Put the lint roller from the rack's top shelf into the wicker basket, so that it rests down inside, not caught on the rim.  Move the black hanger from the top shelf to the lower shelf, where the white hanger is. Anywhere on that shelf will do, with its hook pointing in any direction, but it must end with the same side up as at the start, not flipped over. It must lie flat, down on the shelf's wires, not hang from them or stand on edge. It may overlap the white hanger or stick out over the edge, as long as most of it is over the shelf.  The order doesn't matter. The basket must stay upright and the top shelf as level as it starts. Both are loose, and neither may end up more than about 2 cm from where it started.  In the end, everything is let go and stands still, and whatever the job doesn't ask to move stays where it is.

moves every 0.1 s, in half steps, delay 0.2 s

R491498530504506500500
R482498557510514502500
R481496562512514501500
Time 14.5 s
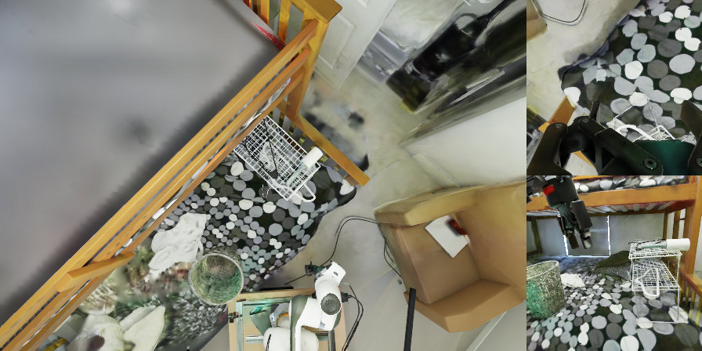C583 R568835190511597523401513494087e533770059

R476496578512518501500
R472494589514520501500
R470490602517524502500
R477490585513520502500
R478490586513520502500
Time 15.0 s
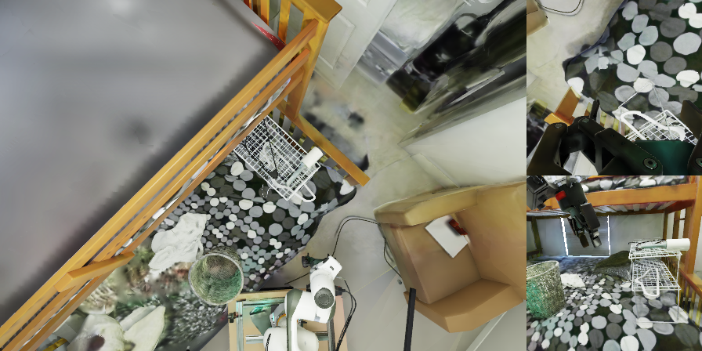C583 R564835202514594530401513505087e533768064

R478488591515522503500
R474488602518524504500
R480490583513520502500
R482492586513520502500
R485490592514522501500
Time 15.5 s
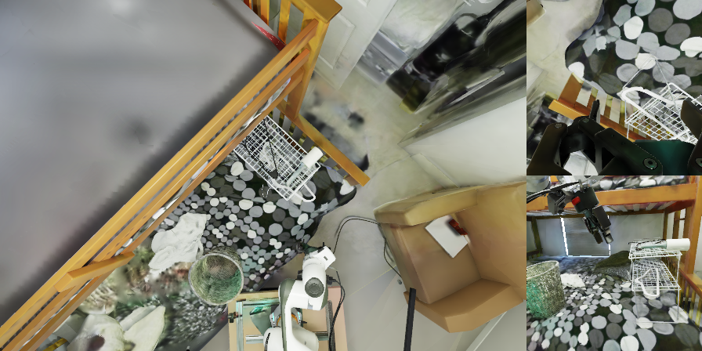C583 R559834216517592537402511517087e532764074

R483488601519526501500
R490490584513522500500
R489490587512522498500
R492488592514522497500
R489486603519526497500
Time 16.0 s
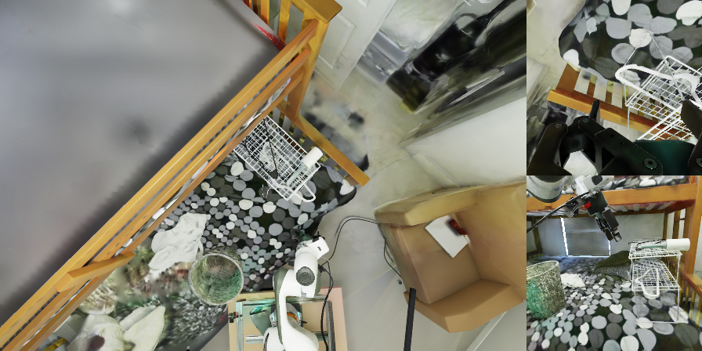C583 R553834230519589542405507529087e531762085

R493490585514520497500
R492492588514520497500
R491490595515522499500
R488488606519526497500
R490490589515520499500
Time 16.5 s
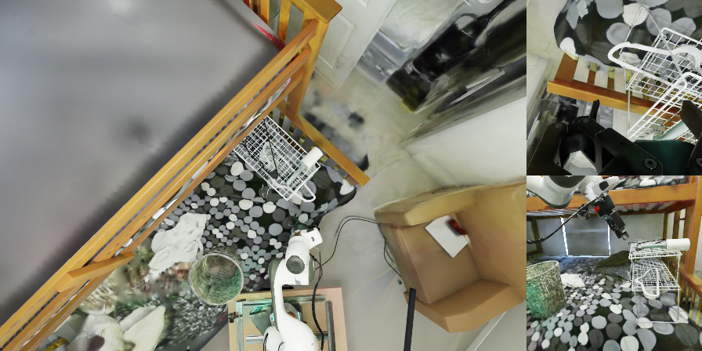C583 R550833243525585547409504541087e530761096

R488490592515520499500
R490490596517522498500
R486486607520524499500
R488488590515518499500
R489490594516518501500
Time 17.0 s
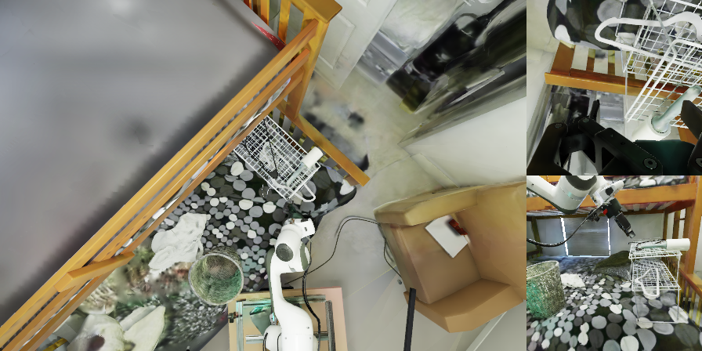C583 R545832258532580551415500553087e530762108

R489490599516522501500
R486488602518524500500
R489490587513520500500
R492492579511518499500
R493490569508518498500
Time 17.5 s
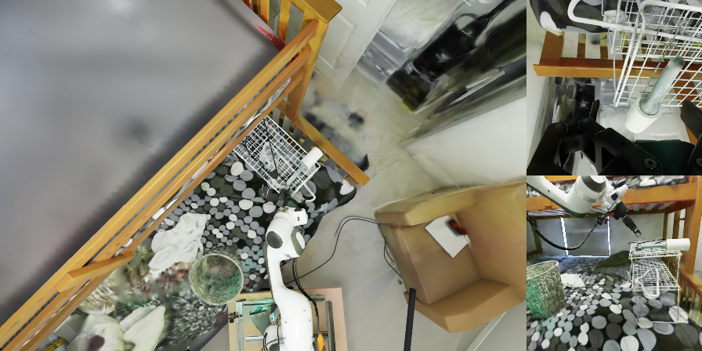C583 R541832273536575555421493561087e532764120

R492488563508516498500
R490490555508514498500
R493490547506514499500
R498492539505512497500
R500490534505510497500
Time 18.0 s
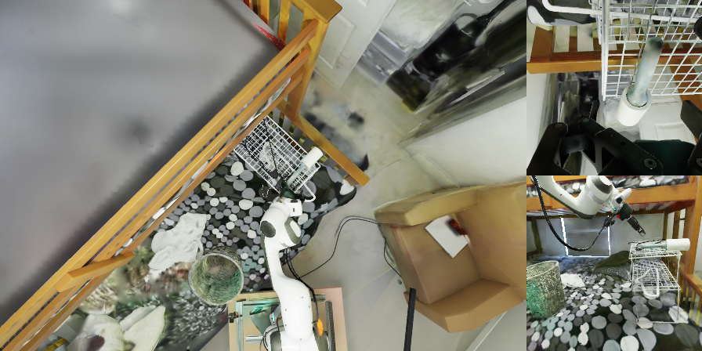C583 R539831282540573556425490566087e533767130

R501490531505510497500
R502492529504510498500
R501492527503510496500
R501492524503508496500
R503492519503506496500
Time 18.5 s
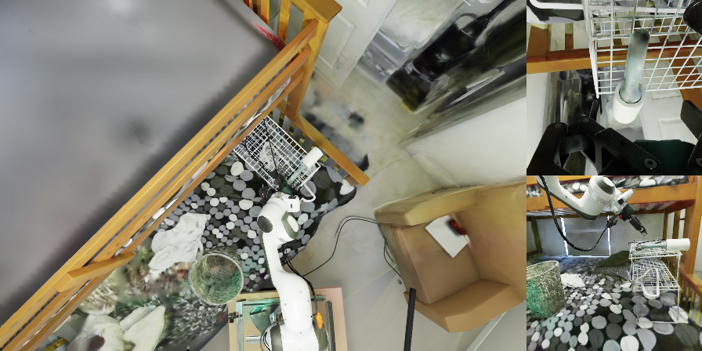C583 R538831286541572556428488568087e533769134

R505494513503506496500
R506494508501506497500
R505492506500506496500
R505492506500506496500
R504494507
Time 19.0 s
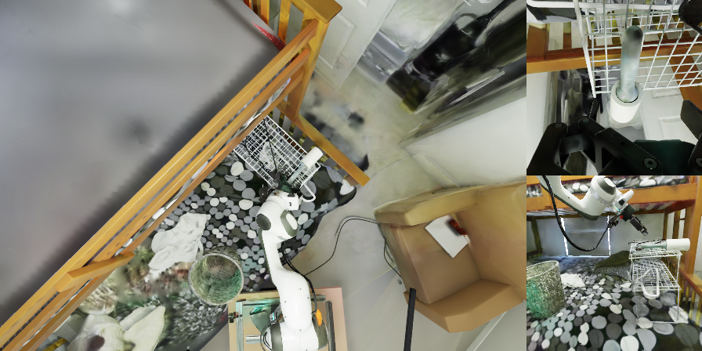C583 R538831288542571556429488569087e533770136

R503498505
hold
hold
hold
hold
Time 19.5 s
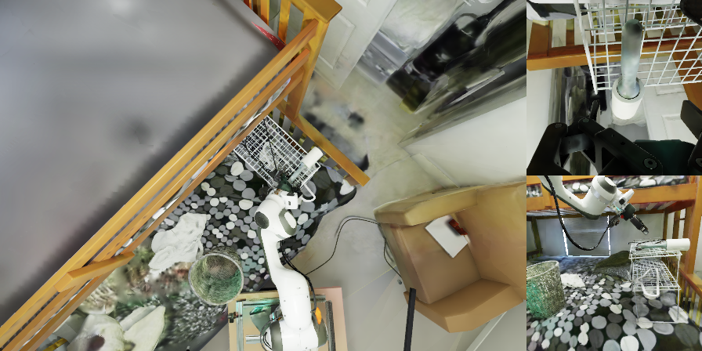C583 R538830289544570556430488571087e533771137

hold
hold
R505520504500498500483
R508540511500496500483
R513564520500494500469
R518582525501494502480
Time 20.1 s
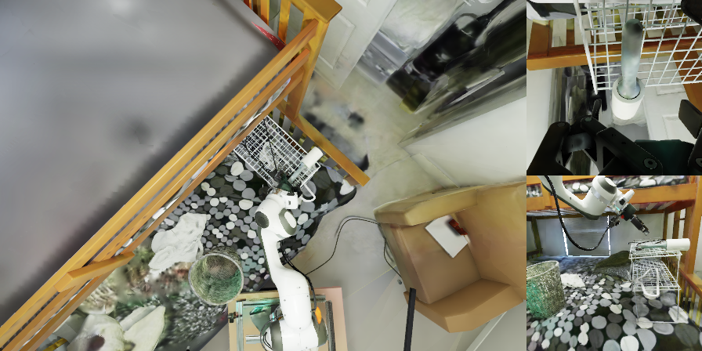C583 R538831289545570555430489571074e533772138

R516582526502494504480
R513576520504494503488
R507562514504494503500
R503552510504494503500
R499534503504494503460
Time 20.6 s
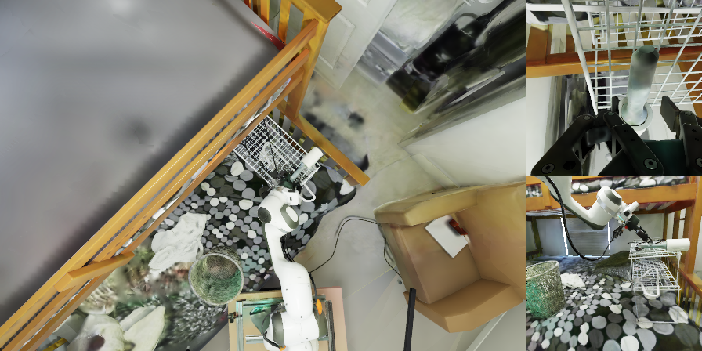C583 R542845293545570555429491570050e534775143

R497520499504496503460
R496508497504496503460
R495504496504496503463
R495502496504496503473
R498502496502496504480
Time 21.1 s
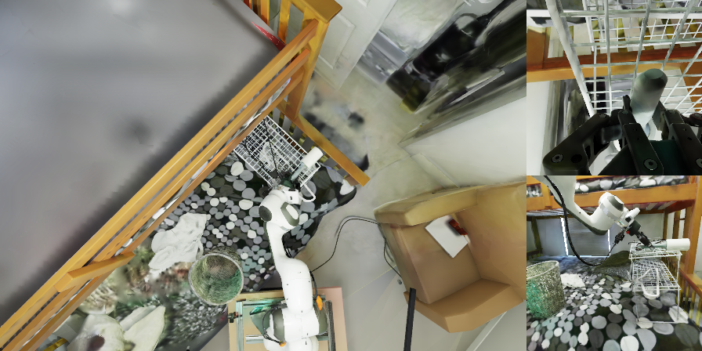C583 R542849294545570555429491570020e535776145

R499502494502496504480
R499502494501496502480
R498500492
R497500490
R498500492
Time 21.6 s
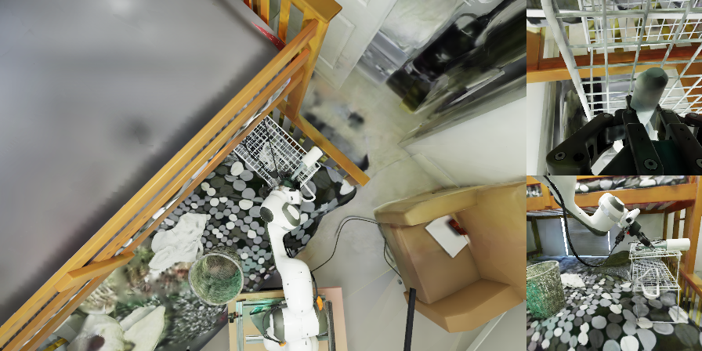C583 R542850294543570557428488568019e535776145

R499498494
R501480497
R502462499
R497438490
R494418480
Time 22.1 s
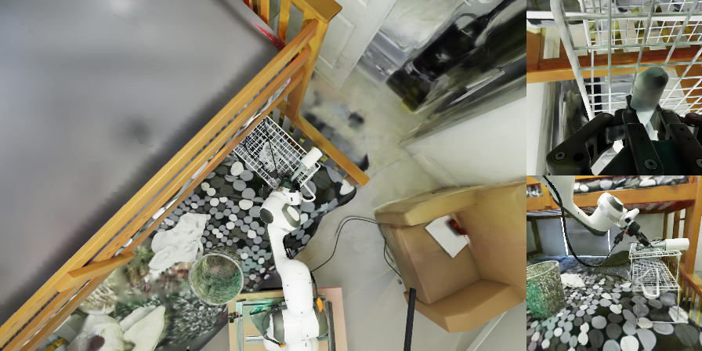C583 R541849293543570558428488568019e535775143

R489408465
R486406451
R486436456495502498490
R491464466493502499490
R495490478493502499490
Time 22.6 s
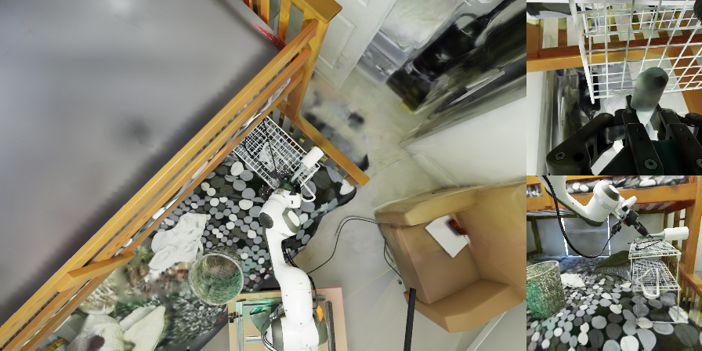C583 R539833290542568560427486567019e534771138

R499504489491500500490
R499506494493500499490
R501502497493500499490
hold
R501496502
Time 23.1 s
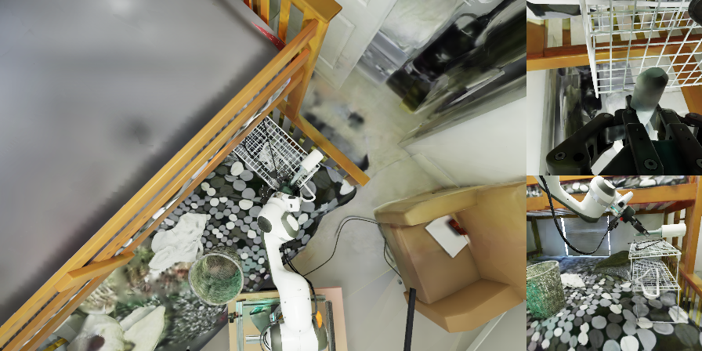C583 R539833287542569558428487568019e533770134

R502492504
R504492507
R504494507
R501498506
R500500504
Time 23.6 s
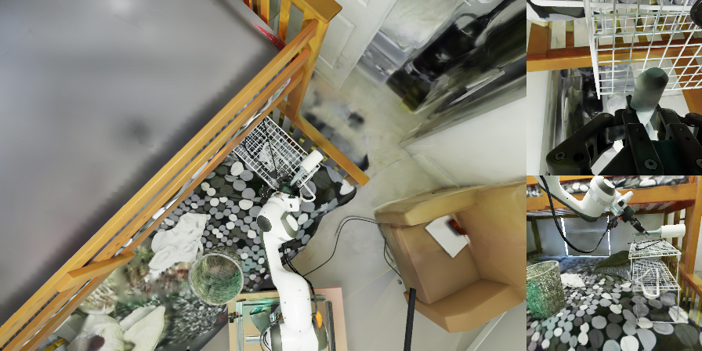C583 R539832286543570557428489568019e533770134

R497504504
R497504504
R497504504
R499504503
R500504504
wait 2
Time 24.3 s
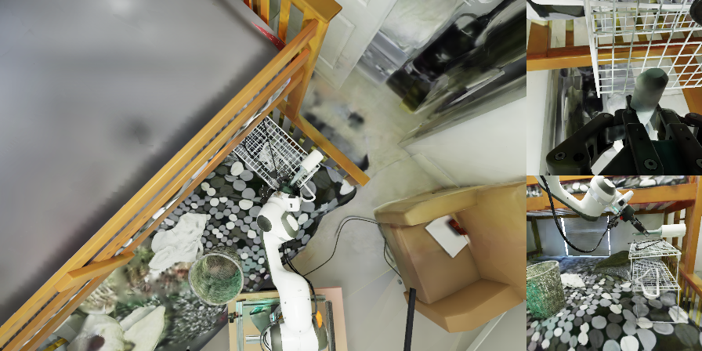C583 R539832287543570557428489568019e533770134

hold
hold
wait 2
R481494476496500502490
R463488452495498503490
R461486448495498503490
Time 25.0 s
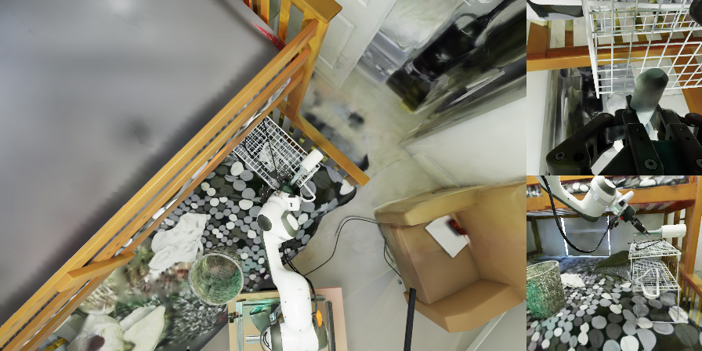C583 R539832287542571557428488568019e533770134

R456480428492498502490
R453478412490498503490
R449478398488498504490
R462484411491498500490
R463484409491498500490
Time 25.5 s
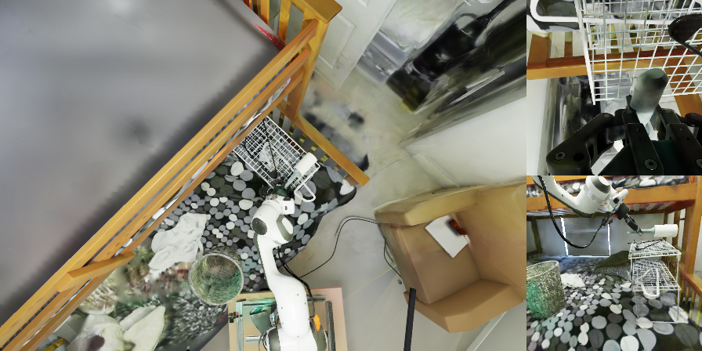C583 R529829280538575554427488568019e531768130

R463486404491498500490
R456486399490498503490
R468488413492498502490
R466486409492498502490
R465486408492498502490
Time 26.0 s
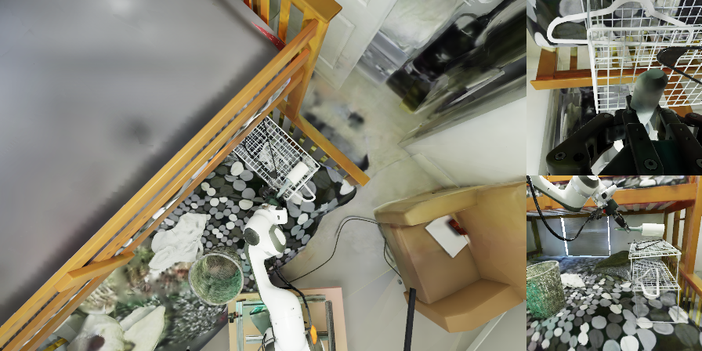C583 R519826268535578551426490567019e528764120

R459486400490498503490
R470488417492498502490
R468488413492498502490
R467490411490498503490
R460490403488498504490
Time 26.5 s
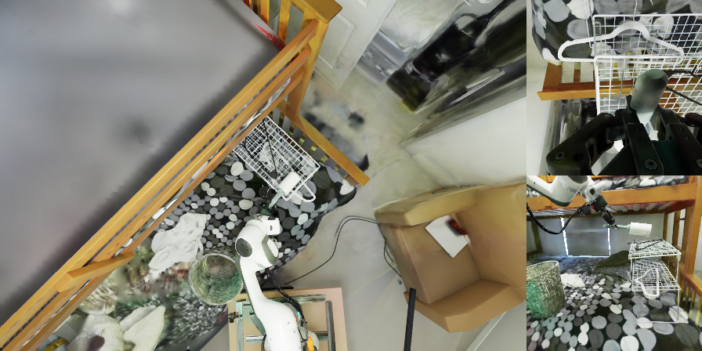C583 R511823256532582548425491566019e527762111

R471492420492498502490
R470490417492498502490
R468492413490498503490
R461494405488498507490
R472494422491498505490
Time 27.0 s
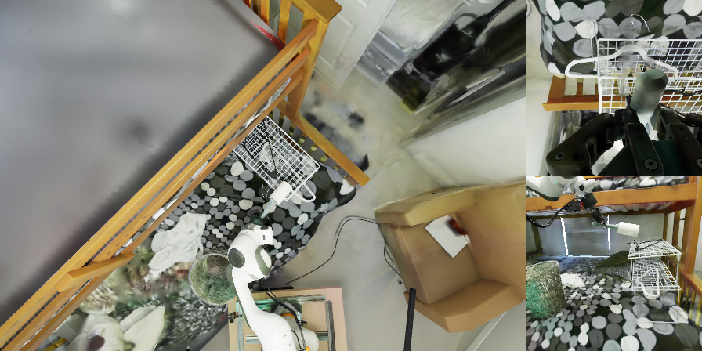C583 R501821244529586542424493565019e525761104

R474494421491498505490
R472496417489498506490
R464498410488498507490
R474498425491498505490
R473498424491498505490
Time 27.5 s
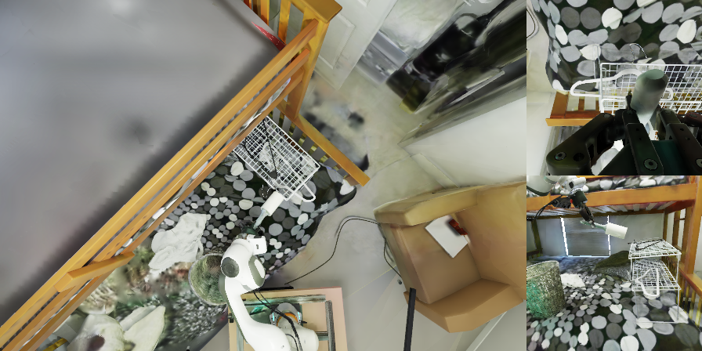C583 R492820232523590536423495563019e525761098

R471500418488498507490
R464502410486498507490
R475500427489498506490
R473500428489498506490
R472500425488498507490
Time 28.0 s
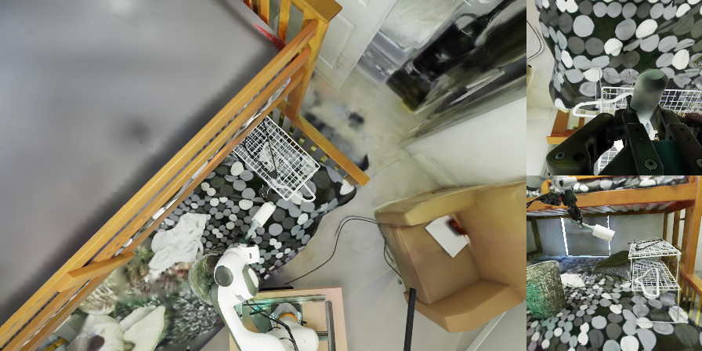C583 R482819219518594529421496561019e525761093

R465502417486498507490
R475500432489500506490
R473498431489500506490
R471498427488500507490
R463498420486498507490
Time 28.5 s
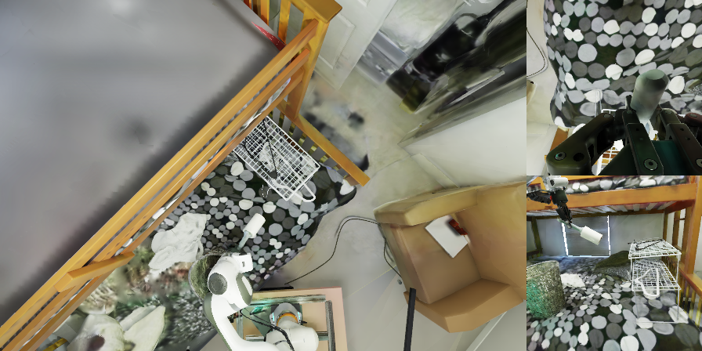C583 R474819207513597521419498559019e526761090

R474496437489500506490
R473494435490500507490
R469492433489500508490
R462492423485500510490
R473492440488502507490
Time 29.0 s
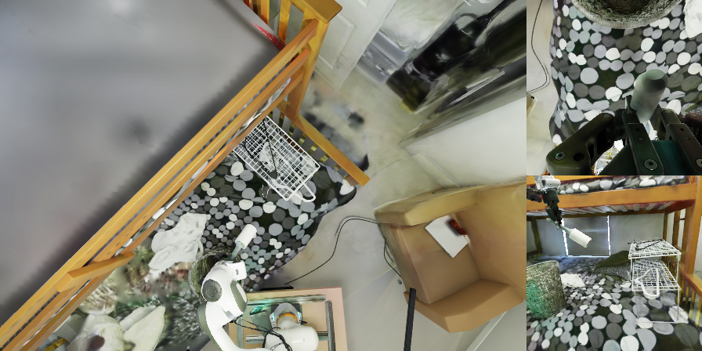C583 R465820195507599512417499556019e526762087

R470492439488502507490
R466492436488502507490
R459494427487502509490
R469494442490504507490
R470492439489506506490
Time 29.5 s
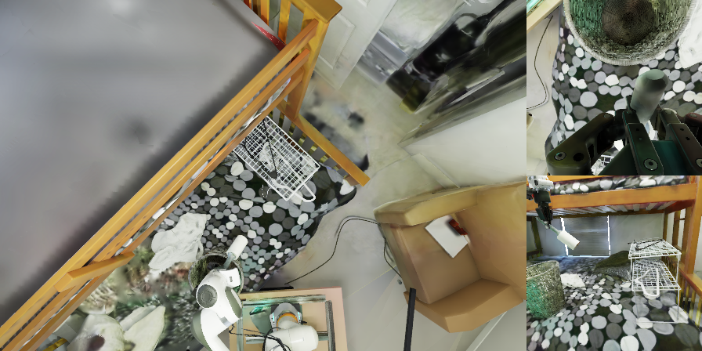C583 R456819182501600502415500553019e527762086

R466492435488506507490
R459492427484506508490
R470494443488506507490
R469494442488508507490
R465496437488508507490
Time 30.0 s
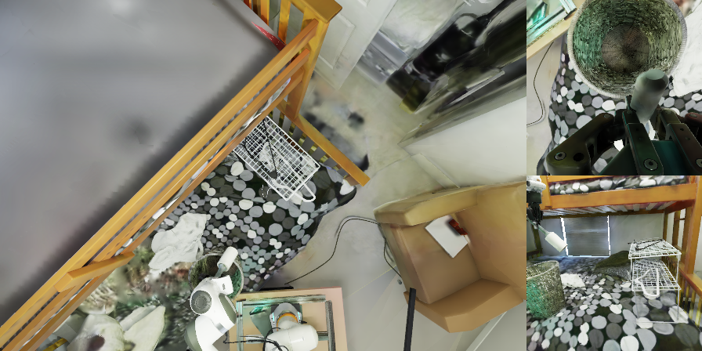C583 R447819170496600493413500549019e527762085

R457496428486506507490
R470496443488508504490
R470508443488508504490
R467518443487508505490
R461530435485506506490
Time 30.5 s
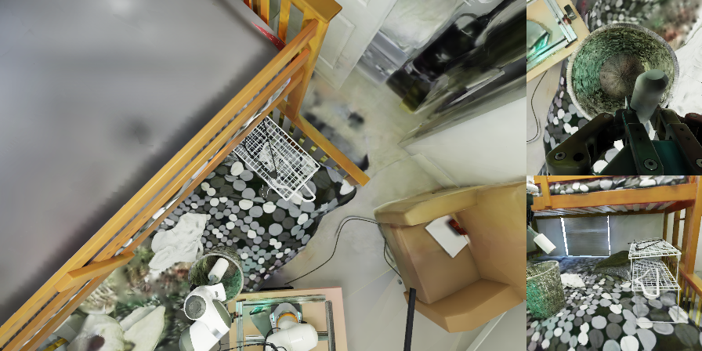C583 R438819159491598485412499547019e527762084

R474530450488508504490
R480552463490510503490
R482570474493510504490
R478588475493510504490
R485574485496510502490
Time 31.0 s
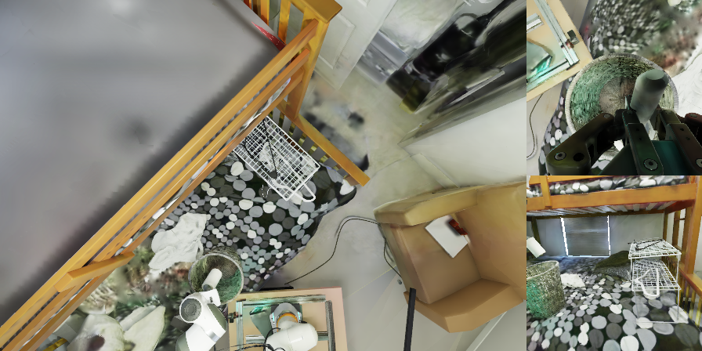C583 R432823148489596476410500545019e527762084

R493582495499510503490
R500586504502510504490
R502600508502510504490
R506582508501510502490
R507586510503508501490
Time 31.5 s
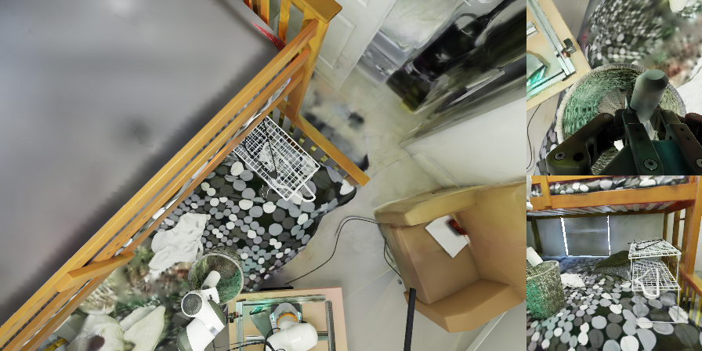C583 R429837145488595473411501545019e527762085

R508590511504508503490
R507600514504508503490
R510582511504508503490
R511586512503506501490
R509588513505506502490
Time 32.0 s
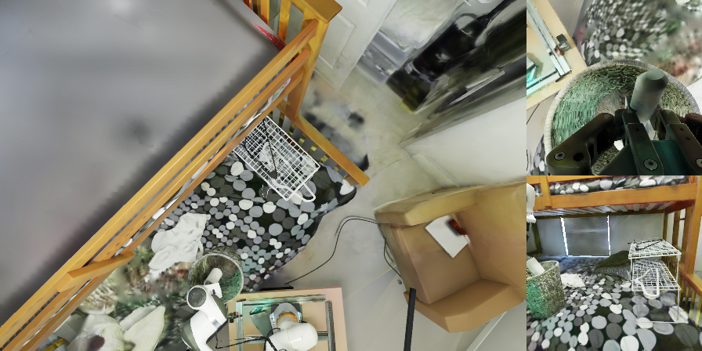C583 R429853145487595472411501546019e525762087

R509600513505506502490
R510582511504508500490
R512586510503508501490
R511588512503506501490
R512598514504506503490
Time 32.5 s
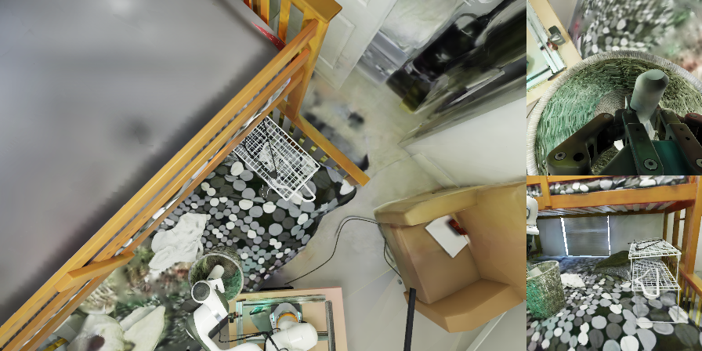C583 R429867146487595472411501546019e523762092

R511582512503506501490
R513586511504506500490
R511588512504506500490
R514594513504506500490
R515580512504506500490
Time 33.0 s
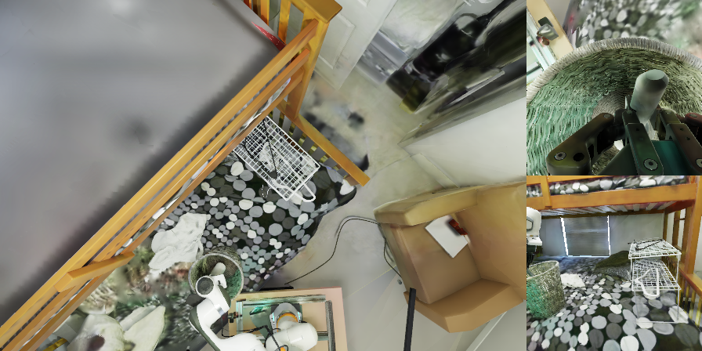C583 R429881147486595472411501546019e520762099

R516572514504504500490
R516562514506504499490
R515556512506504499490
R517550511507504496490
R517538511507504496490
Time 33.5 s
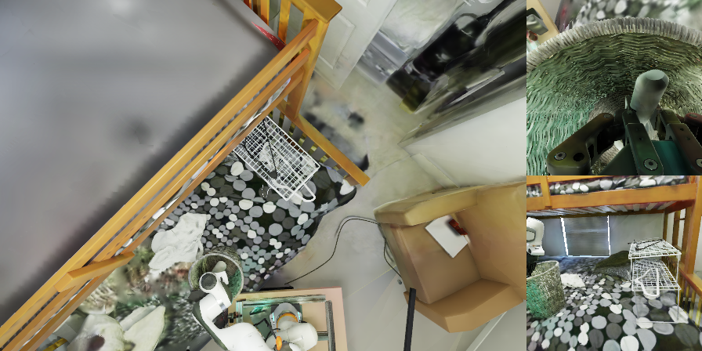C583 R429893147485595471412500547019e517763107

R520534512507502496490
R521532514509502495490
R521532514509502495490
R521534514509502495490
R522534511509504495490
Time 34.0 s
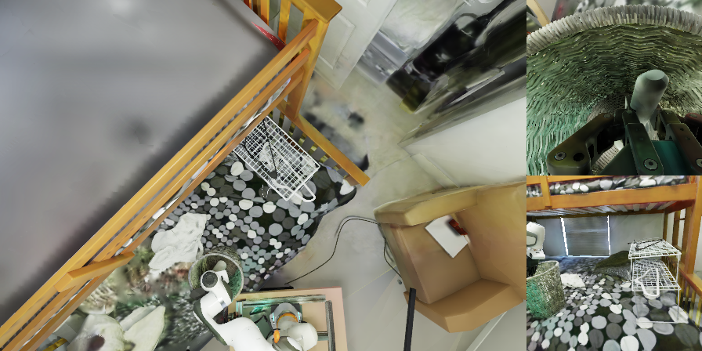C583 R428898147485594471412500547019e515764111

R522532511509504495490
R522524511509504495490
R522518511509502495490
R522514511509502495525
R522512511509502495524
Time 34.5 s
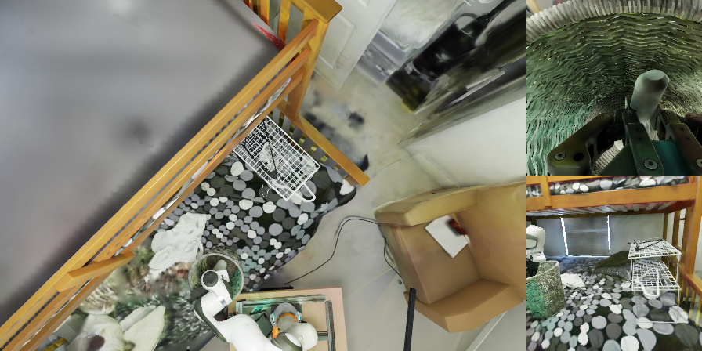C583 R428901147484594471412500547019e514765113

R522512511509504495524
R520510508507504496516
R518506504504504495506
R513502502
R508498503
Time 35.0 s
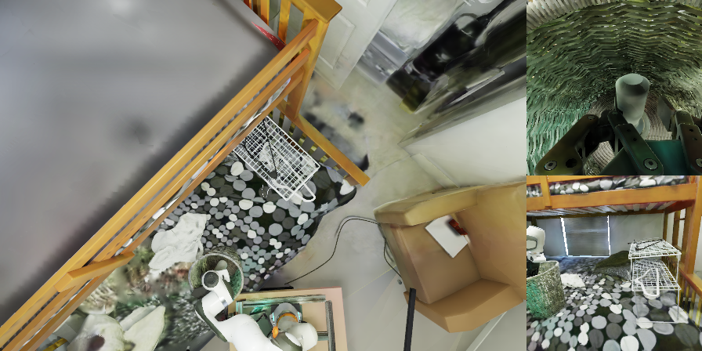C583 R430903148485595474412500547044e514765113

R505494504
R504494503
R503496501
hold
hold
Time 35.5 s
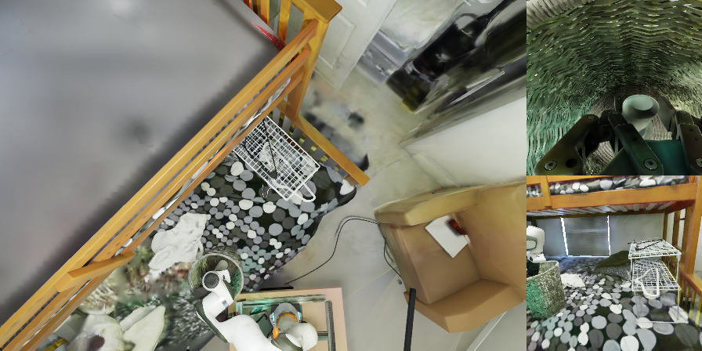C583 R431902149486596475413500548044e515764113

hold
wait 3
R505468509502498499500
R512438519505496497500
R520394530511494494500
R526360536516492492500
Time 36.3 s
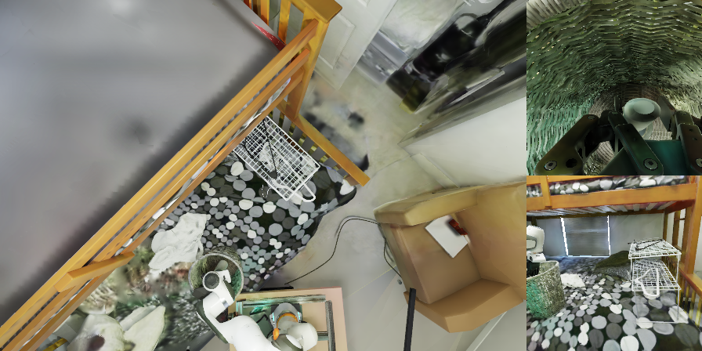C583 R432901150486596476413500549044e516764109

R529340541518492491500
R532334540519492490500
R532336540519492490500
R533340541519492490500
R536350551519490490500
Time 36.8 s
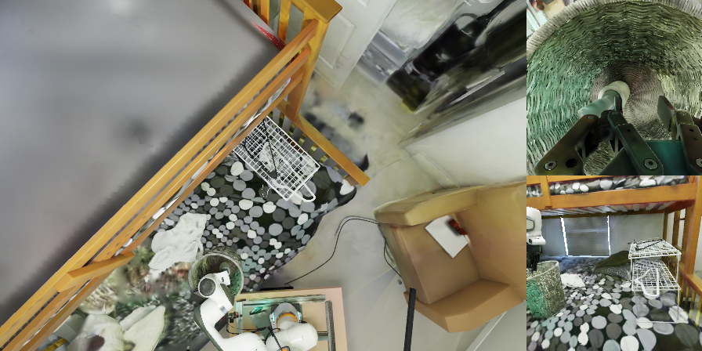C583 R437875158492599486410499544044e522762093

R540358563519490490500
R548376583519486490500
R554392598521480489500
R552424599518478491495
R546450596513476491495
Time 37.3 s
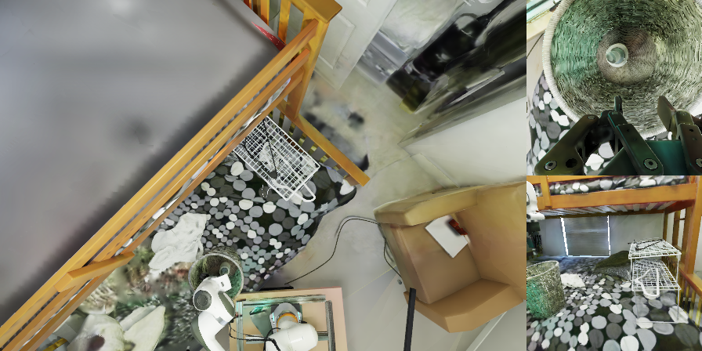C583 R446849170500600503408499540044e527762082

R541468587511476492500
R525482564506480495500
R519488567506480495500
R519490578509478495500
R523492592512476496500
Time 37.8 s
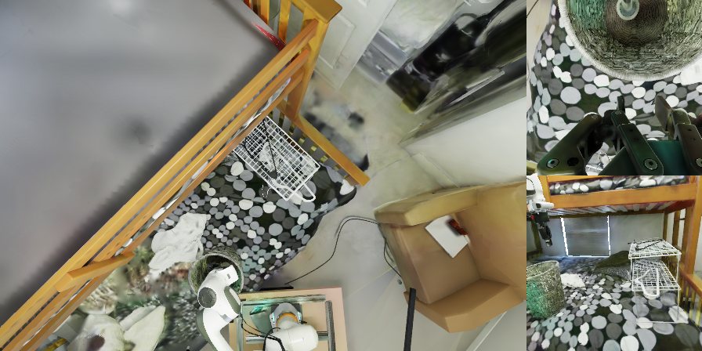C583 R456842184505599513405501532038e527762082

R512496579508480498500
R514496583508478498495
R514496587510478497495
R520494598512476498500
R512496582510480497500
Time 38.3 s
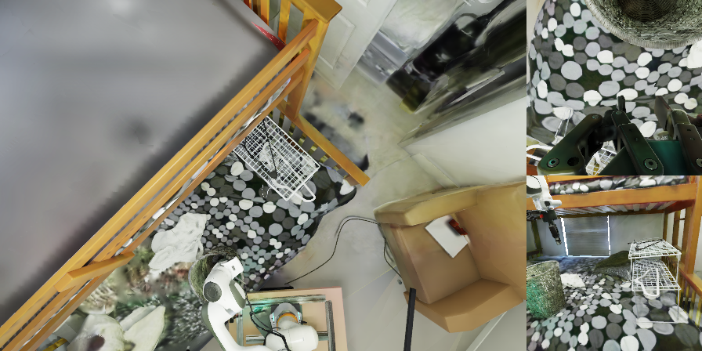C583 R464840197508597521403502524033e526762085

R514498583510478497500
R515496589512478496500
R520496598512476496500
R514498583510480497500
R516500586508478498495
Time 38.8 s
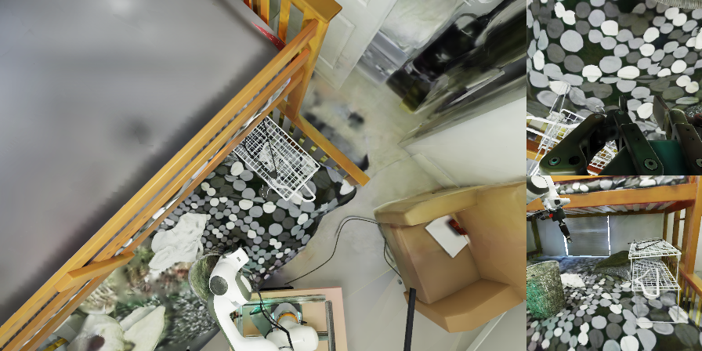C583 R471839210509595530402504517033e526761089

R516500591510478497495
R522498602512476496500
R515500585510480497500
R517502588508480498500
R517502593510480497500
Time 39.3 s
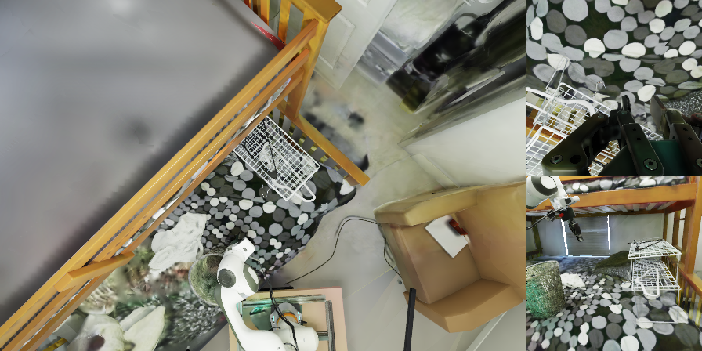C583 R478837223509592537401506509028e526761093

R523502603512478498500
R514504587508480498500
R518508590508482498500
R518506594510480497500
R524506605512480496500
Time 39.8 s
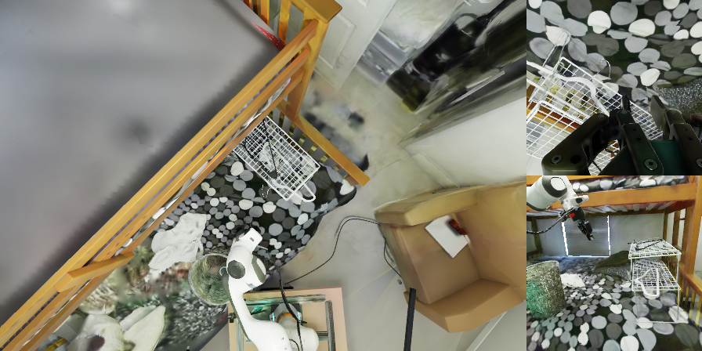C583 R485837236508590544400507503028e526761099

R517506588508482498500
R519510592508482498500
R520508598508482498500
R526508606511480499500
R519510592508482498500
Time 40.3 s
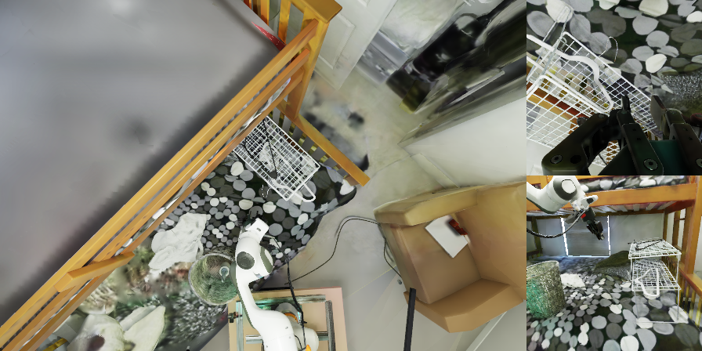C583 R491836249506587550400508497028e527762106

R521514595508484498500
R520514598508484498500
R525512607509482500500
R519512592506484499500
R521516595507484501500
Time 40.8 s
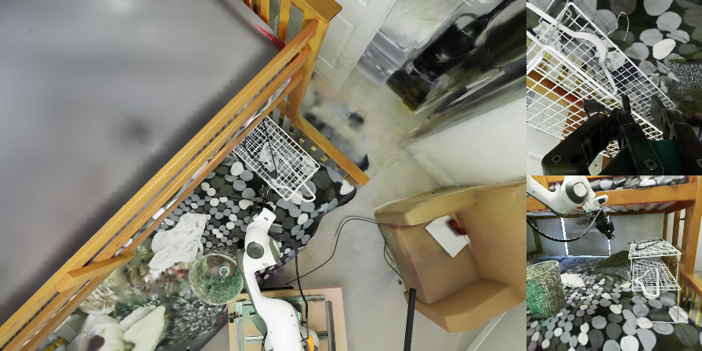C583 R498836262503584554401509492028e528763115

R521516600507484501500
R524518610508482503500
R517518593506484503500
R517520597506486503500
R519520601507484505500
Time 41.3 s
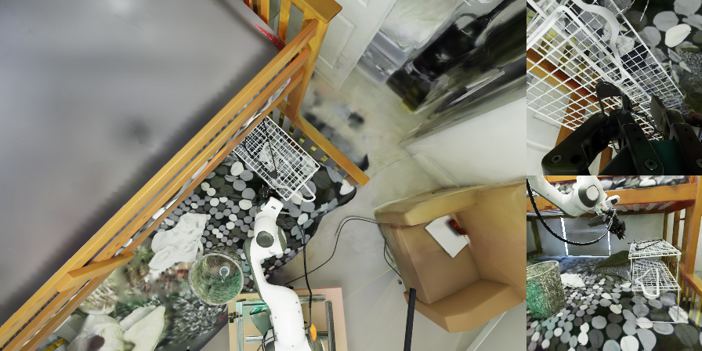C583 R506837275501581558402511486028e529766125

R521518604507484505500
R517518593506486503500
R514518587506488503500
R508518579506488503500
R505516574506488503500
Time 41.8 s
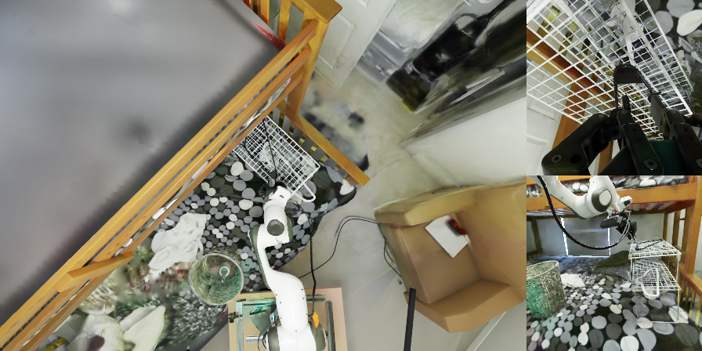C583 R513838288499579561402512483028e531770134

R504516568505488504500
R500516561505488504500
R497516554505490504500
R494516548505490504500
R492516545505490504500
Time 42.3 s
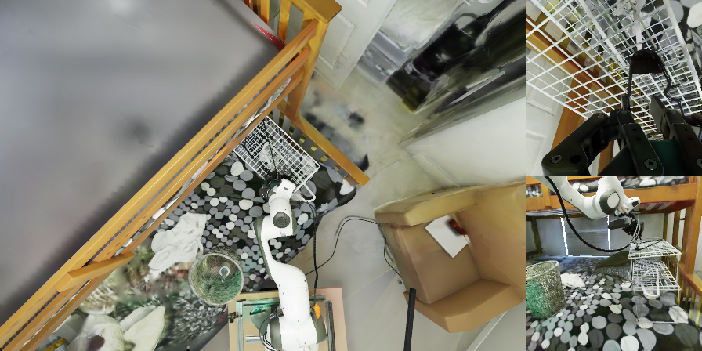C583 R516839295497578562403512480028e532773140

R493516542505490504500
R493516542505490504500
R493516538503492505500
R490516532503492505500
R488516529502492504500
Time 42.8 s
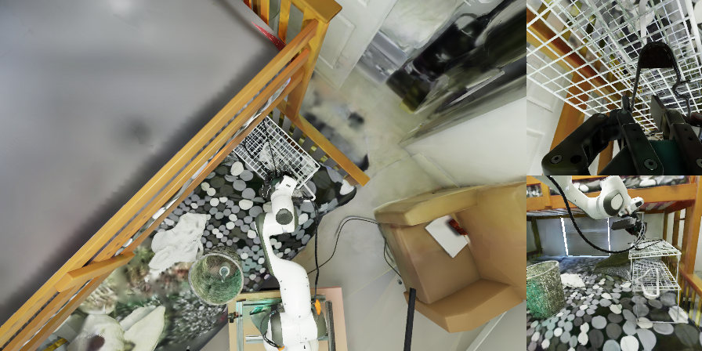C583 R518839299496577563403512479028e533775143

R486516525502492504500
R485514524502492504500
R484516522502494504500
R488514520502494504500
R492510515
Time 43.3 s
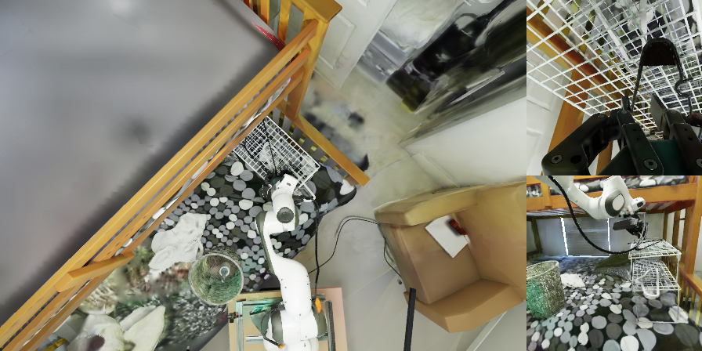C583 R517839300494577563403511477028e534776144

R497504511
hold
R499496498
R500496496
R499498494
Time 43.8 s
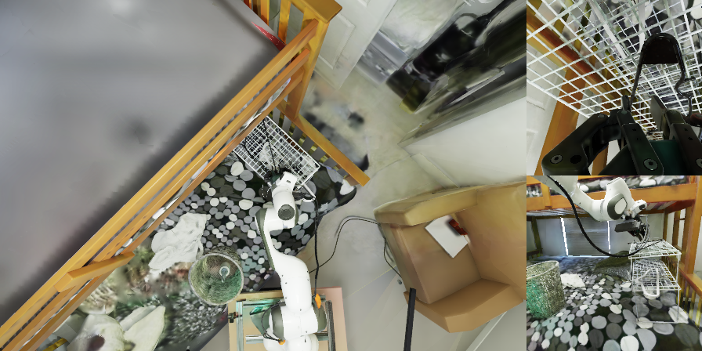C583 R516841303492577564404510476028e534778147

R501500493
R501500493
R501500493
R501500493
R501500493
R501500493
R500510500503500501500
R498518505506500499500
R498532513512500501500
R498544517513500500500
R499558516509502500500
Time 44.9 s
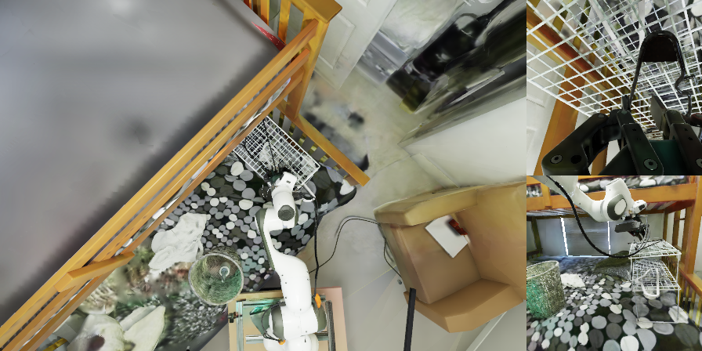C583 R516842303491575566404510476028e534778147

R502566512
R503558510
R500546509
R500528509503500496471
R499516507503500496471
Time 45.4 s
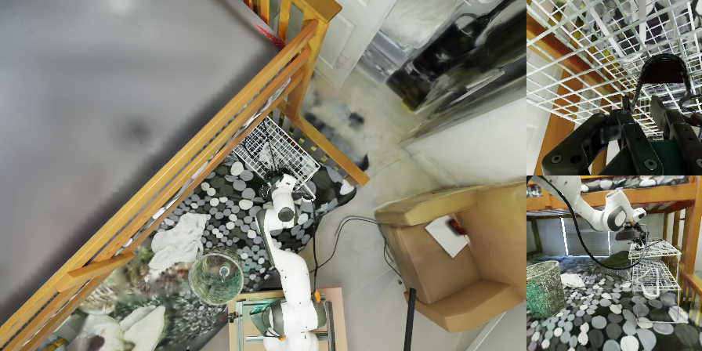C583 R516851304490572568403510476028e534780149

R499510507503500496475
R499508507503500496485
R501508506503500496495
R500510504
R500510504
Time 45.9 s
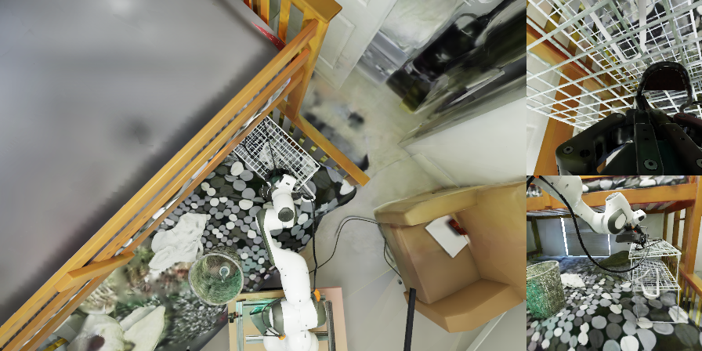C583 R515852305490572569403510476000e534780150

R500510504
R499510503
R499510503
R501510502
R501510502
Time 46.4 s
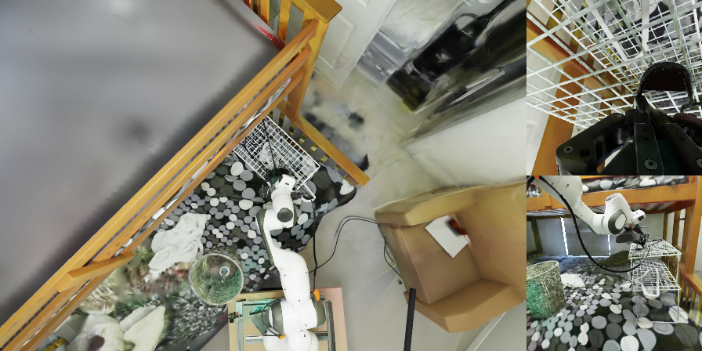C583 R515852305491571570404512476000e534780150

R496496497
R493482495
R487462489
R484442483
R487442484
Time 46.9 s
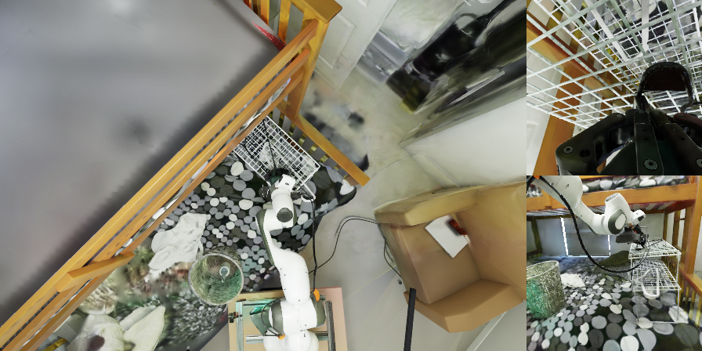C583 R515852305491571570404511476000e534780150

R494444485
R499454485
R502462487
R502468487
R502468487
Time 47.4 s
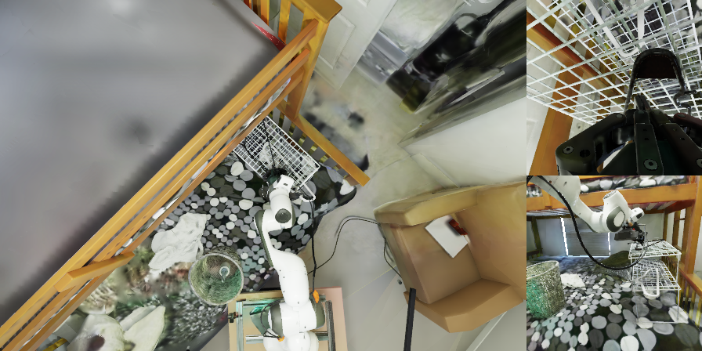C583 R513848305491570570404511476000e533779149

R503470489
R503476492
R502488495
hold
R500508500
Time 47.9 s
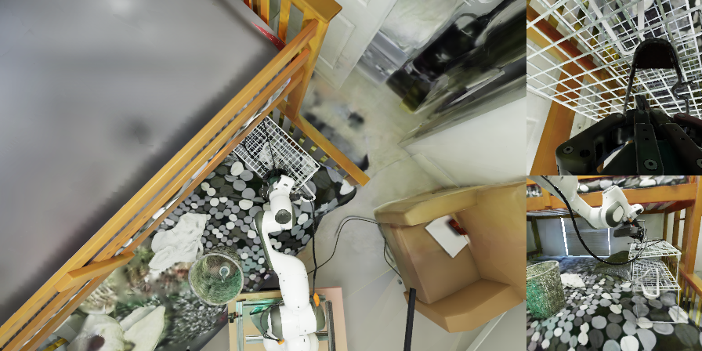C583 R514843303492571569404512476000e533778147

R498510501
R498508501
R498508501
R498506501
R497504504
R497502504
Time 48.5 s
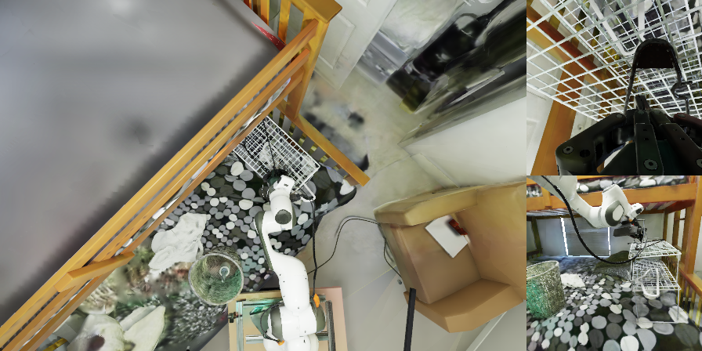C583 R514844303492572569404512476000e533777147

R497500504
R497498504
R499496503
R499496503
R500496504
R500496504
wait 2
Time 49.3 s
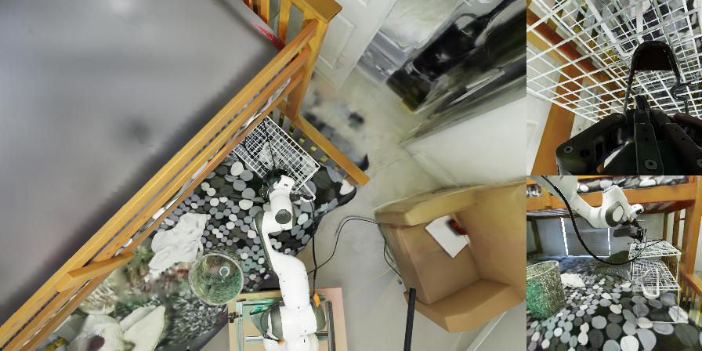C583 R513844303491572569403511476000e533778147

hold
hold
hold
R503504514499500503522
R505506527498500505522
R504512538497500504518
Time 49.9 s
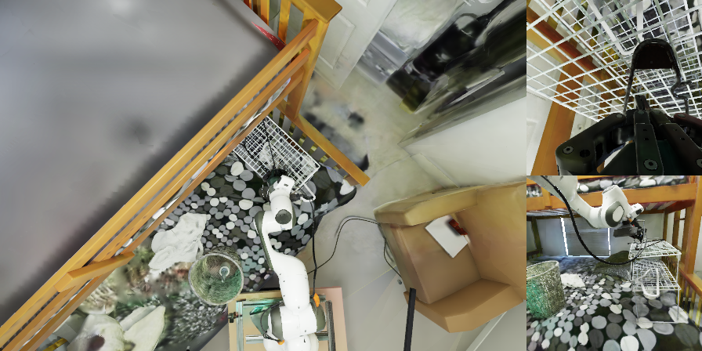C583 R514844303491572569403511477003e533778148

R504518546499498503508
R499518537
R497522529
R495520521
R497518515
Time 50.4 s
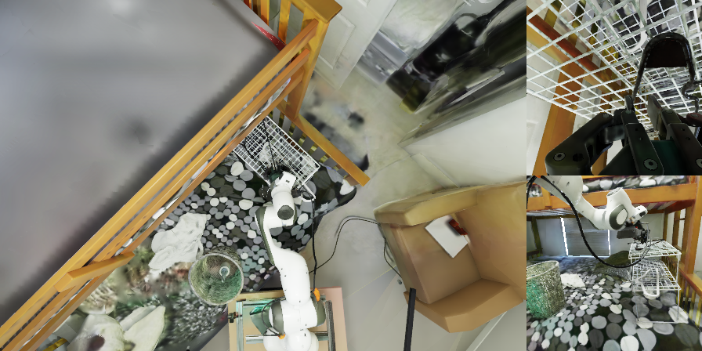C583 R515847309490571570403509476021e534781151

R497516511
R496516509
R495514507
R497514506
R497514506
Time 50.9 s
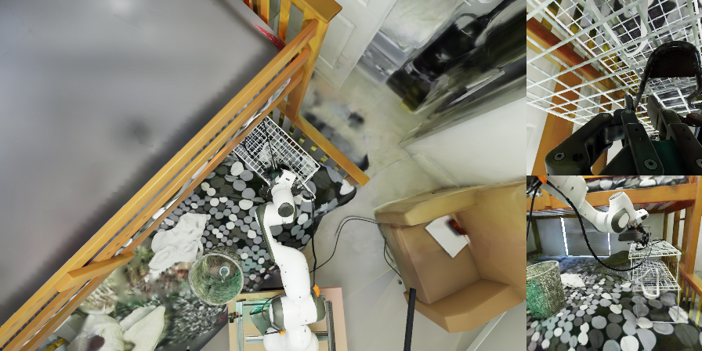C583 R515851310489572569403508476021e534784154

R497508506
R496504505
R497502504
R497502504
R497500504
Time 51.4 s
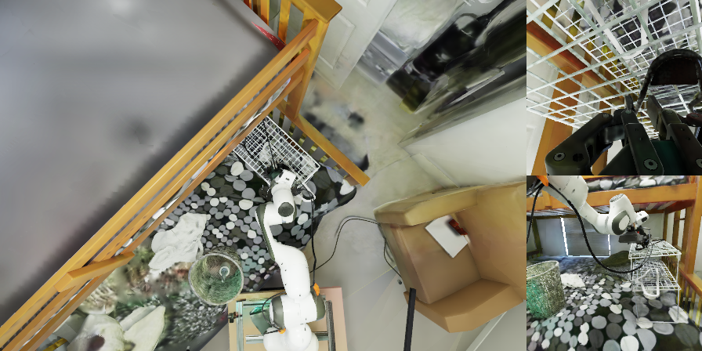C583 R515853310489571569403508476021e534784155

R497500504
R497502504
R496502502
R496502502
hold
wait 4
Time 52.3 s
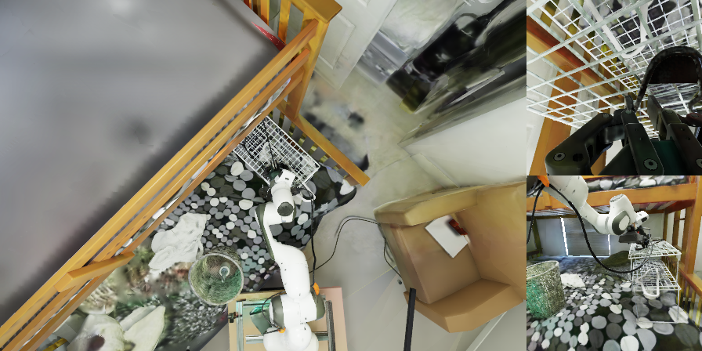C583 R514853311489571569403508476021e534785155

hold
R502502499499502498478
R502500499499502498478
R502502499497502499482
R504502498497502499492
R505500497498502501495
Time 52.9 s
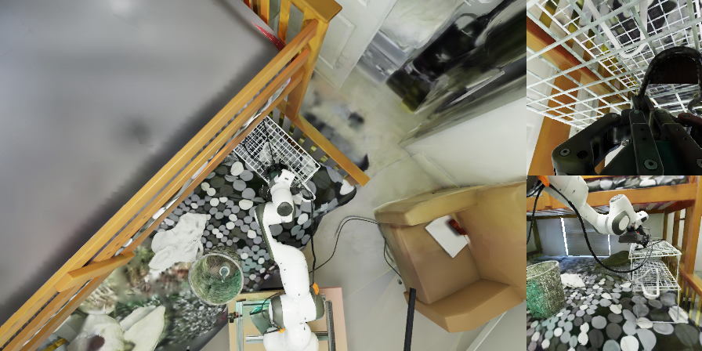C583 R513853311489571569403509475005e534785155

R504500498498502501495
R504500498498502501495
R504500498
hold
hold
hold
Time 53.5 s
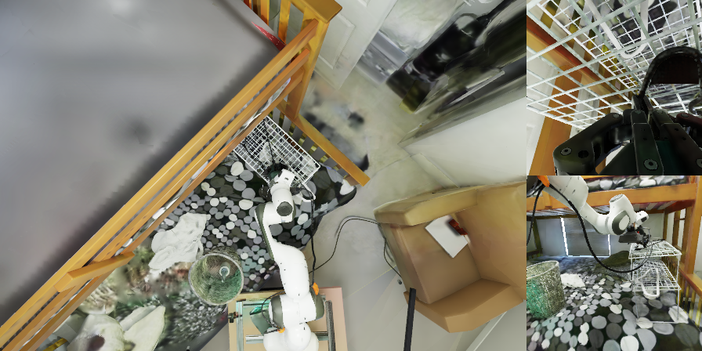C583 R514853311490572569403509476005e534785155

R497486495
R495472491
R490452485
R485434481
R484440482
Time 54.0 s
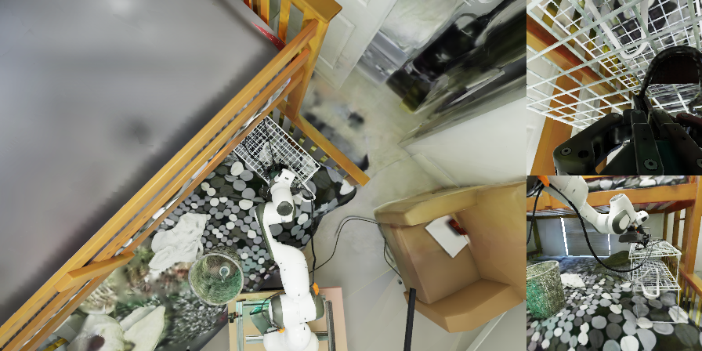C583 R514852311490572568403509477005e534784154

R484452482
R485470485
R486484487
R487490489
R487490489
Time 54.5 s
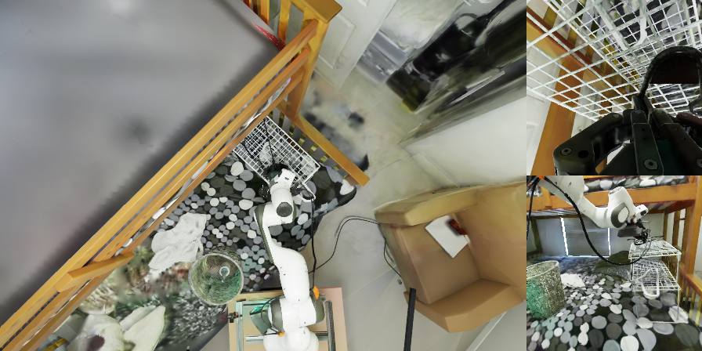C583 R514845310490572568403509477005e533782152

R488490490
R493490490
R497494490
R500498491
R502500495
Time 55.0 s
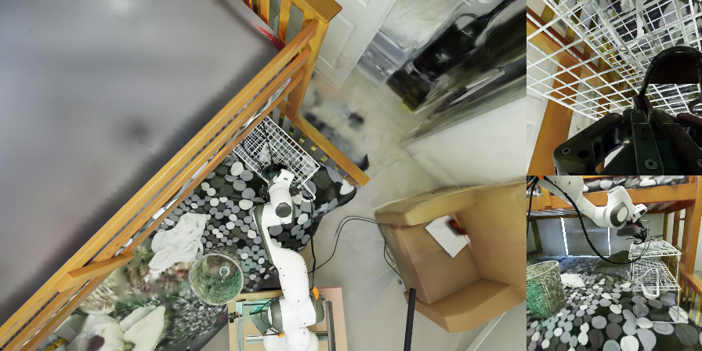C583 R512844309490572569403509476005e533782152

hold
hold
R502500504
R502500504
R503498505
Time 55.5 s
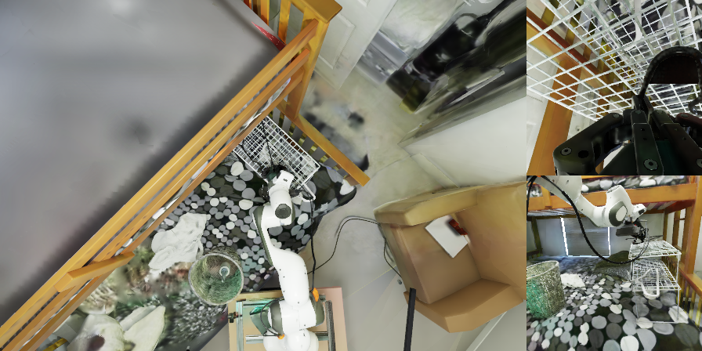C583 R512844308490572568403509476005e533781151

R503498505
R502498504
R500500504
hold
hold
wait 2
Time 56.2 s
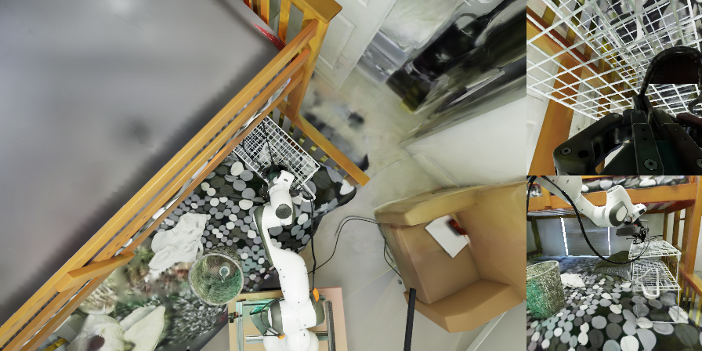C583 R512844308490572569403509476005e533781150

R474502484
R450504465500496500495
R448502462
R438498447
R435494437497496499495
R433494429
R450494440
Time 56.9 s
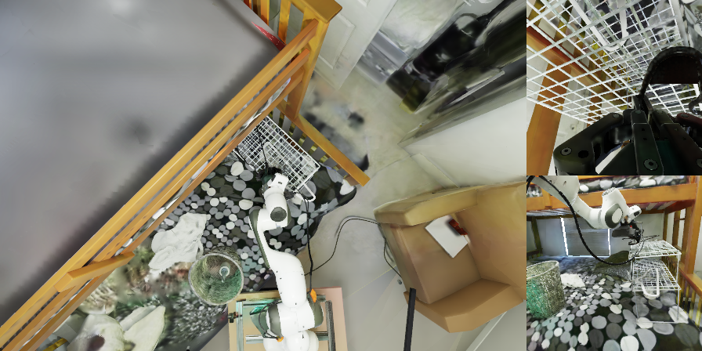C583 R502845303487572569404507474005e531779148

R452494439500498496495
R451496438500498496495
R444498432500496496495
R457498444
R453496441
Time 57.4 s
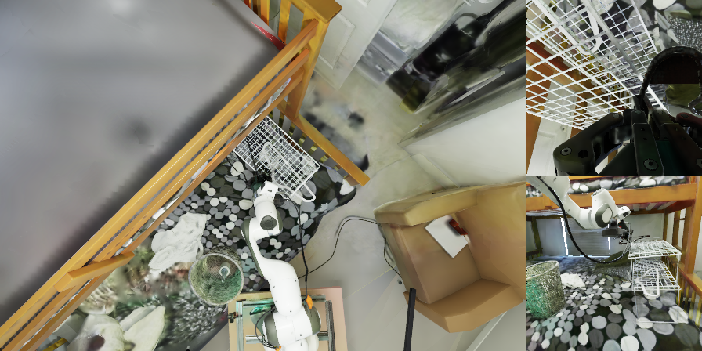C583 R490845294484572568404505471005e528775142

R452494439500498496495
R442494433
R455494445500498496495
R452494444500496496495
R452492444
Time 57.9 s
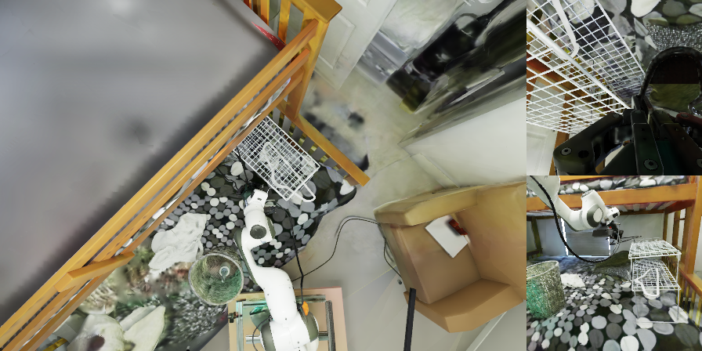C583 R478846284482572567405505469005e525772137

R445494439503496496495
R457494448
R453494446
R451494445500498496495
R443494439501496497495
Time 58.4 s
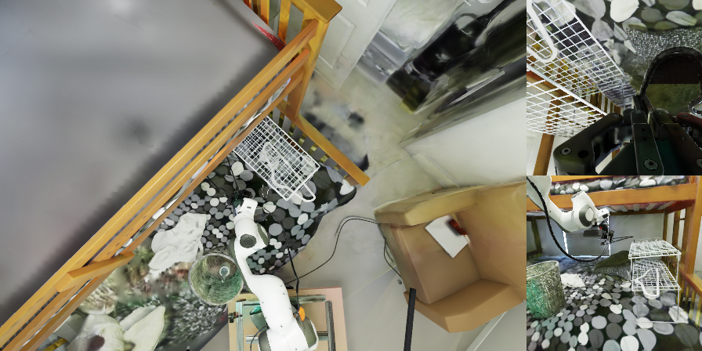C583 R467846275480572566406505466005e523769132

R456492451
R460508451500500496495
R462522450498502496495
R457536448497504499495
R482554466496508500495
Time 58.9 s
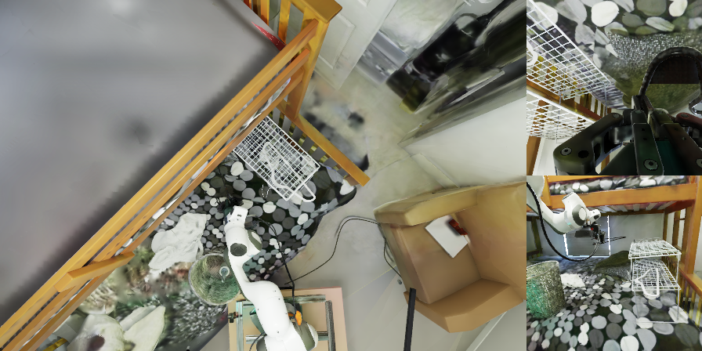C583 R456848266478573565406504465005e521768129

R508566489494512501495
R532578510494514501495
R529560521496510500495
R531560533498512501495
R533558541498514501495
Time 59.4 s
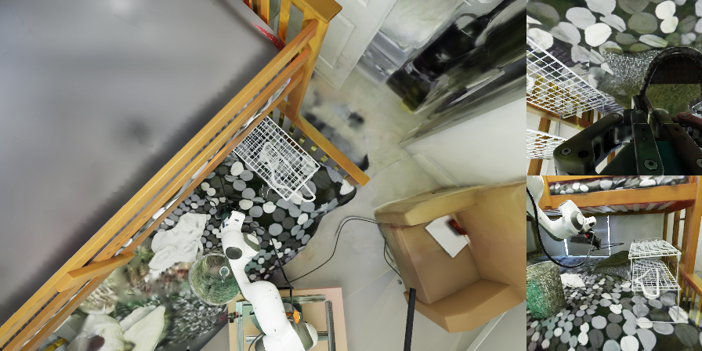C583 R456860261481576562404500471005e520769130

R540564549500516500495
R529548546499512498495
R530546557503514496495
R530542566504518495495
R537546578506522495495
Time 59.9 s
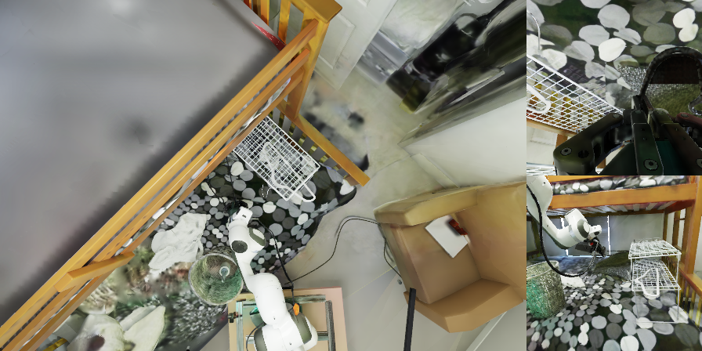C583 R464871265486578561402498480005e518772136

R526536567506516495495
R527534576508518494495
R530532583509522491495
R538532593511526490495
R530524579508520489495
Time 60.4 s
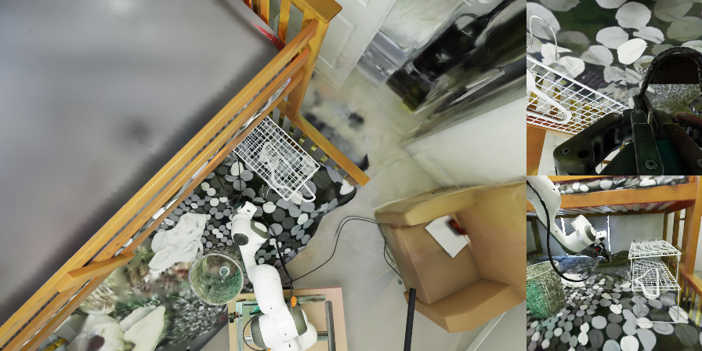C583 R472879274495578563400498494005e515777143

R534526582509522486495
R539526586510526485495
R546528596511530483495
R534520582509524484495
R534522586509524484495
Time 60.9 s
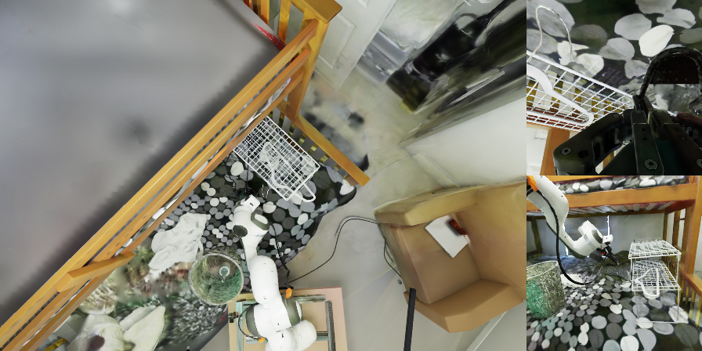C583 R480885285506576565400500509005e510784149

R538522589509526484495
R546524596511530483495
R534518582510524485495
R529524577510520485495
R523524569510518488495
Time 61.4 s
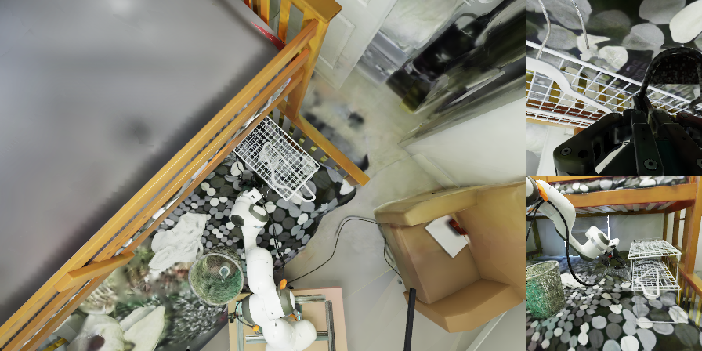C583 R488891296520573565403504525005e506793156

R523524565508518489495
R520520560508516489495
R514516552506514490495
R509514543504510491495
R505514536504508491495
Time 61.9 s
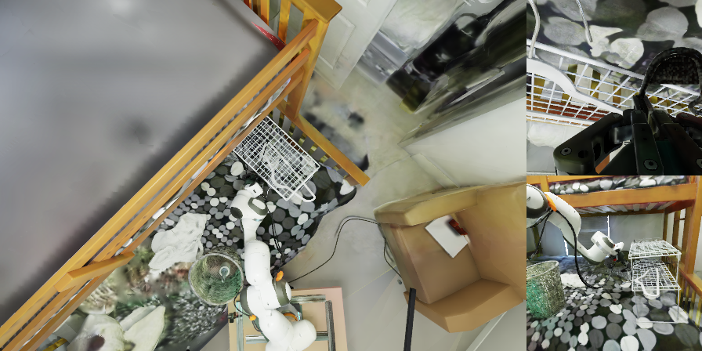C583 R493896304528570565406506533005e503802161

R504512529503506492495
R505512527503506494495
R506512524503506494495
R506512524503504494495
R505510522503504494495
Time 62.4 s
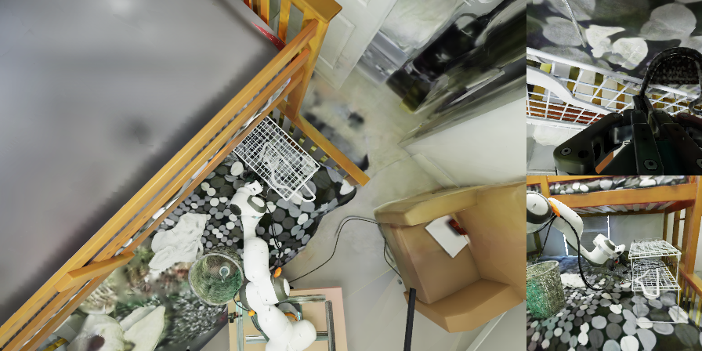C583 R493900306530570565407507536005e502806164

R502506521503504494495
R500502518502504495495
R501500515501502493495
R501500515501502493495
R501500515501502493495
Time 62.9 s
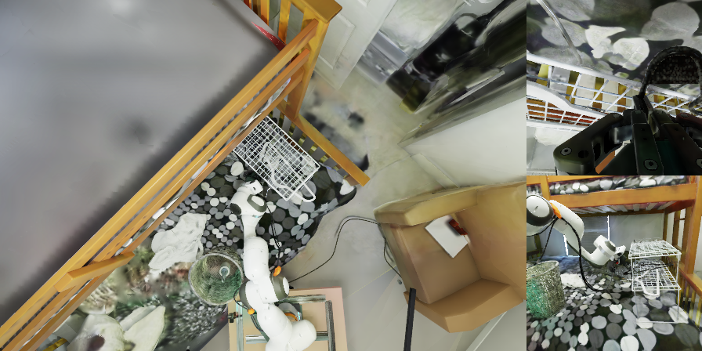C583 R494901307530569565407507536005e502808164

R500500513502502495495
R500500509
R501498506
R502498504
hold
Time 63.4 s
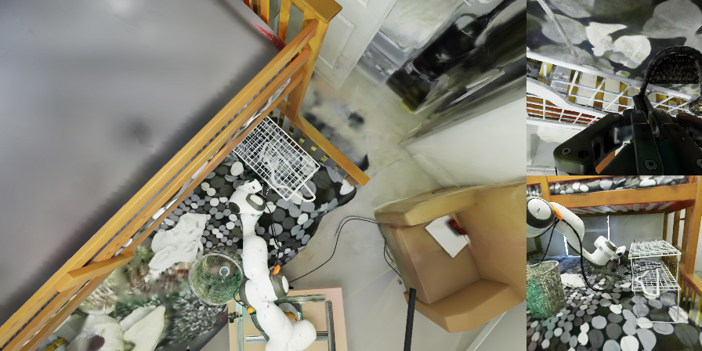C583 R494901309533568565408509537005e501810165

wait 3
R500498496
R500498496
R498498496
R498498496
R498498496
R498498496500500500520
R498498496500500500520
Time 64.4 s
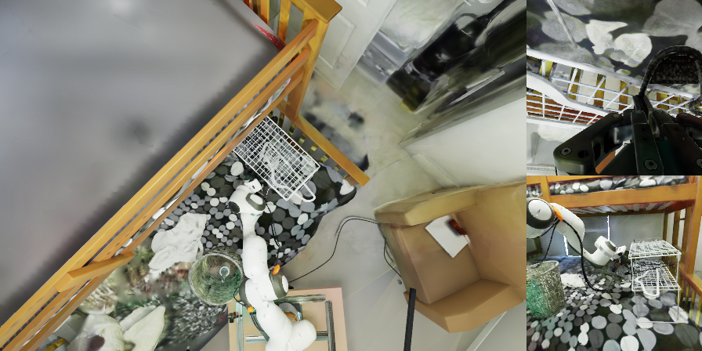C583 R494901310533568566408509537005e501811165

R500498496500500500518
R500498496500500500509
hold
R503500496
R503500496
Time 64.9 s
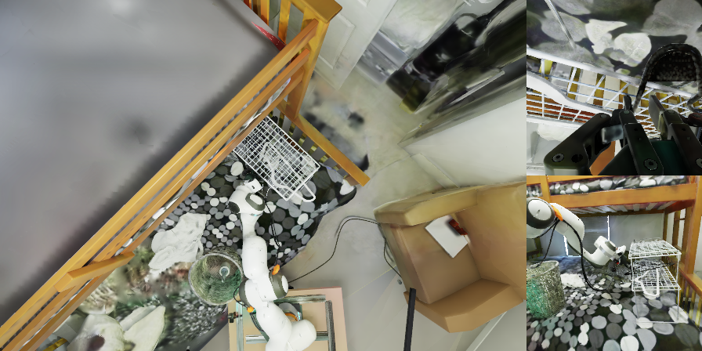C583 R494901310533568566408509537024e501810165

R503500496
R500502496
R500500496
hold
R492474480500500500510
R483450464500500500510
R472440442500500500533
R465440426499500498526
R468450417497500499523
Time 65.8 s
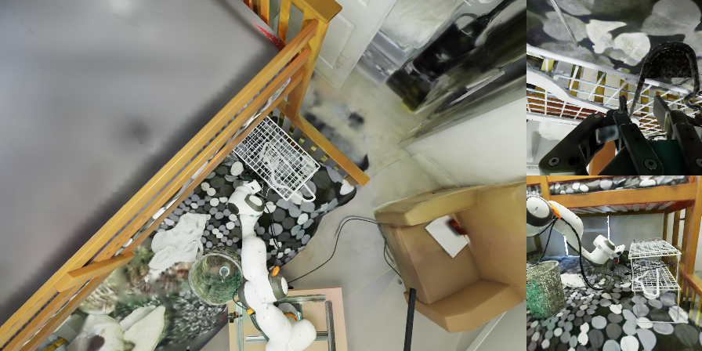C583 R492897307533568566408508537037e500807162

R480468432496500497513
R488476439496500497530
R494480449498500496527
R495480455501502497524
R494480463501502497514
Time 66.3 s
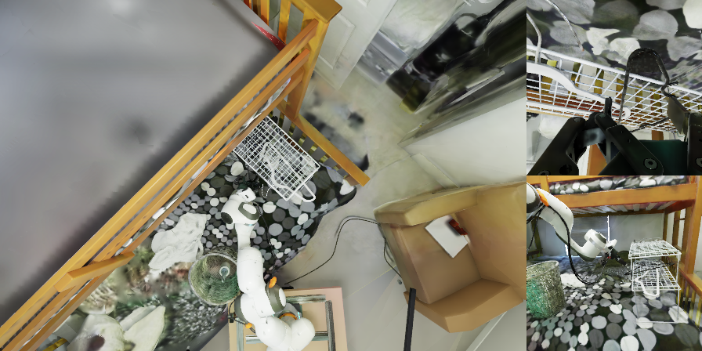C583 R485890295532569565407508537073e498796154

R493482470
R494482476
R497484481
R497484486
R497484486
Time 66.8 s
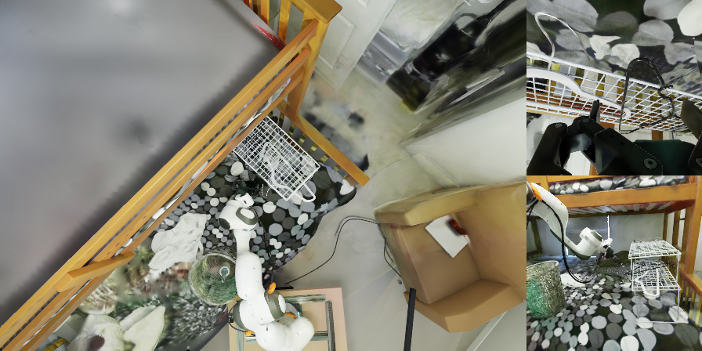C583 R483888289532569565408508538087e497792150

R498484488
R498484492
R501486497
R503488501
R505490504
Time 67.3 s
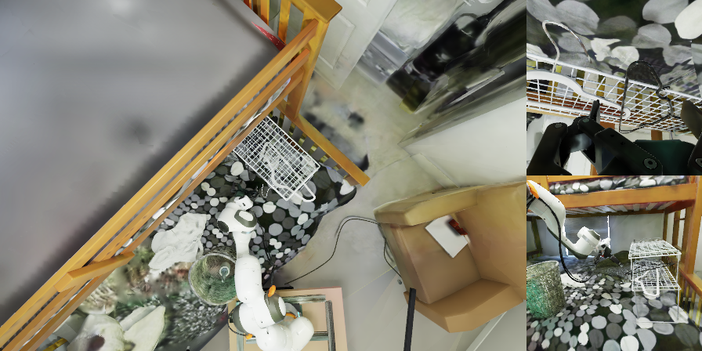C583 R482887286532569565408508538087e497790148

R503490505
R502492504
R500494504
R497496504
R497498504
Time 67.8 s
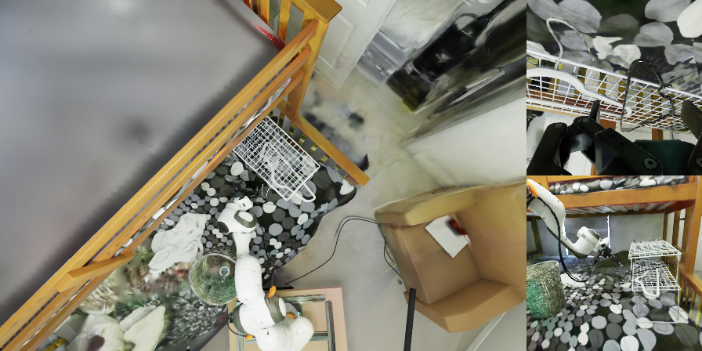C583 R483886286533568565408509538087e497789148

R497498504
R497500504
R498500505
R498500505
R498500505
R500500504
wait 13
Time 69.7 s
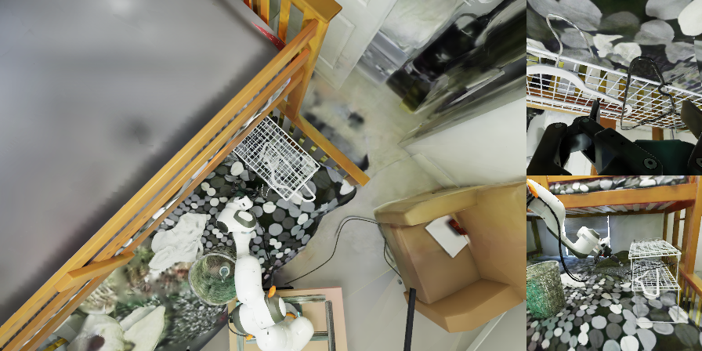C583 R483886287534568565408509538087e497789148

done
